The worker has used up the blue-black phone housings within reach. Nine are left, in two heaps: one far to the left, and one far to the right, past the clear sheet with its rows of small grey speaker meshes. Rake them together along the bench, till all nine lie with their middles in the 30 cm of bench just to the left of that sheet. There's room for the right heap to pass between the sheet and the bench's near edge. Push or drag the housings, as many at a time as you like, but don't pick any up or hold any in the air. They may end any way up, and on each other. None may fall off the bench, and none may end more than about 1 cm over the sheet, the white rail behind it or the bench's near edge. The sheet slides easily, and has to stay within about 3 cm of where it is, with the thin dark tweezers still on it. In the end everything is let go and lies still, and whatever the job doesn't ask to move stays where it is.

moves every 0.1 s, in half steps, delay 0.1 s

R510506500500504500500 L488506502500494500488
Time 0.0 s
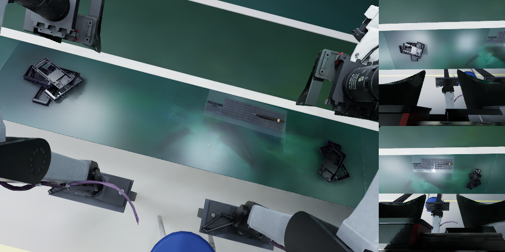C569 R577598300509588546598501478087 L443599332510589545598500478087

R522514498498506500500 L476514504498488500488
R546528498498514502500 L451528509498476498493
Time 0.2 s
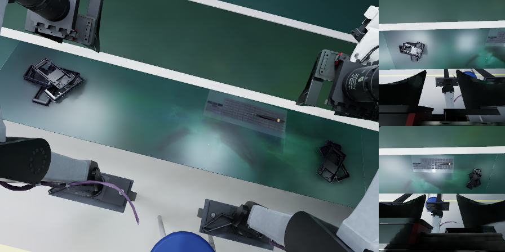C569 R577598300510589546597501478087 L443599332510589545598500478079

R562536497496518503500 L429538512497466496500
R577548497495524505500 L415546511495458497500
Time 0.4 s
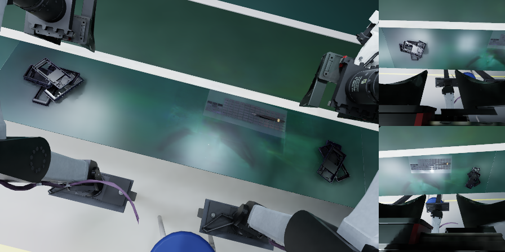C569 R581601300512589545596501473087 L439602334507589545599499485076

R585556497495524505500 L410548510495456497500
R591562496495526507500 L408550510495452497500
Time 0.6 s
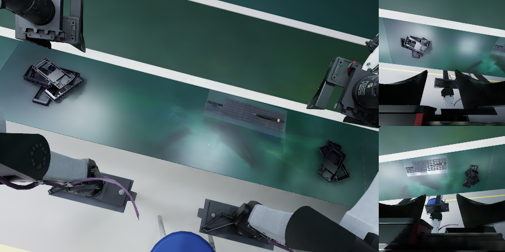C569 R591606299516590542593501463087 L429607335502590544600498500076

R590562494495526507500 L407554512493452495500
R588560495495526507500 L405558513493450495500
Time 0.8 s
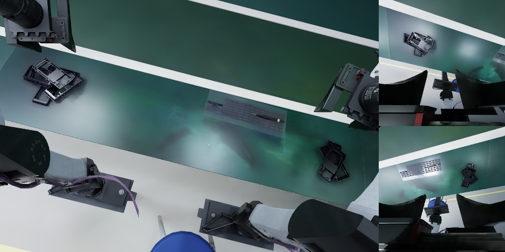C569 R599611299518590539589502455087 L422610337498590544599497513076

R588560495495526507500 L403562513491450495500
R588560495495528507500 L404560511491450495500
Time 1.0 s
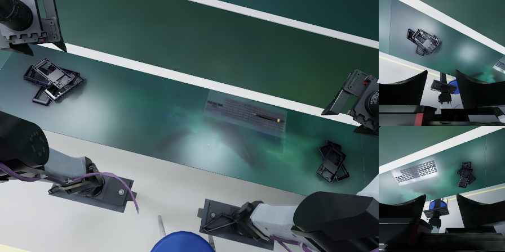C569 R605615298519591537587502450087 L416614338494590542597496522076

R590562494495528507500 L405560513491450497500
R590562492495530507500 L404560511493450497500
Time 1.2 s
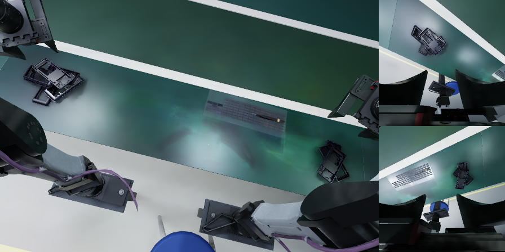C569 R614621298521592534582503443087 L406620340489592539592495538076

R594562492493532507500 L402560509491448497500
R596558493495534505500 L402558507491448495500
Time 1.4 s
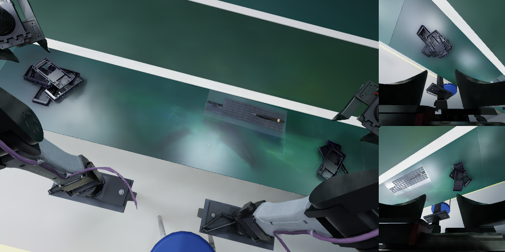C569 R619626297520593531578504438087 L400623341486592536588495547076

R603548498496536501500 L400556511493446497500
R607540497498536498500 L398546518498446500500
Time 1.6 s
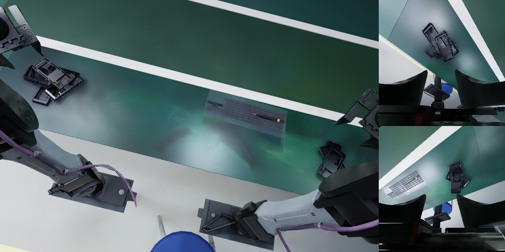C569 R628634297519595526572505430087 L391632341484594528579495561076

R609540497497536496500 L394536521498446502500
R611542495497536496500 L394536521498446502500
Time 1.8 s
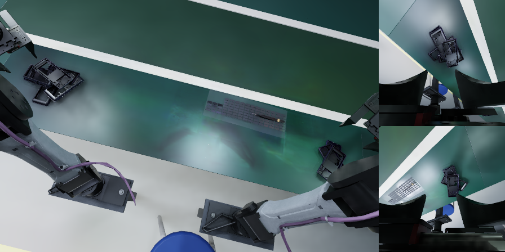C569 R637639296520595523565504424087 L383636343481595525570496571076

R609546495496538499500 L392540521498446502500
R607546495496538499500 L394542519498446502500
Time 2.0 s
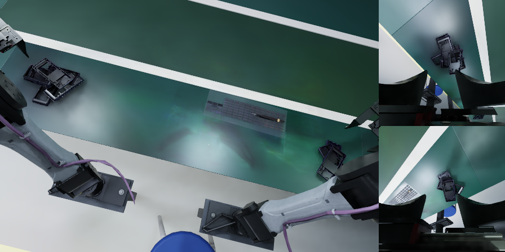C569 R645644296522596520559503419087 L375641344479596520560496580076

R603546494494540499500 L392542519496446503500
R588546491494536499500 L403538515496444503500
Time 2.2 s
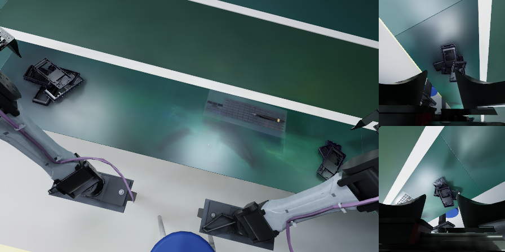C569 R653649296522596516551503414087 L367645346477596516549497587076

R578546492494534499500 L413538511496444503500
R557552492494524503500 L424538507496450501500
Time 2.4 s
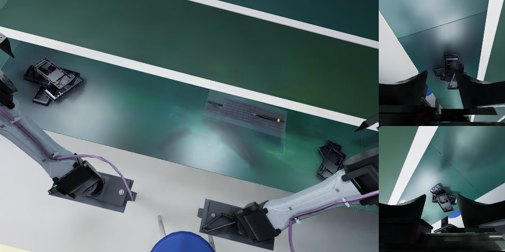C569 R658653296521597512544501410087 L360649348476596511537499593076

R547560492496516503500 L428540507496458501500
R527564493495510505500 L442558504497470496500
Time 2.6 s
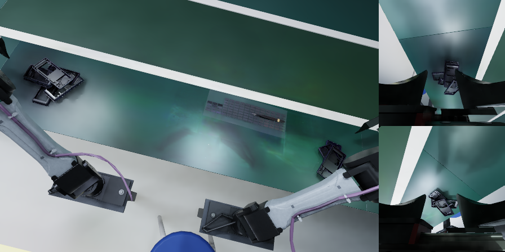C569 R661657296521597510541501409087 L357652348476597508529499596076

R517564493495506507500 L456574502497482492500
R516548497496504503500 L475576498496490490500
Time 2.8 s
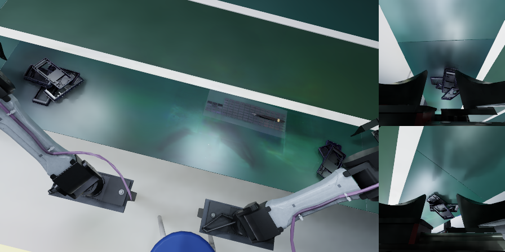C569 R661665295516598508540501408087 L352659349478597504521500598076

R516536499 L487570498498494490500
R518524499 L490550504503496493500
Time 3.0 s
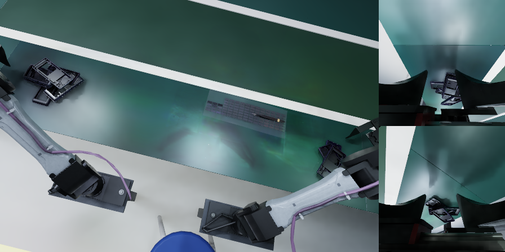C569 R662669295516598507540501408087 L351665349480598502520502598076

R511526496 L496542501
R503534491 L499546496
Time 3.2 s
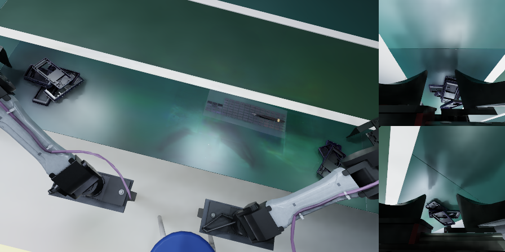C569 R663669296517598508540501408087 L350667349480598504520500598076

R500536490 L503550491497498494500
R500536490 L503550491497498494500
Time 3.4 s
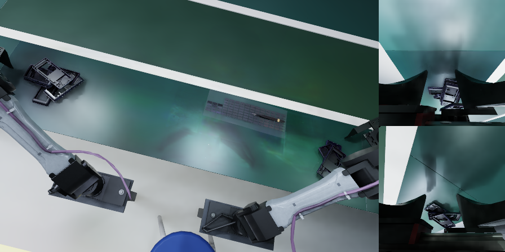C569 R663672296517598508540501408087 L350669350480598504520500598076

R501532492 L503550491
R500530490 L503540491
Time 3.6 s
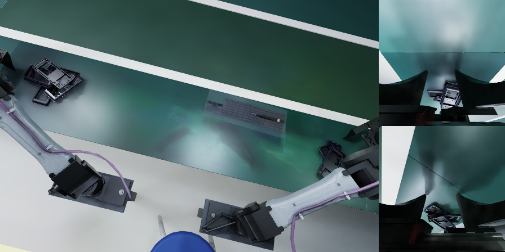C569 R664673296518598508540500408087 L350672350480598504520500598076

R498530490497504505500 L503528491
R498530490497504505500 L502528489
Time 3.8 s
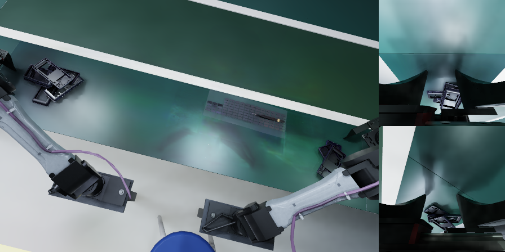C569 R664673296519598508539500408087 L350672350480598505520499598076

R498530490497504505500 L502528489
R498530490497504505500 L502528489
R498530490497504505500 L502528489
R496530490497502505500 L502528489
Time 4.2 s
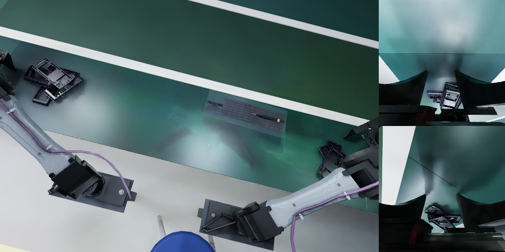C569 R664673296519598508539500408087 L350672350480598505520499598076

R496530490 L502528489
R496530490497502505500 L504528489
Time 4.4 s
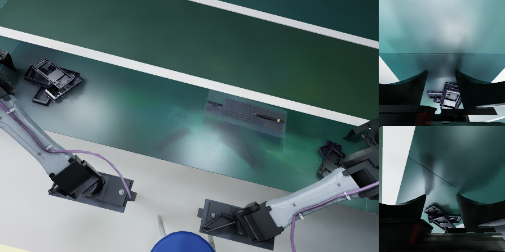C569 R664673296519598508538500408087 L350672350480598505520499598076

R496530490497500505500 L502528489
R496530490497500507500 L502528489
R494530491497500507500 L502528489
R496528490497500505500 L502526489
R496520490497500507500 L502520489
R494512491497500507500 L502512489
R497500492 L502502489
R499490492 L503490491
R501490494 L501490494
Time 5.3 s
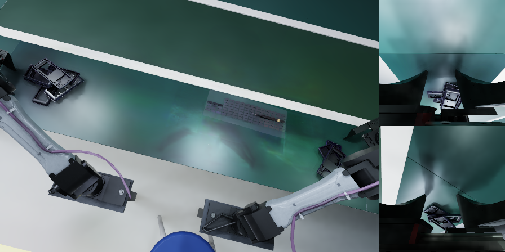C569 R663673295518598507538500408087 L350672349481598504520500598076

R506490499 L494492499
R506490501 L490492502
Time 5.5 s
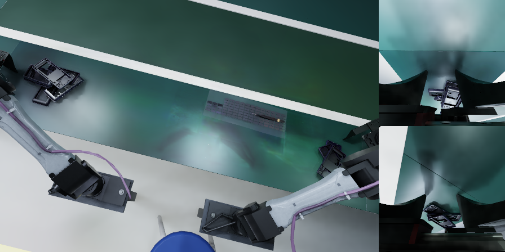C569 R663673294516599506538500407087 L351672348483598502520501598076

R506490501 L490492502
R506490501 L490492502
R506490501 L490492502
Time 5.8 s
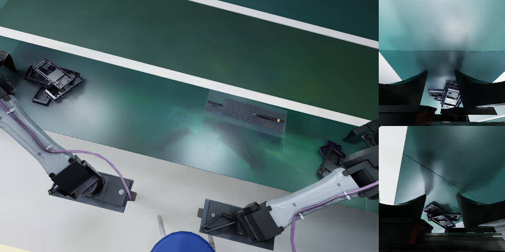C569 R663673294516599506538500407087 L351672348483598502520501598076

R508490501 L492492501
R509490503 L496494501
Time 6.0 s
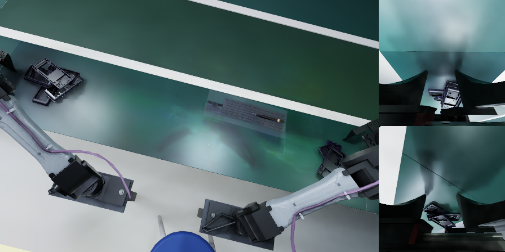C569 R663673294516599506538500407087 L350672348482598503519501598076

R505490503
R503490504
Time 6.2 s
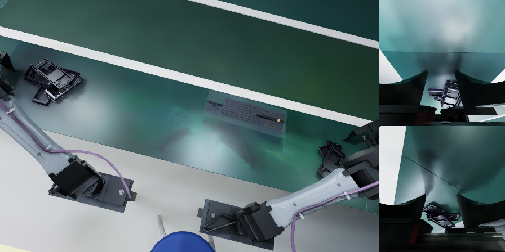C569 R663673294516599506537500407087 L350671348482598503519501598076

R500492502
R501492504
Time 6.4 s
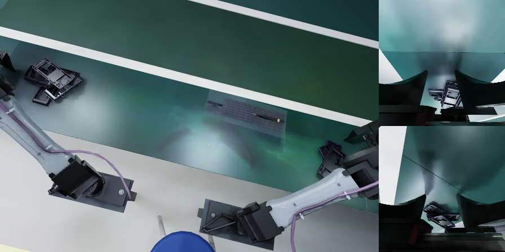C569 R663673294516599506538500407087 L350671348482598503519501598076

R500492502
R500492502
R500494502
R500492502
R500492502
R500494502
R500494502
R500494502
R494494499500500502500 L508500501499500496500
R485496495499500504500 L518502499499500494500
R476496490497500509500 L527504501498500490500
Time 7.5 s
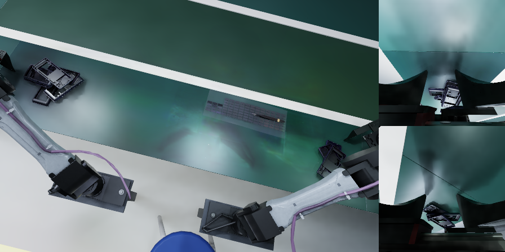C569 R663673294516599506538500407087 L350671348483598502519501598076

R465496486494500513500 L535506500498500486500
R461496485494500513500 L541506501498500486500
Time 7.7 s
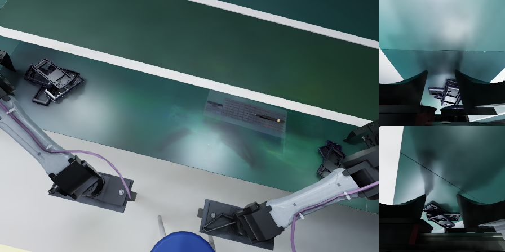C569 R662673293514599505538499407087 L352671347485599502518501598076

R463496486496500513500 L540506505500502488500
R463496484496500513500 L541508503500502488500
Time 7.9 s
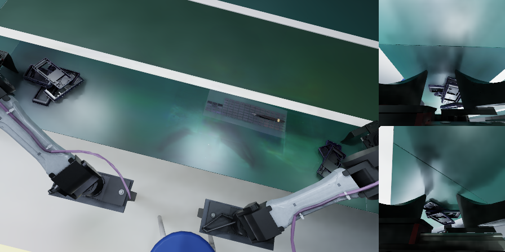C569 R660673292510599503538499407087 L354671347488599501518501598076

R461496485496500513500 L549508500498502488500
R456496481496502513500 L557506498496502489500
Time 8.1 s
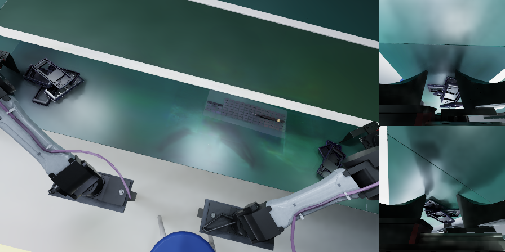C569 R657673291507600502538499407087 L356673347492600501517501599076

R452496480496502513500 L560496498498502488500
R448496479496504511500 L570496496498504488500
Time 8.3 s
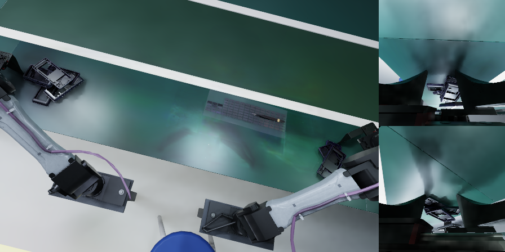C569 R654673290504600501538499408087 L358673347494600501516500599076

R444496479496504511500 L574496495498504490500
R439494478497510509500 L578496494499504492500
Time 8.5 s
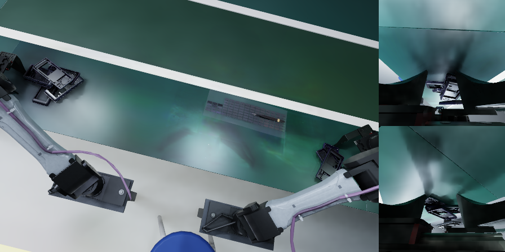C569 R649673287500600499538499407087 L364673346498600500516500599076

R437494479499516504500 L584494491497504494500
R425494477498528502500 L589494488497504496500
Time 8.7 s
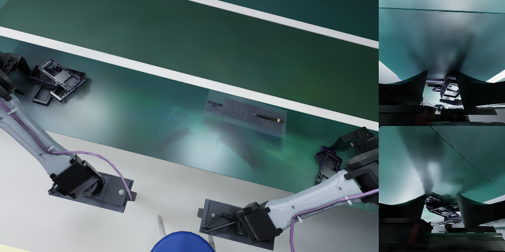C569 R646673286499600499537499407087 L368673345500600500517500599076

R415494478500536502500 L593494488
R407494482500542502500 L593494486
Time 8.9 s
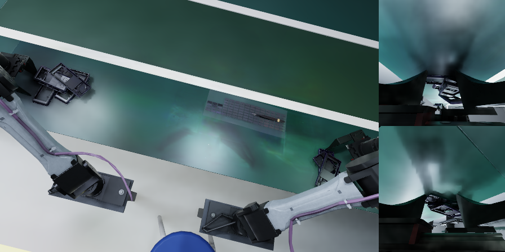C569 R639673283499600499529499404087 L375673345501600500517500598076

R405496488500544502500 L591494484
R424494497500536502500 L569494486498500500500
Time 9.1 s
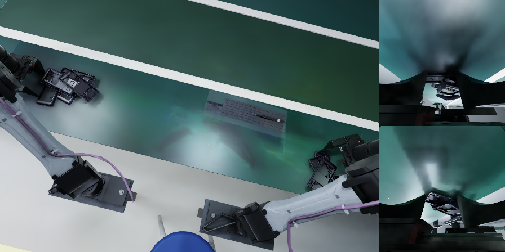C569 R633673281499600499522499402087 L380673344501600500518500598076

R425496501500530502500 L566494484498496500500
R419500502500528502500 L568494484500494502500
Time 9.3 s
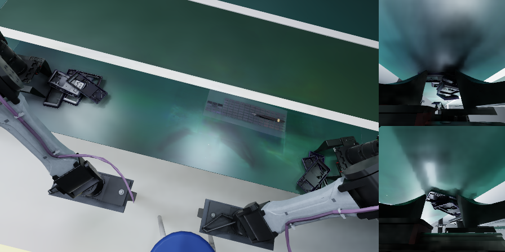C569 R627673280498600499513499401087 L385673343502600500517500598076

R427500501498522502500 L564494485
R427498503498518502500 L571494486
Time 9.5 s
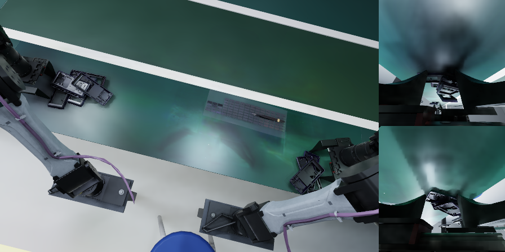C569 R620672280498600499507499400087 L391673342502600500515500599076

R425500503500516500500 L576494485498496502500
R423500501500514500500 L588494482
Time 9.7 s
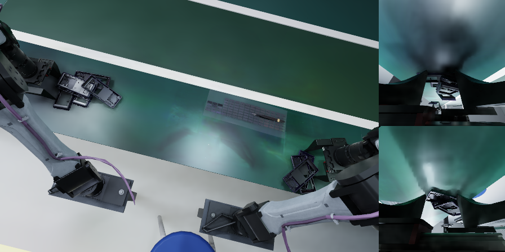C569 R615672280498600499504499400087 L396673342503600500514500599076

R431500502500512500500 L592494482
R449502501498510502500 L588494482501502504500
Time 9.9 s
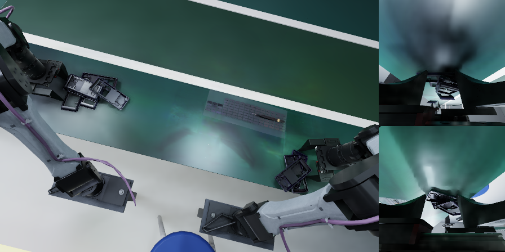C569 R610672280499600499502499400087 L403673341503600499514500599076

R459502499498508502500 L588494479
R479498498498506502500 L586494479501506504500
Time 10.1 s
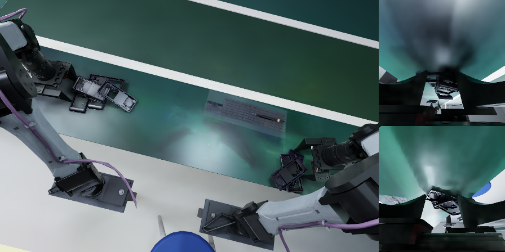C569 R607672281498600499501499400087 L410673340503600499515500599076

R491490497 L585494477499508504500
R498476498 L583494477501508504500
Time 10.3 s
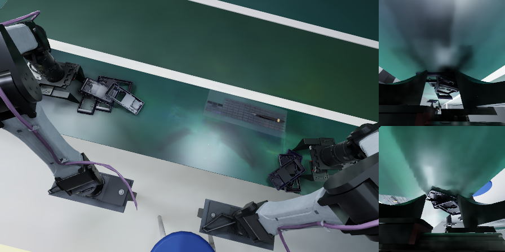C569 R606672280498600499500499400087 L417673339503600498517501598076

R504462501 L583494475501508506500
R521436504 L579494474501504506500
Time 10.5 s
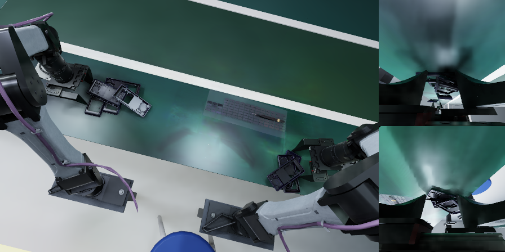C569 R605670280496600497500497400087 L424673338503600498520501598076

R531418505503502493500 L575494475503502506500
R529432505505502493500 L551496479
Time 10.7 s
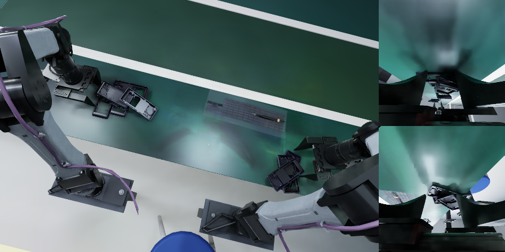C569 R606664280495600497500497400087 L430673336503600498522501598076

R542438499505510493500 L545494480
R551440491502516498500 L543496480
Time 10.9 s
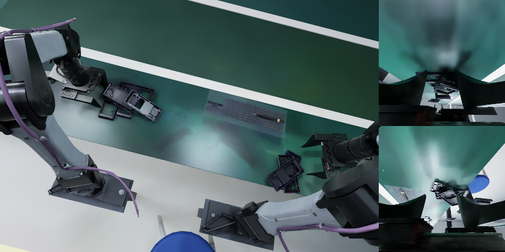C569 R609659281497600499499499400087 L434673336503600498521501598076

R563436489502522498500 L551494479
R550464493500516498500 L535494482
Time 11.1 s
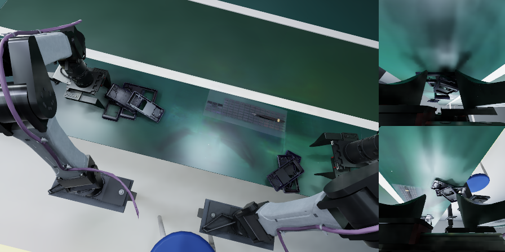C569 R614651280499600500494500400087 L438673335503600498521502598076

R547478490498518502500 L540496483
R548476485495522507500 L548496482
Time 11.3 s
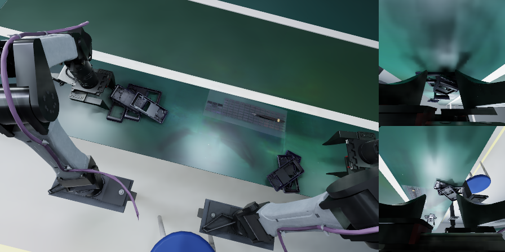C569 R617648279500600501492501400087 L440673334502600498521502598076

R556474486497522505500 L551496479
R547482492498520500500 L551496477
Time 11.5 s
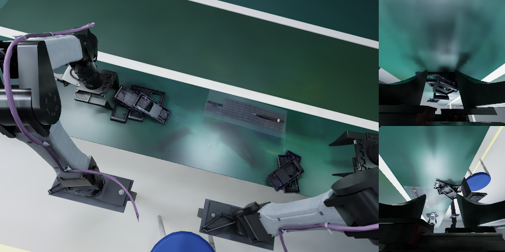C569 R622644278499600501485500401087 L446673333502600498522502598076

R532492494498514502500 L551496477
R517504495497510505500 L547496480
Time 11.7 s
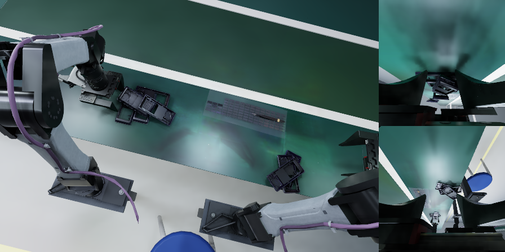C569 R625642278500600501483501402087 L450673332502600498522502598076

R511510496497508505500 L539496481
R506516497497506507500 L520494484
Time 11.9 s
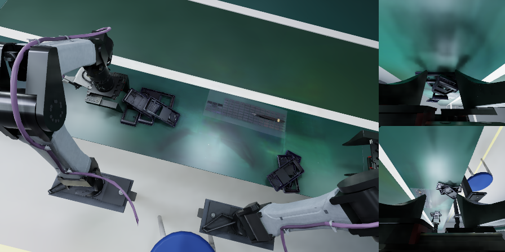C569 R626641278501600501482501402087 L453673332502600497522502598076

R504514497497506507500 L506490489
R506514497497506505500 L494476491
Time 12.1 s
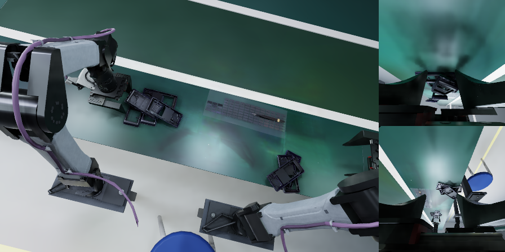C569 R626641278500600501482501402087 L454673331502600497521502598076

R504514497497506505500 L490464492
R504512497497504505500 L485440497505502503500
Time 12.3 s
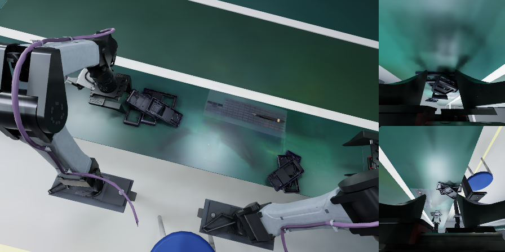C569 R626642277500600501481501402087 L454672330502600496520503598076

R502508500 L481422507509502503500
L459418521513502502500
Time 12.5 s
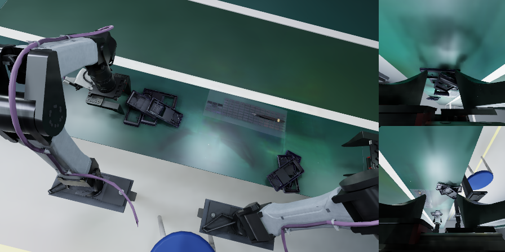C569 R626643277498600500480500402087 L454669329502600494520506598076

L441424525513504504500
L446446518511506504500
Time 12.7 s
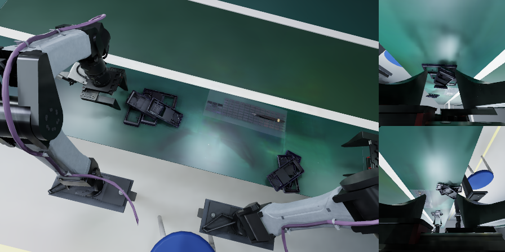C569 R626643277498600500479499402087 L449661331502600495518505598076

L439460513511508504500
L429468510509510505500
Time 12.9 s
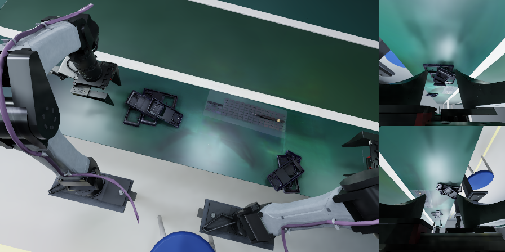C569 R626643277498600500479499402087 L445659333502600496518503598076

L413470513507508505500
L435476511507510505500
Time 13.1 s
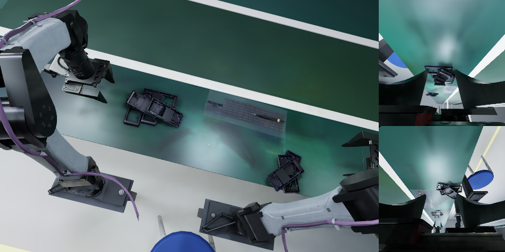C569 R626643277498600500479499402087 L438656334502600498516501599076

L437484509503512504500
L430490506499512504500
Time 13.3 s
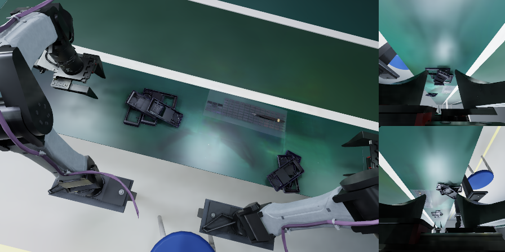C569 R626643277498600500479499402087 L433655336502600500517500599076

L414490509499510504500
L434492505501510504500
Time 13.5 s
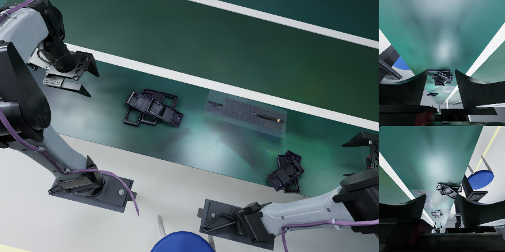C569 R626643277498600500479499402087 L428654337502600499517500599076

L434490505501512504500
L428488507499510504500
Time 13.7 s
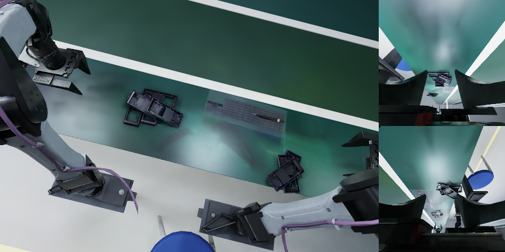C569 R626643277498600500479499402087 L422653338502600500517500599076

L415488511501510504500
L432492506501510504500
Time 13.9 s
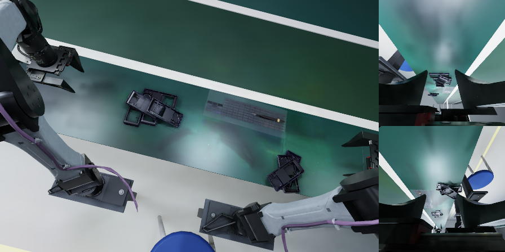C569 R626643277498600500479499402087 L414652340502600500517500599076

L434490505499510504500
L430488506499510504500
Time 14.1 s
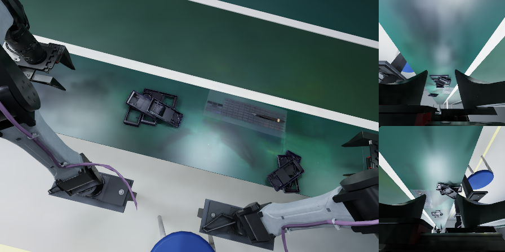C569 R626643277498600500479499402087 L409651340502600500518500598076

L423488512501508504500
L434492505499508504500
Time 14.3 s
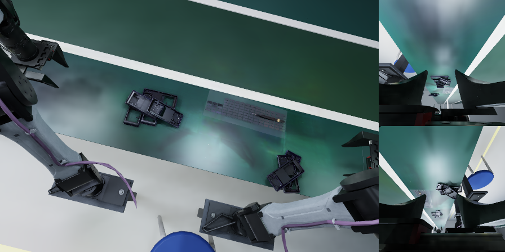C569 R626643277498600500479499402087 L403650342502600500518499598076

L446494503499508504500
L456494502499508504500
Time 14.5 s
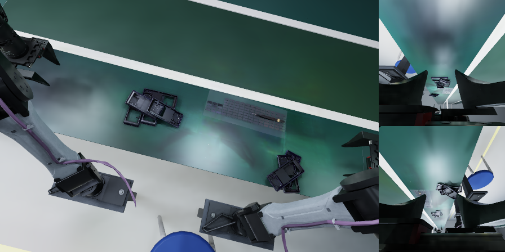C569 R626643277498600500479499402087 L398650343502600500518499598076

L460494501499508504500
L465496500498508502500
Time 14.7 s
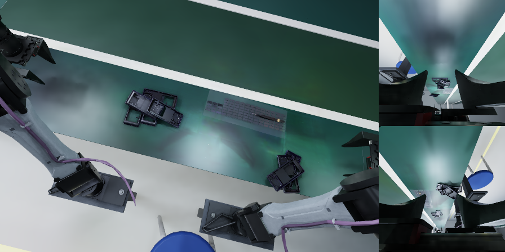C569 R626643277498600500479499402087 L395649343502600501518499598076

L469498499498506502500
L475498498498506502500
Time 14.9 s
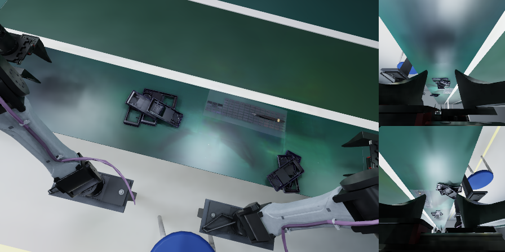C569 R626643277498600500479499402087 L393649344502600501519499598076

L477498498499506504500
L484498499499506504500
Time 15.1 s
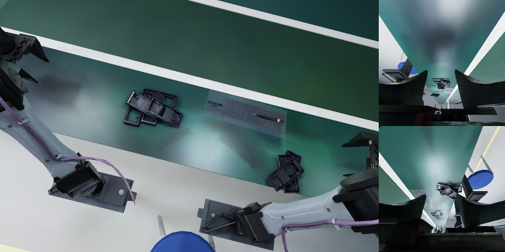C569 R626643277498600500479499402087 L391649344502600501519499598076

L483498497498504502500
L481498497
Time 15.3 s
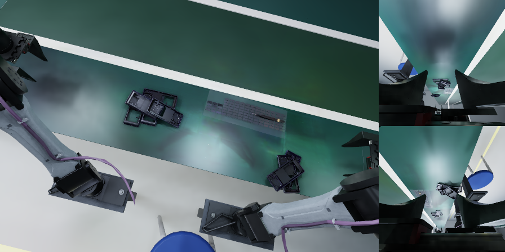C569 R626643277498600500479499402087 L390648344502600501520499598076

L483500497
L489500496
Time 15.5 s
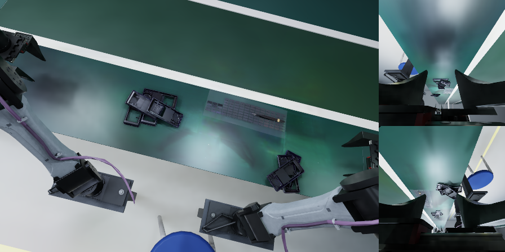C569 R626643277498600500479499402087 L389648344502600501519499598076

L495500495498504502500
L495500495498504502500
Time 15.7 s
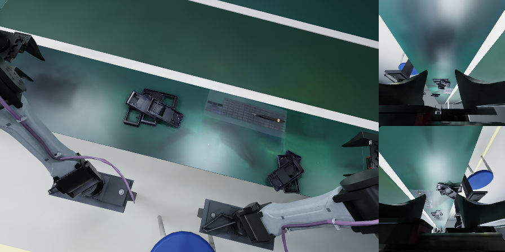C569 R626643277498600500479499402087 L388648344502600501519499598076

L495500495
L495500495
L495500495
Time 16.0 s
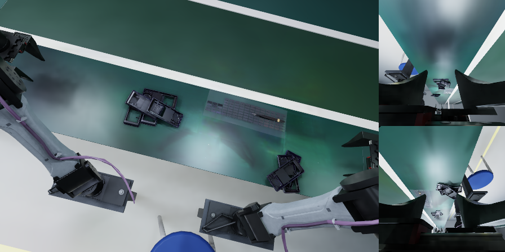C569 R626643277498600500479499402087 L388648344502600501520499598076

L495500497
hold
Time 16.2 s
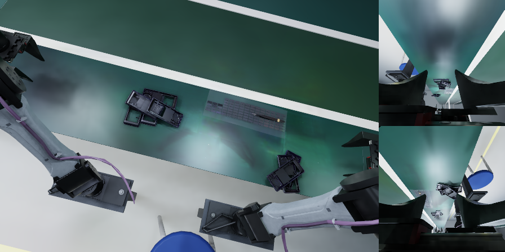C569 R626643277498600500479499402087 L388648344502600501521499598076

hold
hold
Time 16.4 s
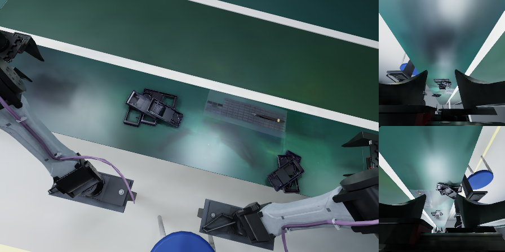C569 R626643277498600500479499402087 L388648344501600500521500598076

hold
hold
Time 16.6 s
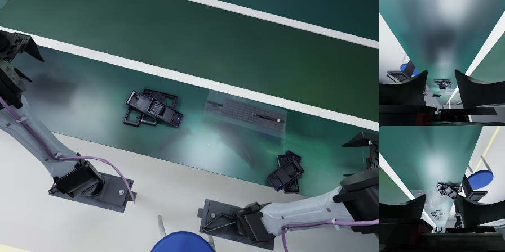C569 R626643277498600500479499402087 L388648344501600500521500598076

R498510486500506500492
R497520472500512500492
R491538449500522500495
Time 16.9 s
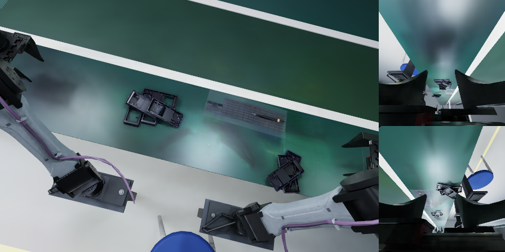C569 R627644277498600500479499402082 L388648344501600500521500598076

R484546432500530500500
R482536432500532498500
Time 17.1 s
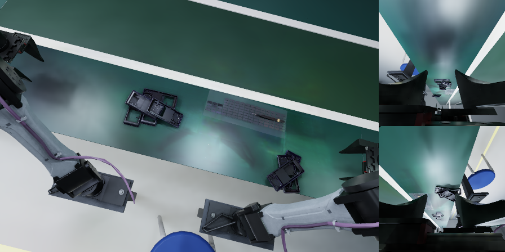C569 R627650273496600499474498404080 L388648344501600500521500598076

R482530434501534496500
R484532434501536496500
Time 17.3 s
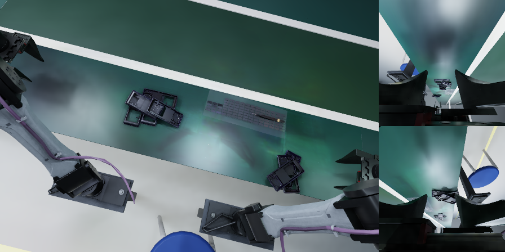C569 R626655266496600499464498407080 L388648344501600500521500598076

R480534434502536498500
R481532449502532498500
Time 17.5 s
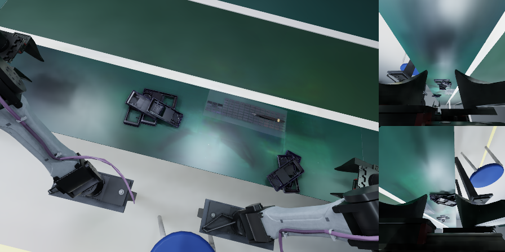C569 R625659260496600499455497411080 L388648344501600500521500598076

R479528463501526496500
R478526478501518496500
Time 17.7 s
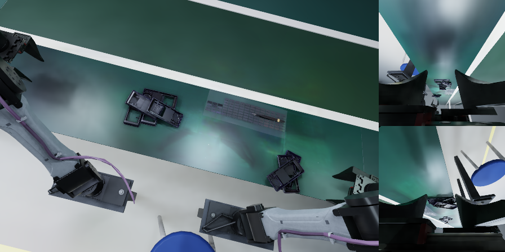C569 R624663257496600500449497414080 L388648344501600500521500598076

R477526484501512496500
R475528494501508496500
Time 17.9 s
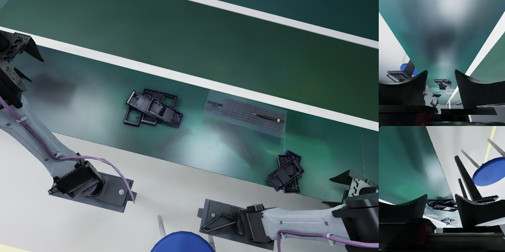C569 R623666256496600500447498416080 L388648344501600500521500598076

R474530501502506498500
R471524507
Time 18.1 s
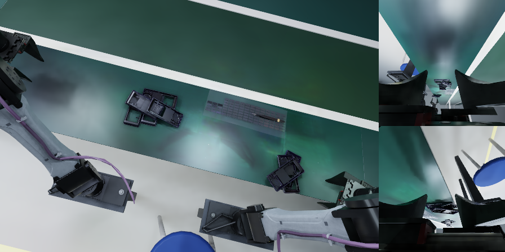C569 R621669255496600500446498416080 L388648344501600500521500598076

R470518511
R466510516
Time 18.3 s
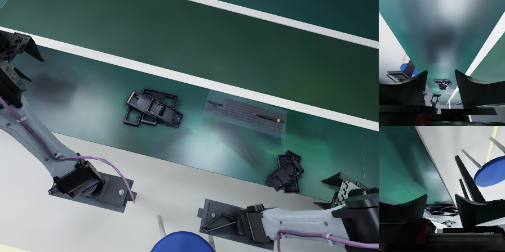C569 R620672255496600500445497417080 L388648344501600500521500598076

R465500522
R466492524501502494500
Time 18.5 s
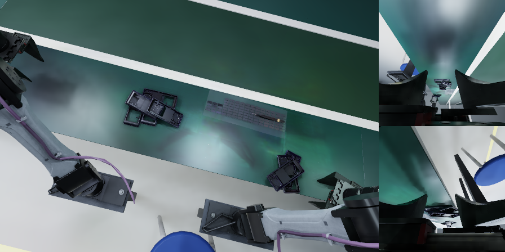C569 R617673257495600499445496417080 L388648344501600500521500598076

R468492524501502494500
R465492522501502496500
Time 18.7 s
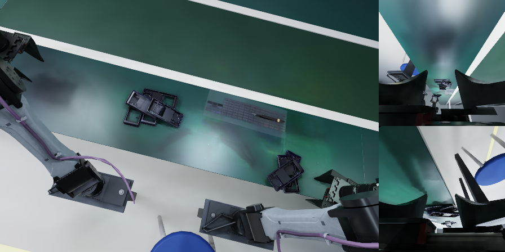C569 R616673258495600499445497416080 L388648344501600500521500598076

R465494518
R463496521
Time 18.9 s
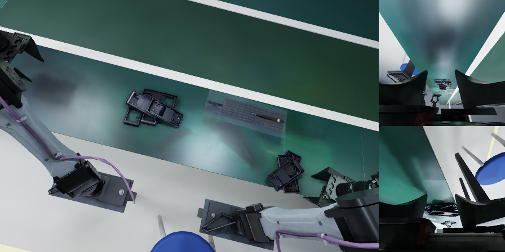C569 R613673260495600499445497416080 L388648344501600500521500598076

R463496523503504493500
R460496525503504495500
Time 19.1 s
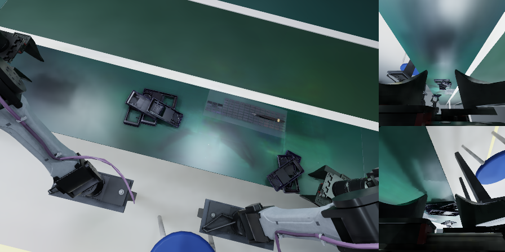C569 R611673261495600499446497416080 L388648344501600500521500598076

R454494526
R449496531
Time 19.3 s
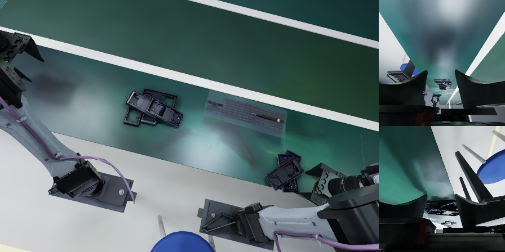C569 R607673264496600499446497416080 L388648344501600500521500598076

R445496534501504496500
R438496537501506496500
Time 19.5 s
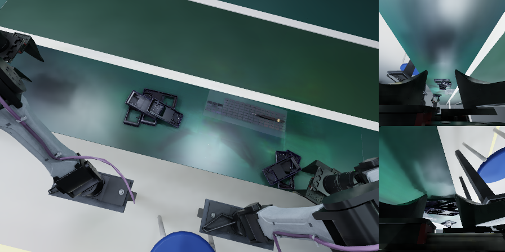C569 R604673266496600499446497416080 L388648344501600500521500598076

R434496540503508495500
R428498543501502496500
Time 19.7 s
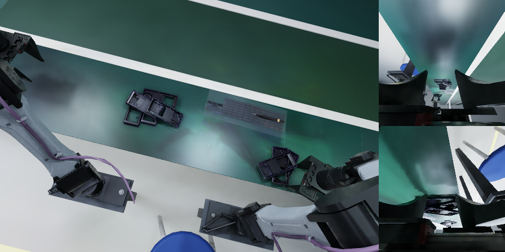C569 R598673270496600499447497415080 L388648344501600500521500598076

R425498546502496498500
R443498532
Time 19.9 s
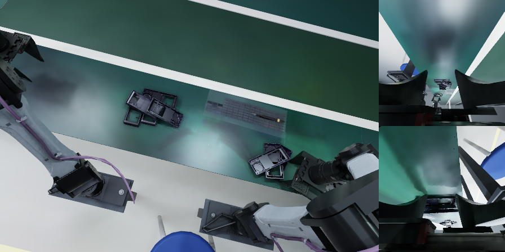C569 R594673273497600498449497414080 L388648344501600500521500598076

R443498524504486497500
R435498524504472497500
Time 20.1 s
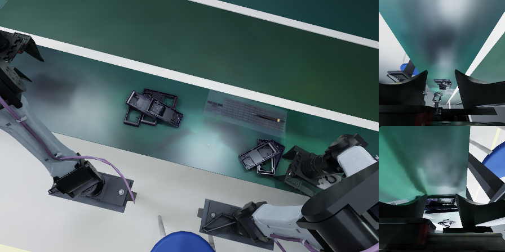C569 R589673276497600498452497412080 L388648344501600500521500598076

R419498526504466497500
R413500525502466498500
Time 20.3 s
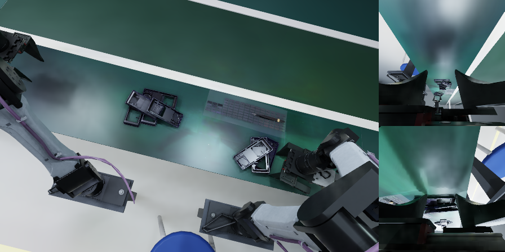C569 R583672279497600498462497408080 L388648344501600500521500598076

R434500516502478500500
R433500512502492500500
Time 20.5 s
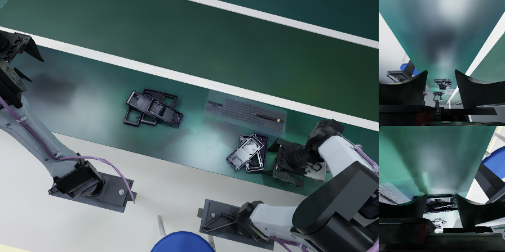C569 R577672282498600498471497404080 L388648344501600500521500598076

R425500511
R433500510
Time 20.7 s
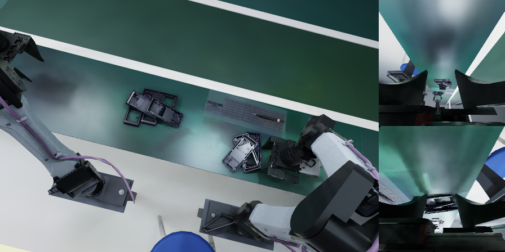C569 R574672283498600498473497404080 L388648344501600500521500598076

R433502512504508499500
R425502511502508500500
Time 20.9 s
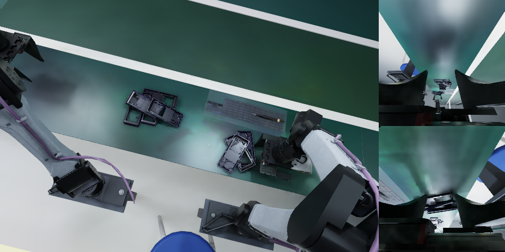C569 R567672285498600498474497403080 L388648344501600500521500598076

R432502508502508500500
R433500510502510500500
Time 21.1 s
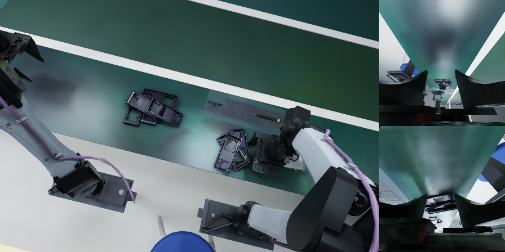C569 R562672286498600497476497403080 L388648344501600500521500598076

R427502511502512500500
R437502509502510500500
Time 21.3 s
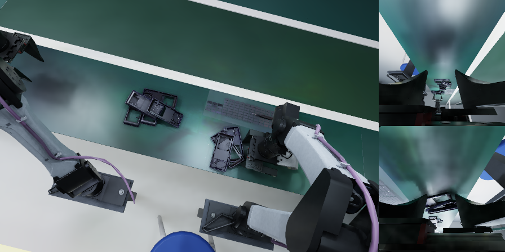C569 R555672288499600497476497403080 L388648344501600500521500598076

R437500509502512500500
R429500512502512500500
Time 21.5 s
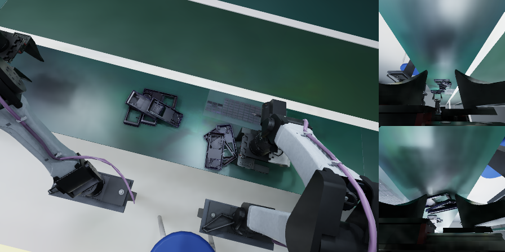C569 R552672289499600497476497403080 L388648344501600500521500598076

R439500511502512500500
R438500519502502502500
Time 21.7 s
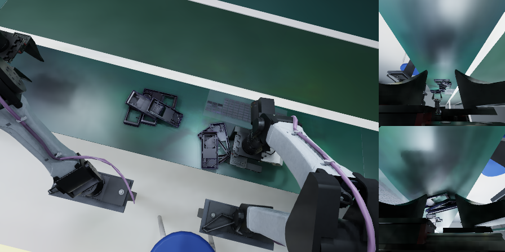C569 R546672290499600497476497403080 L388648344501600500521500598076

R433500526502490502500
R441498525502486502500
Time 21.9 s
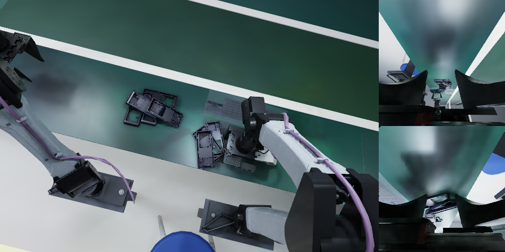C569 R539673291500600497479497402080 L388648344501600500521500598076

R437496525504484501500
R428496529504480501500
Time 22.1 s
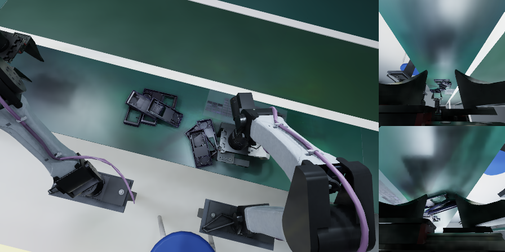C569 R535673293500600497484497401080 L388648344501600500521500598076

R437496525502482502500
R439496525502484502500
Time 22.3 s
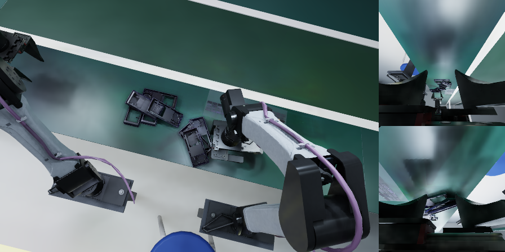C569 R529672296500600497491497400080 L388648344501600500521500598076

R435496526502484502500
R433498524502484502500
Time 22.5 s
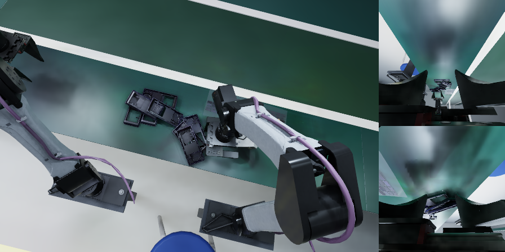C569 R526672297500600498495498400080 L388648344501600500521500598076

R440498519500486502500
R457500512500490500500
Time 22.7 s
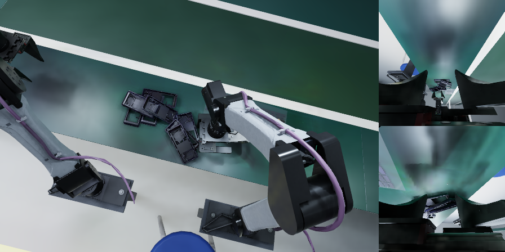C569 R519672300500600499501499400080 L388648344501600500521500598076

R467498508500494500500
R486494498
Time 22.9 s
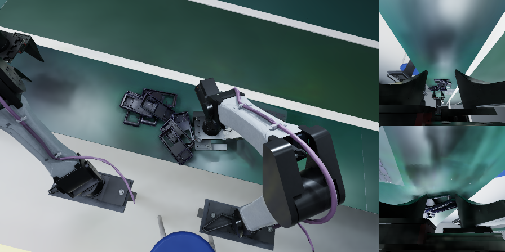C569 R516672301500600498504498400080 L388648344501600500521500598076

R499488496
R505474495
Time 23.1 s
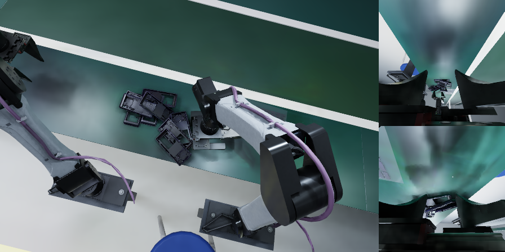C569 R516672301500600498505498400080 L388648344501600500521500598076

R506460497
R511430502507500503500
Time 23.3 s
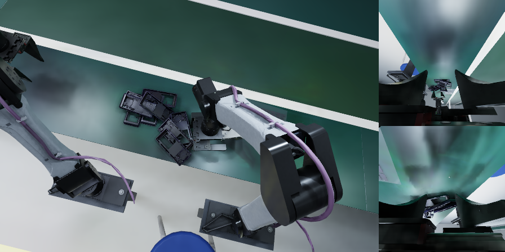C569 R517671299502600494504494400080 L388648344501600500521500598076

R517406505509500505500
R528396511515490503500
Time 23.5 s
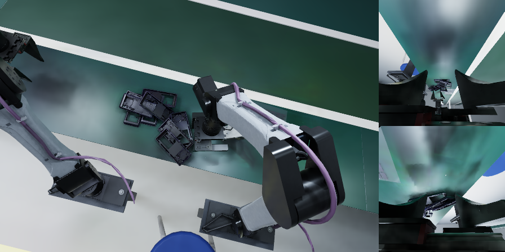C569 R518665298502600493504493400080 L388648344501600500521500598076

R539402513518480501500
R562400507517466495500
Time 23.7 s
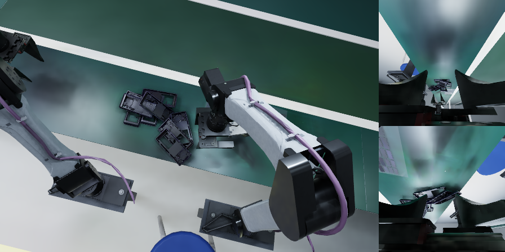C569 R521658299501600496507496400080 L388648344501600500521500598076

R584394506520456488500
R598388505522448486500
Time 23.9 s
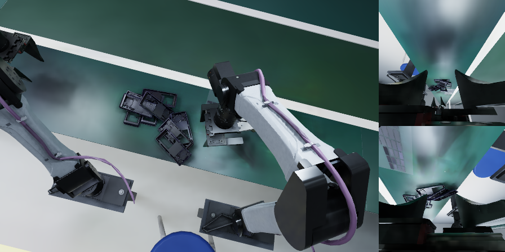C569 R527650299503600498514497401080 L388648344501600500521500598076

R602386504524442486500
R606388500522440484500
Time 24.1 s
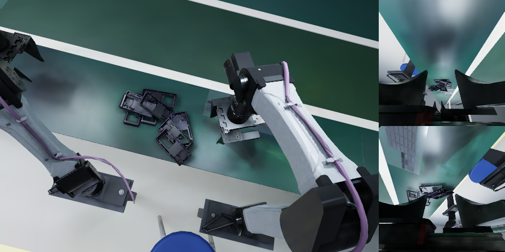C569 R535641300506600503525501403080 L388648344501600500521500598076

R605390498521438482500
R605388496521438480500
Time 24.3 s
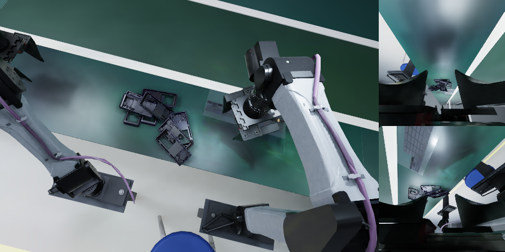C569 R543632301508599508537504407080 L388648344501600500521500598076

R605388494521436480500
R600394491519438480500
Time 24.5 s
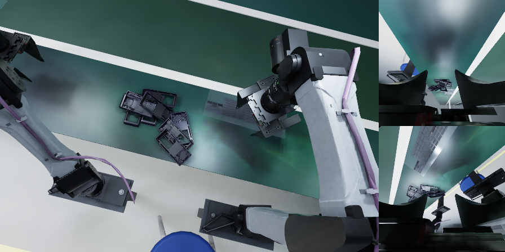C569 R552624301511598514549507413080 L388648344501600500521500598076

R591400488517440481500
R565424489512452486500
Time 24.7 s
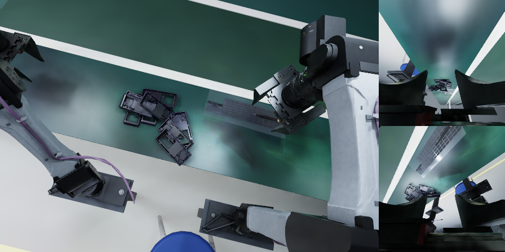C569 R560615300513597519560508420080 L388648344501600500521500598076

R543448492508460490500
R517478495503472495500
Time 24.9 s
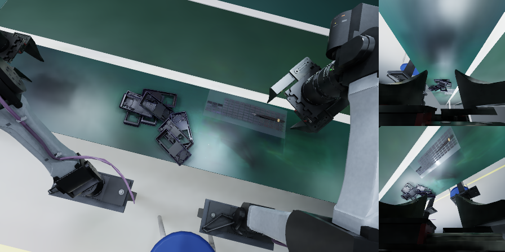C569 R565610300515596524567508427080 L388648344501600500521500598076

R504494499502482500500
R498498498500490502500
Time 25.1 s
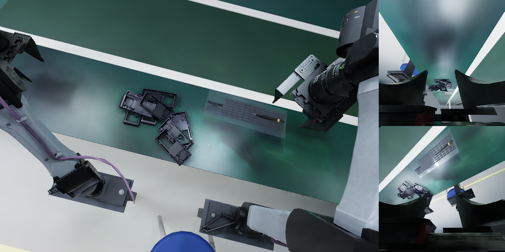C569 R566609300515596525571507429080 L388648344501600500521500598076

R496498501501494504500
R496498501
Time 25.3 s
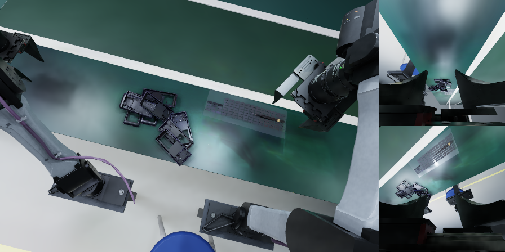C569 R566609300515596524572506431080 L388648344501600500521500598076

R496498501
R496496501
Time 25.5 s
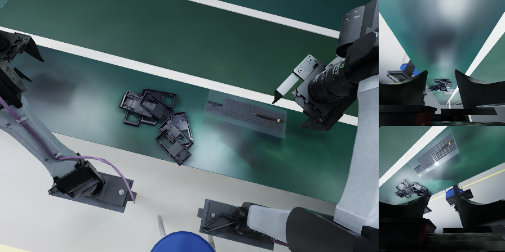C569 R566609300514596524573507432080 L388648344501600500521500598076

R498496500
hold
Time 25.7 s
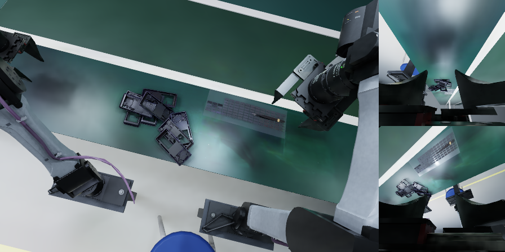C569 R566609300513596525573508432080 L388648344501600500521500598076

hold
hold
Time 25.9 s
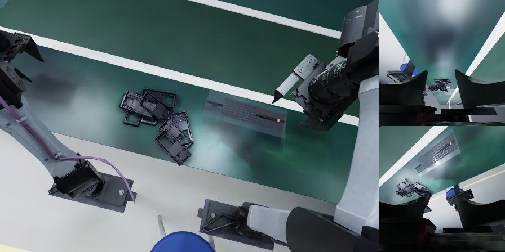C569 R566609300513596525573508432080 L388648344501600500521500598076

hold
R488510492500496500460
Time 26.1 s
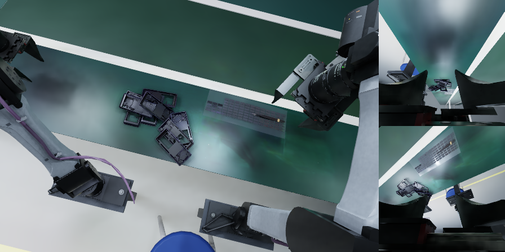C569 R566609300513596525573508432080 L388648344501600500521500598076

R475520484498492498460
R456538471494484499478
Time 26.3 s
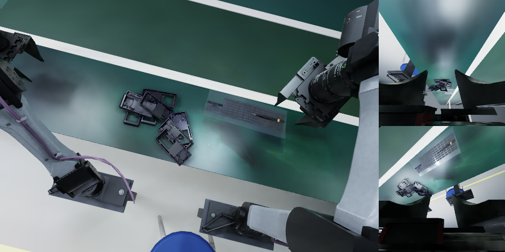C569 R566609300513596525573508432051 L388648344501600500521500598076

R440548462492478499500
R444550461492478499500
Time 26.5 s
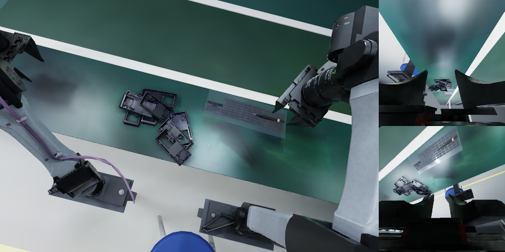C569 R561613297511597524578507437040 L388648344501600500521500598076

R444552459492478499500
R442554459489478498500
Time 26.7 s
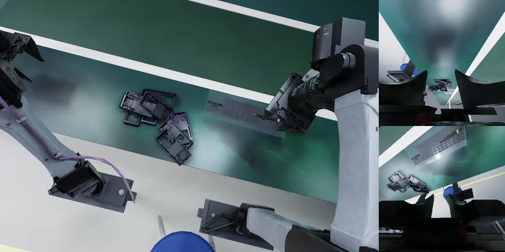C569 R556617294509597523582506442040 L388648344501600500521500598076

R437558456489476498500
R456544469493484497500
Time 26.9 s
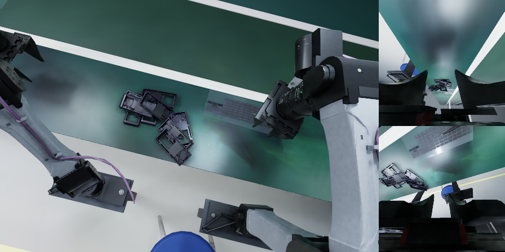C569 R552620292507598521585505448040 L388648344501600500521500598076

R460544466493486497500
R453548464493484497500
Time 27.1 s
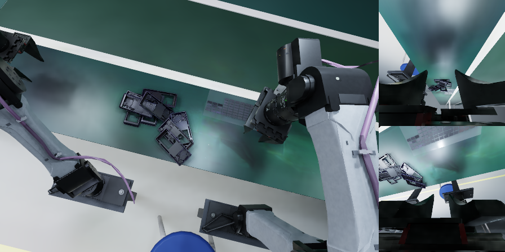C569 R548623290506598519588504453040 L388648344501600500521500598076

R446558457489480498500
R462544466491488497500
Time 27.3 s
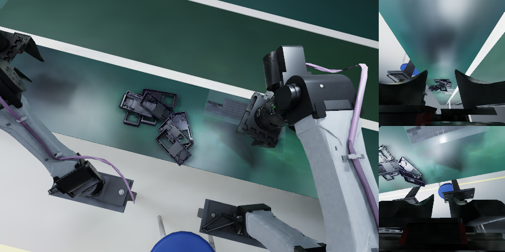C569 R542628286504598517592503460040 L388648344501600500521500598076

R462546466491488497500
R453550464493486497500
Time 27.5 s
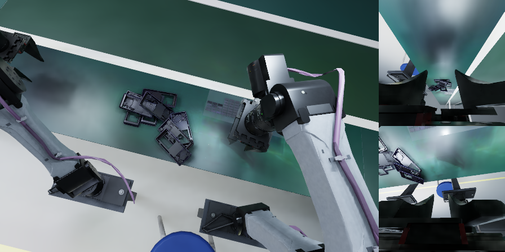C569 R539631285503599515593502464040 L388648344501600500521500598076

R443560455491480497500
R461546464493488497500
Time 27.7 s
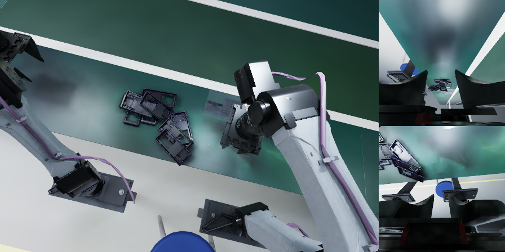C569 R535634282503599514595502469040 L388648344501600500521500598076

R463544464493488497500
R455550463493486497500
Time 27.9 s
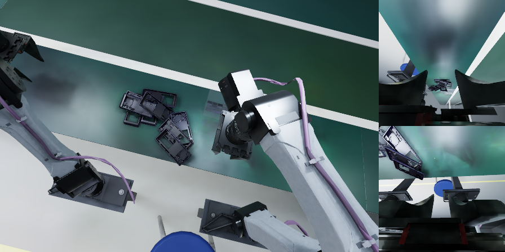C569 R531638280502599512597501475040 L388648344501600500521500598076

R445560455489482498500
R463548464491488497500
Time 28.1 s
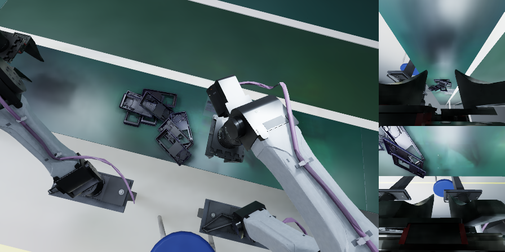C569 R526641277501599511598501482040 L388648344501600500521500598076

R463550462489488496500
R456558459487484496500
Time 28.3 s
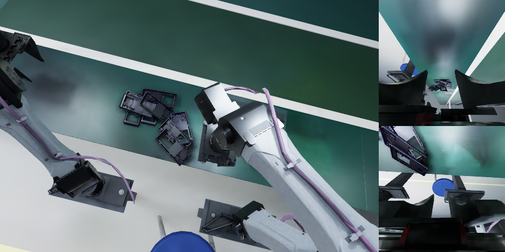C569 R523644275500599511599501486040 L388648344501600500521500598076

R447568450485480497500
R464554458485488497500
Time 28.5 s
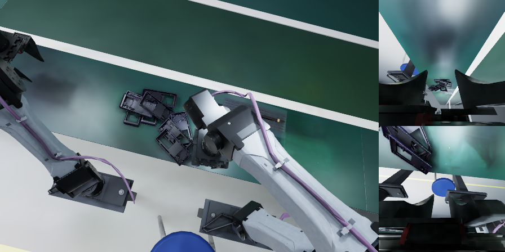C569 R518648273500600508600501493040 L388648344501600500521500598076

R466550459487490496500
R467548463489488496500
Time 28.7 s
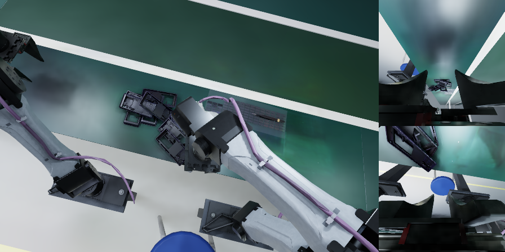C569 R515651271499600506600501497040 L388648344501600500521500598076

R466552459489486494500
R475546462489490494500
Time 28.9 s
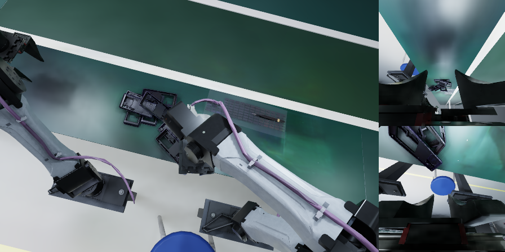C569 R511654269499600504600501502040 L388648344501600500521500598076

R482540467491492495500
R489536470491494495500
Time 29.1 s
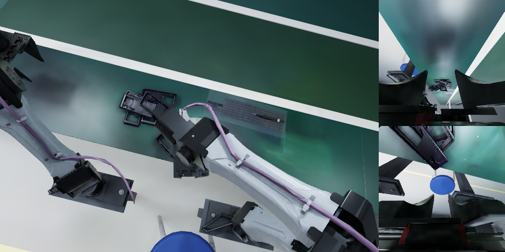C569 R508656268499600503600501505040 L388648344501600500521500598076

R493532471491496494500
R495530472491496494500
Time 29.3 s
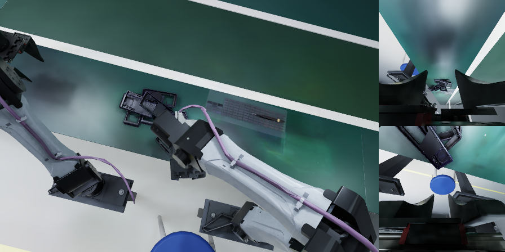C569 R507657266499600502600501507040 L388648344501600500521500598076

R496530474493496495500
R496528476495496495500
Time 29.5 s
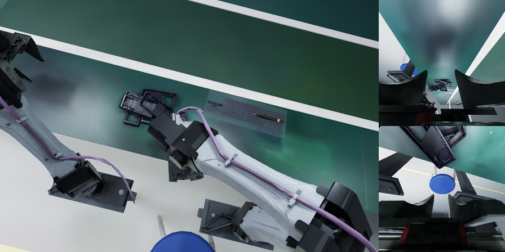C569 R505658266499600501600501509040 L388648344501600500521500598076

R498528476493496495500
R500526476493498493500
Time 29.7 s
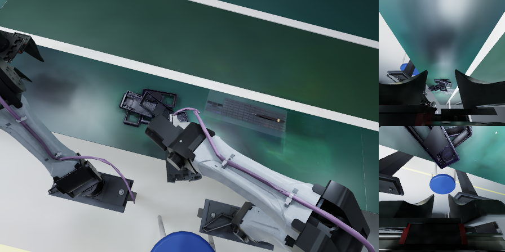C569 R504659265499600501599501510040 L388648344501600500521500598076

R504524479495498493500
R507520481495500495500
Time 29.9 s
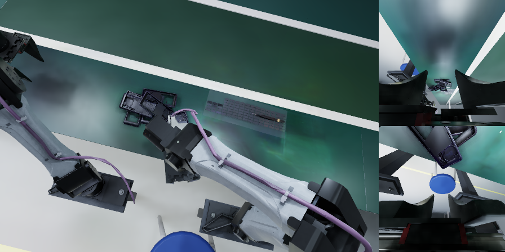C569 R504660265499600500599501511040 L388648344501600500521500598076

R507518484495500495500
R509518484495500495500
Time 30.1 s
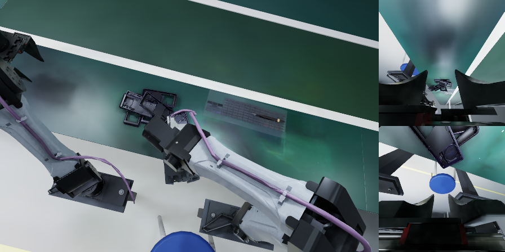C569 R504660264499600500599501511040 L388648344501600500521500598076

R509518484497500494500
R509518484497500494500
R508514486
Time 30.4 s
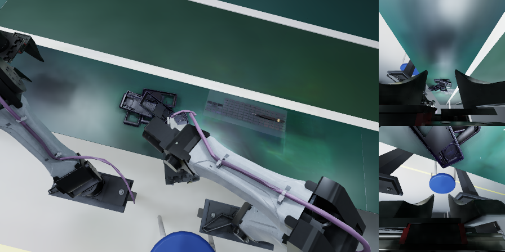C569 R504661263500600499599500511040 L388648344501600500521500598076

R505508493
R504504497
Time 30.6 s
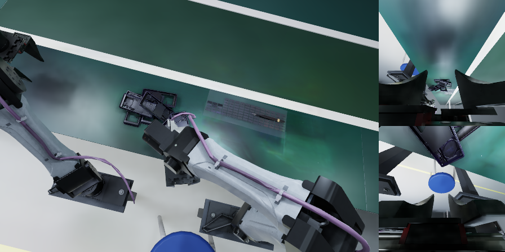C569 R505661263501600498599500511040 L388648344501600500521500598076

hold
hold
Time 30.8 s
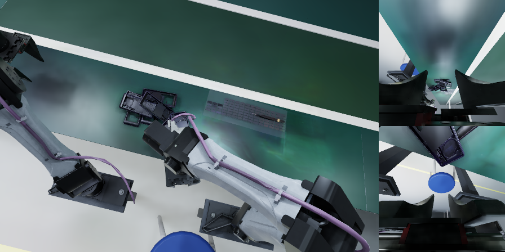C569 R505662262501600498599499511040 L388648344501600500521500598076

R500514502
R501526504
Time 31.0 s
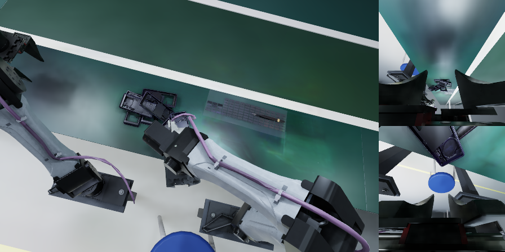C569 R505662262501600498599499511040 L388648344501600500521500598076

R502538502
R505544503
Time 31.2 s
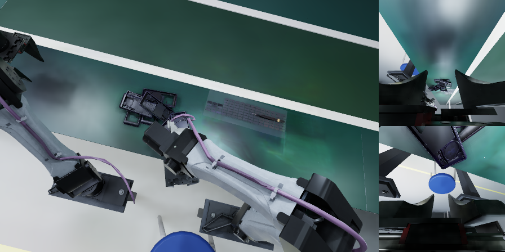C569 R504665263500600499599500511040 L388648344501600500521500598076

R505540507
R506534511
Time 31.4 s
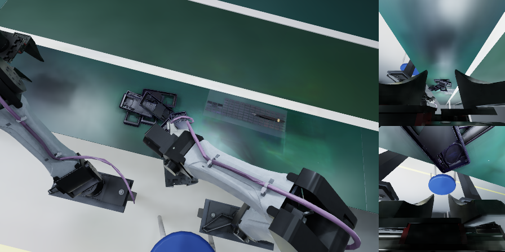C569 R504669263500600498599500511040 L388648344501600500521500598076

R505520519
R505510528
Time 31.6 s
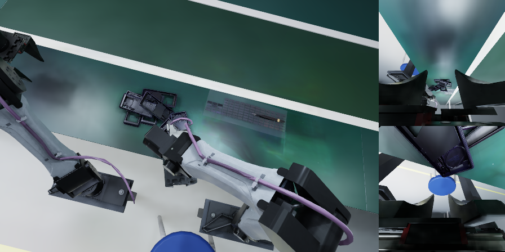C569 R504672263501600498599499511040 L388648344501600500521500598076

R504502536
R497496543
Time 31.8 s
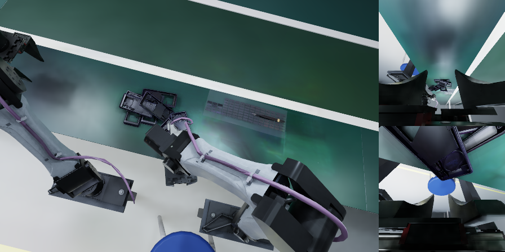C569 R505673264503600496599498510040 L388648344501600500521500598076

R489490551
R485488553505498505500
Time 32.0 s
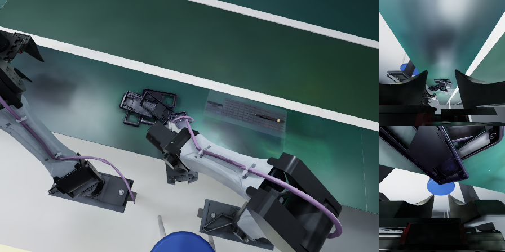C569 R505673266503600496599497510040 L388648344501600500521500598076

R487488555505498503500
R489488555
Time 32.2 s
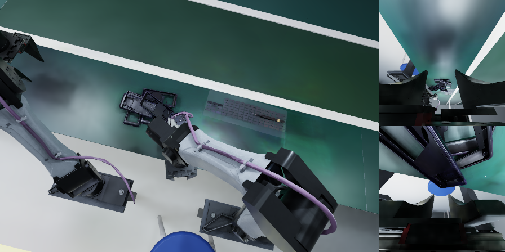C569 R504673270502600496600498509040 L388648344501600500521500598076

R488488561505496503500
R491488563
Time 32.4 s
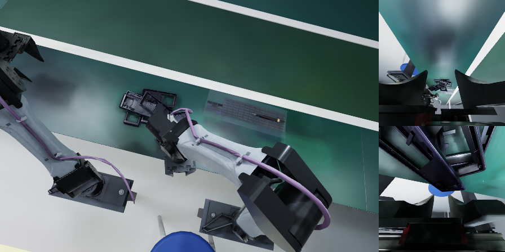C569 R503673273502600497600499509040 L388648344501600500521500598076

R491488566
R494488568
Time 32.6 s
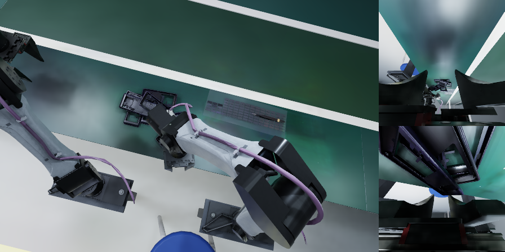C569 R503673277502600497600499509040 L388648344501600500521500598076

R493488564
R496490556
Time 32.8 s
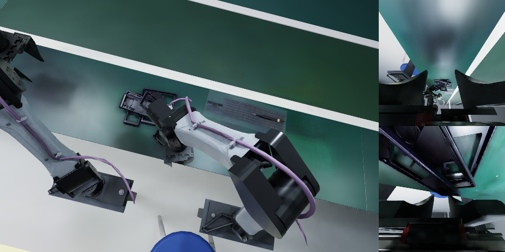C569 R502673282501600497600499509040 L388648344501600500521500598076

R497488539
R500486524
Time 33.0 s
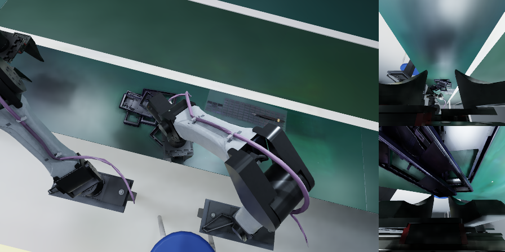C569 R502673284501600497599499510040 L388648344501600500521500598076

R501474516
R500462512
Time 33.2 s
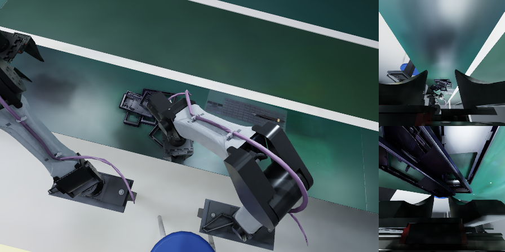C569 R502673283502600496599498511040 L388648344501600500521500598076

R500440512
R498418514507500507500
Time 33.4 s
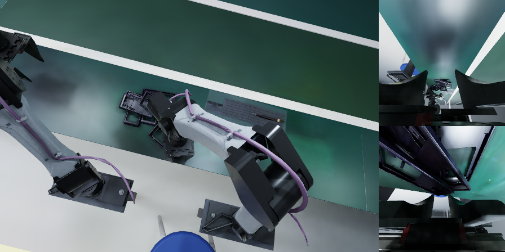C569 R503672282504600494599497511040 L388648344501600500521500598076

R505408519512504508500
R513410526514510510500
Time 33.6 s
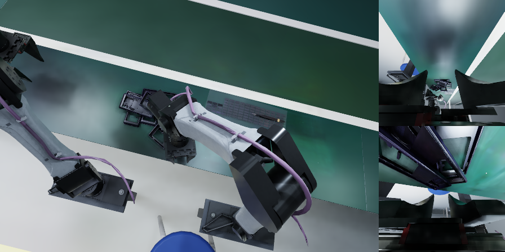C569 R504666281505600493599496511040 L388648344501600500521500598076

R517432526512522508500
R513452526512530508500
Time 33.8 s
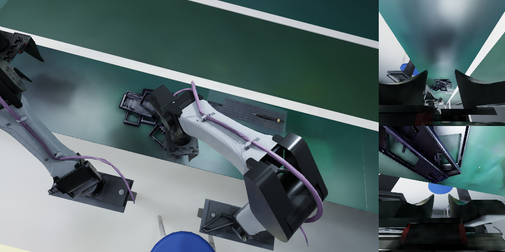C569 R506661282504600494600497507040 L388648344501600500521500598076

R510462523511538506500
R511464518509542505500
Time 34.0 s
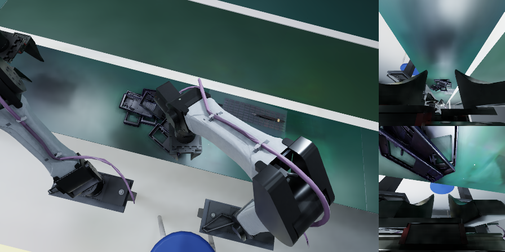C569 R507660283503600495600497499040 L388648344501600500521500598076

R519464515507548505500
R525468514507550503500
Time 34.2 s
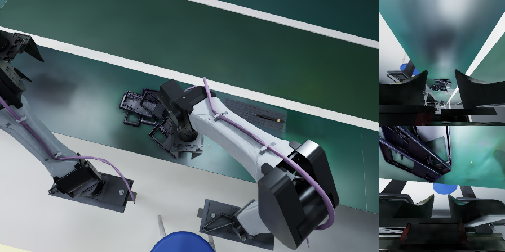C569 R508659283502600495600497491040 L388648344501600500521500598076

R533468513507554503500
R538470508504556501500
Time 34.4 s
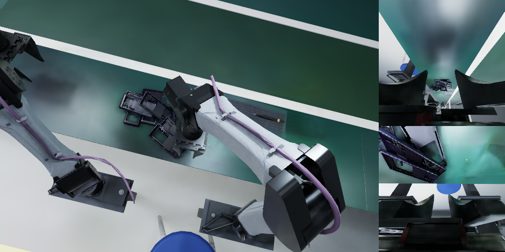C569 R510657284501600496597498475040 L388648344501600500521500598076

R542472507504558501500
R542472507504558501500
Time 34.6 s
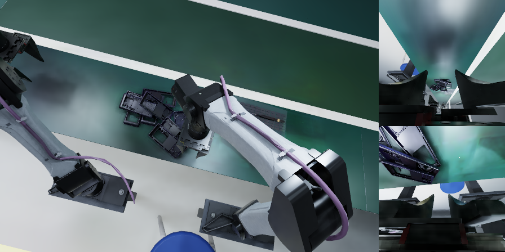C569 R512656285501600496594498465040 L388648344501600500521500598076

R542472507504558501500
R542474509504556501500
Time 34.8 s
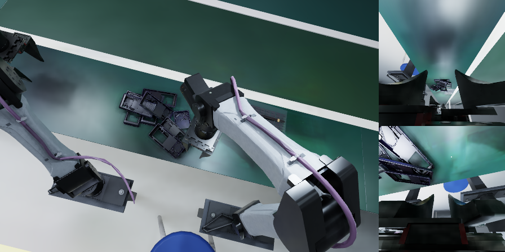C569 R516654285501600496586497449040 L388648344501600500521500598076

R542474507504556501500
R542474507504556501500
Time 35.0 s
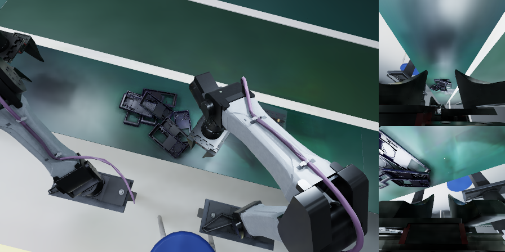C569 R519653286500600496578497437040 L388648344501600500521500598076

R541474505504558501500
R542474507504558501500
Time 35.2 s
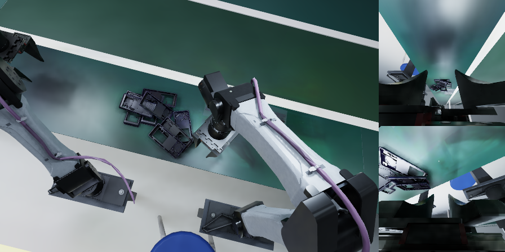C569 R523652286500600497568497427040 L388648344501600500521500598076

R541476505504558499500
R541476505504556499500
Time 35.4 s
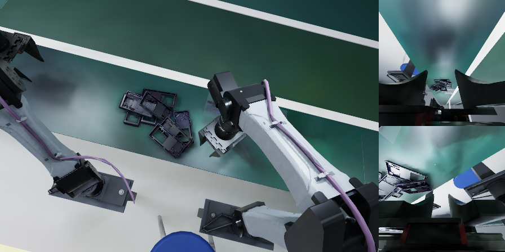C569 R526651286500600497556497417040 L388648344501600500521500598076

R541476505504556499500
R544476507504558499500
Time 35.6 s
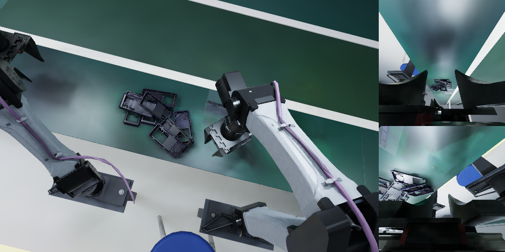C569 R528649287500600497544497410040 L388648344501600500521500598076

R543476505504558499500
R543478505504558499500
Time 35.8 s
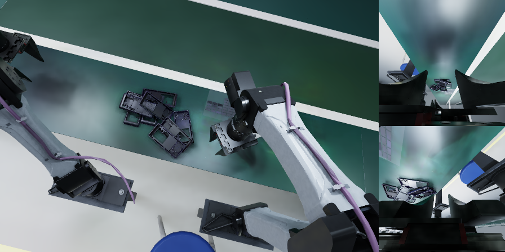C569 R532648287499600497531497405040 L388648344501600500521500598076

R543478503504556499500
R541478503504552499500
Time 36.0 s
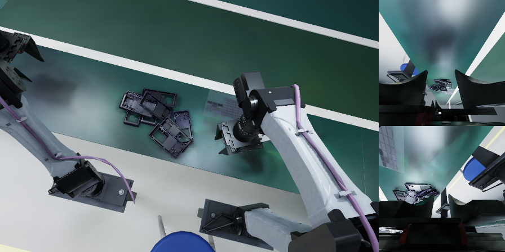C569 R534647288499600497520497402040 L388648344501600500521500598076

R531482501504540499500
R527484501504534499500
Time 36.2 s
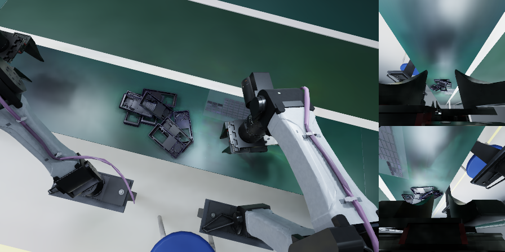C569 R537646288499600497508497400040 L388648344501600500521500598076

R524484500502530500500
R526484497502530500500
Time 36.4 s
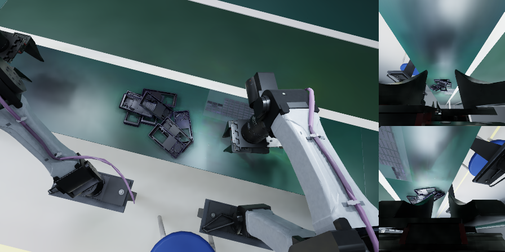C569 R538646288499600497498497400040 L388648344501600500521500598076

R524484500504528499500
R523482502504528499500
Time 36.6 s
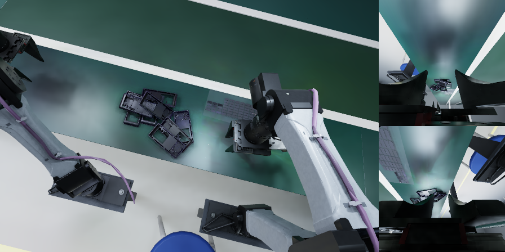C569 R540645289499600497491497400040 L388648344501600500521500598076

R522482500504528499500
R518484501504520499500
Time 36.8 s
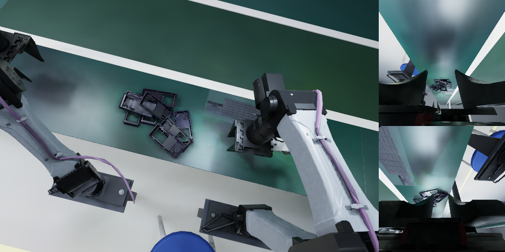C569 R541645288499600497487497401040 L388648344501600500521500598076

R514484500504514499500
R510484498504508499500
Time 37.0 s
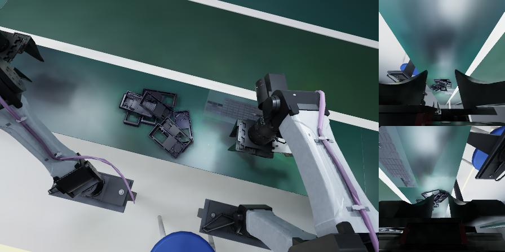C569 R542645289499600497482497402040 L388648344501600500521500598076

R508486499504506499500
R508486501506504499500
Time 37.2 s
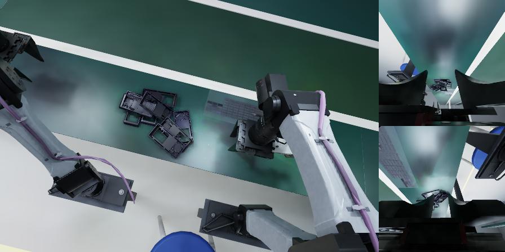C569 R542645288499600496481496402040 L388648344501600500521500598076

R508484501506504499500
R506488501
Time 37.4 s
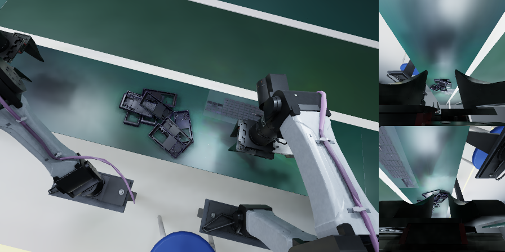C569 R542644288499600497480497402040 L388648344501600500521500598076

R504492501
R503494504
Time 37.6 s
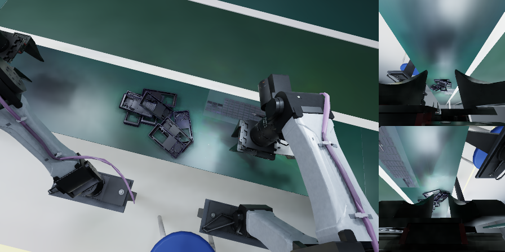C569 R542644288499600498479498402040 L388648344501600500521500598076

R503496504
R503496504
R503496504
R503496504
R501496504
hold
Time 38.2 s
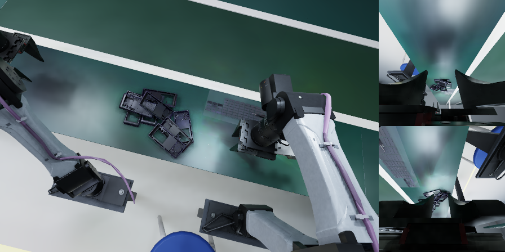C569 R543643288499600499479499402040 L388648344501600500521500598076

hold
hold
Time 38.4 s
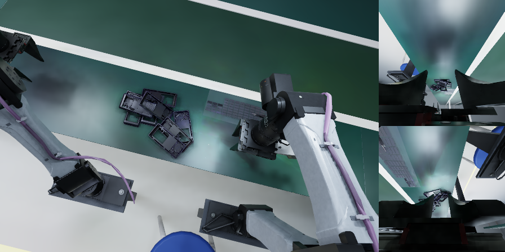C569 R543643289499600499479499402040 L388648344501600500521500598076

hold
hold
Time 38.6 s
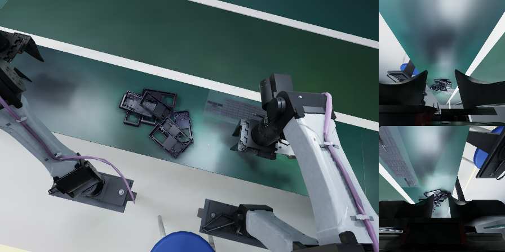C569 R543643289499600499479499402040 L388648344501600500521500598076

hold
hold
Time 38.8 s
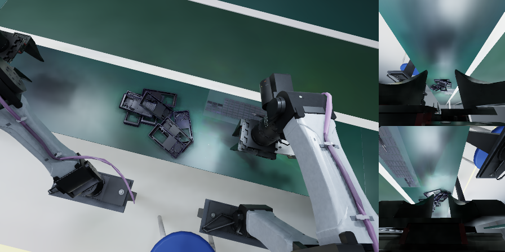C569 R543643289499600499479499402040 L388648344501600500521500598076

hold
hold
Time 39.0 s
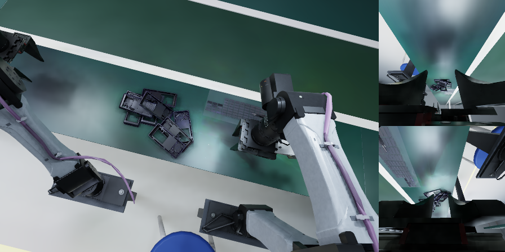C569 R543643289499600499479499402040 L388648344501600500521500598076

hold
hold
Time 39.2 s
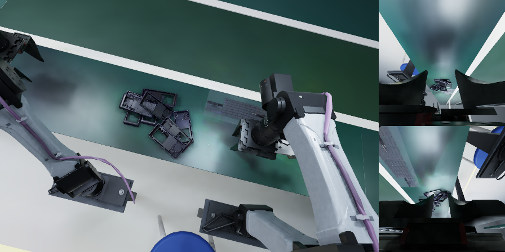C569 R543643289499600499479499402040 L388648344501600500521500598076

hold
hold
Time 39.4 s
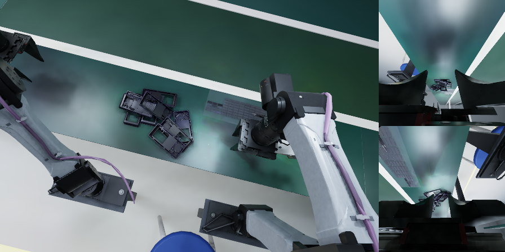C569 R543643289499600499479499402040 L388648344501600500521500598076

done
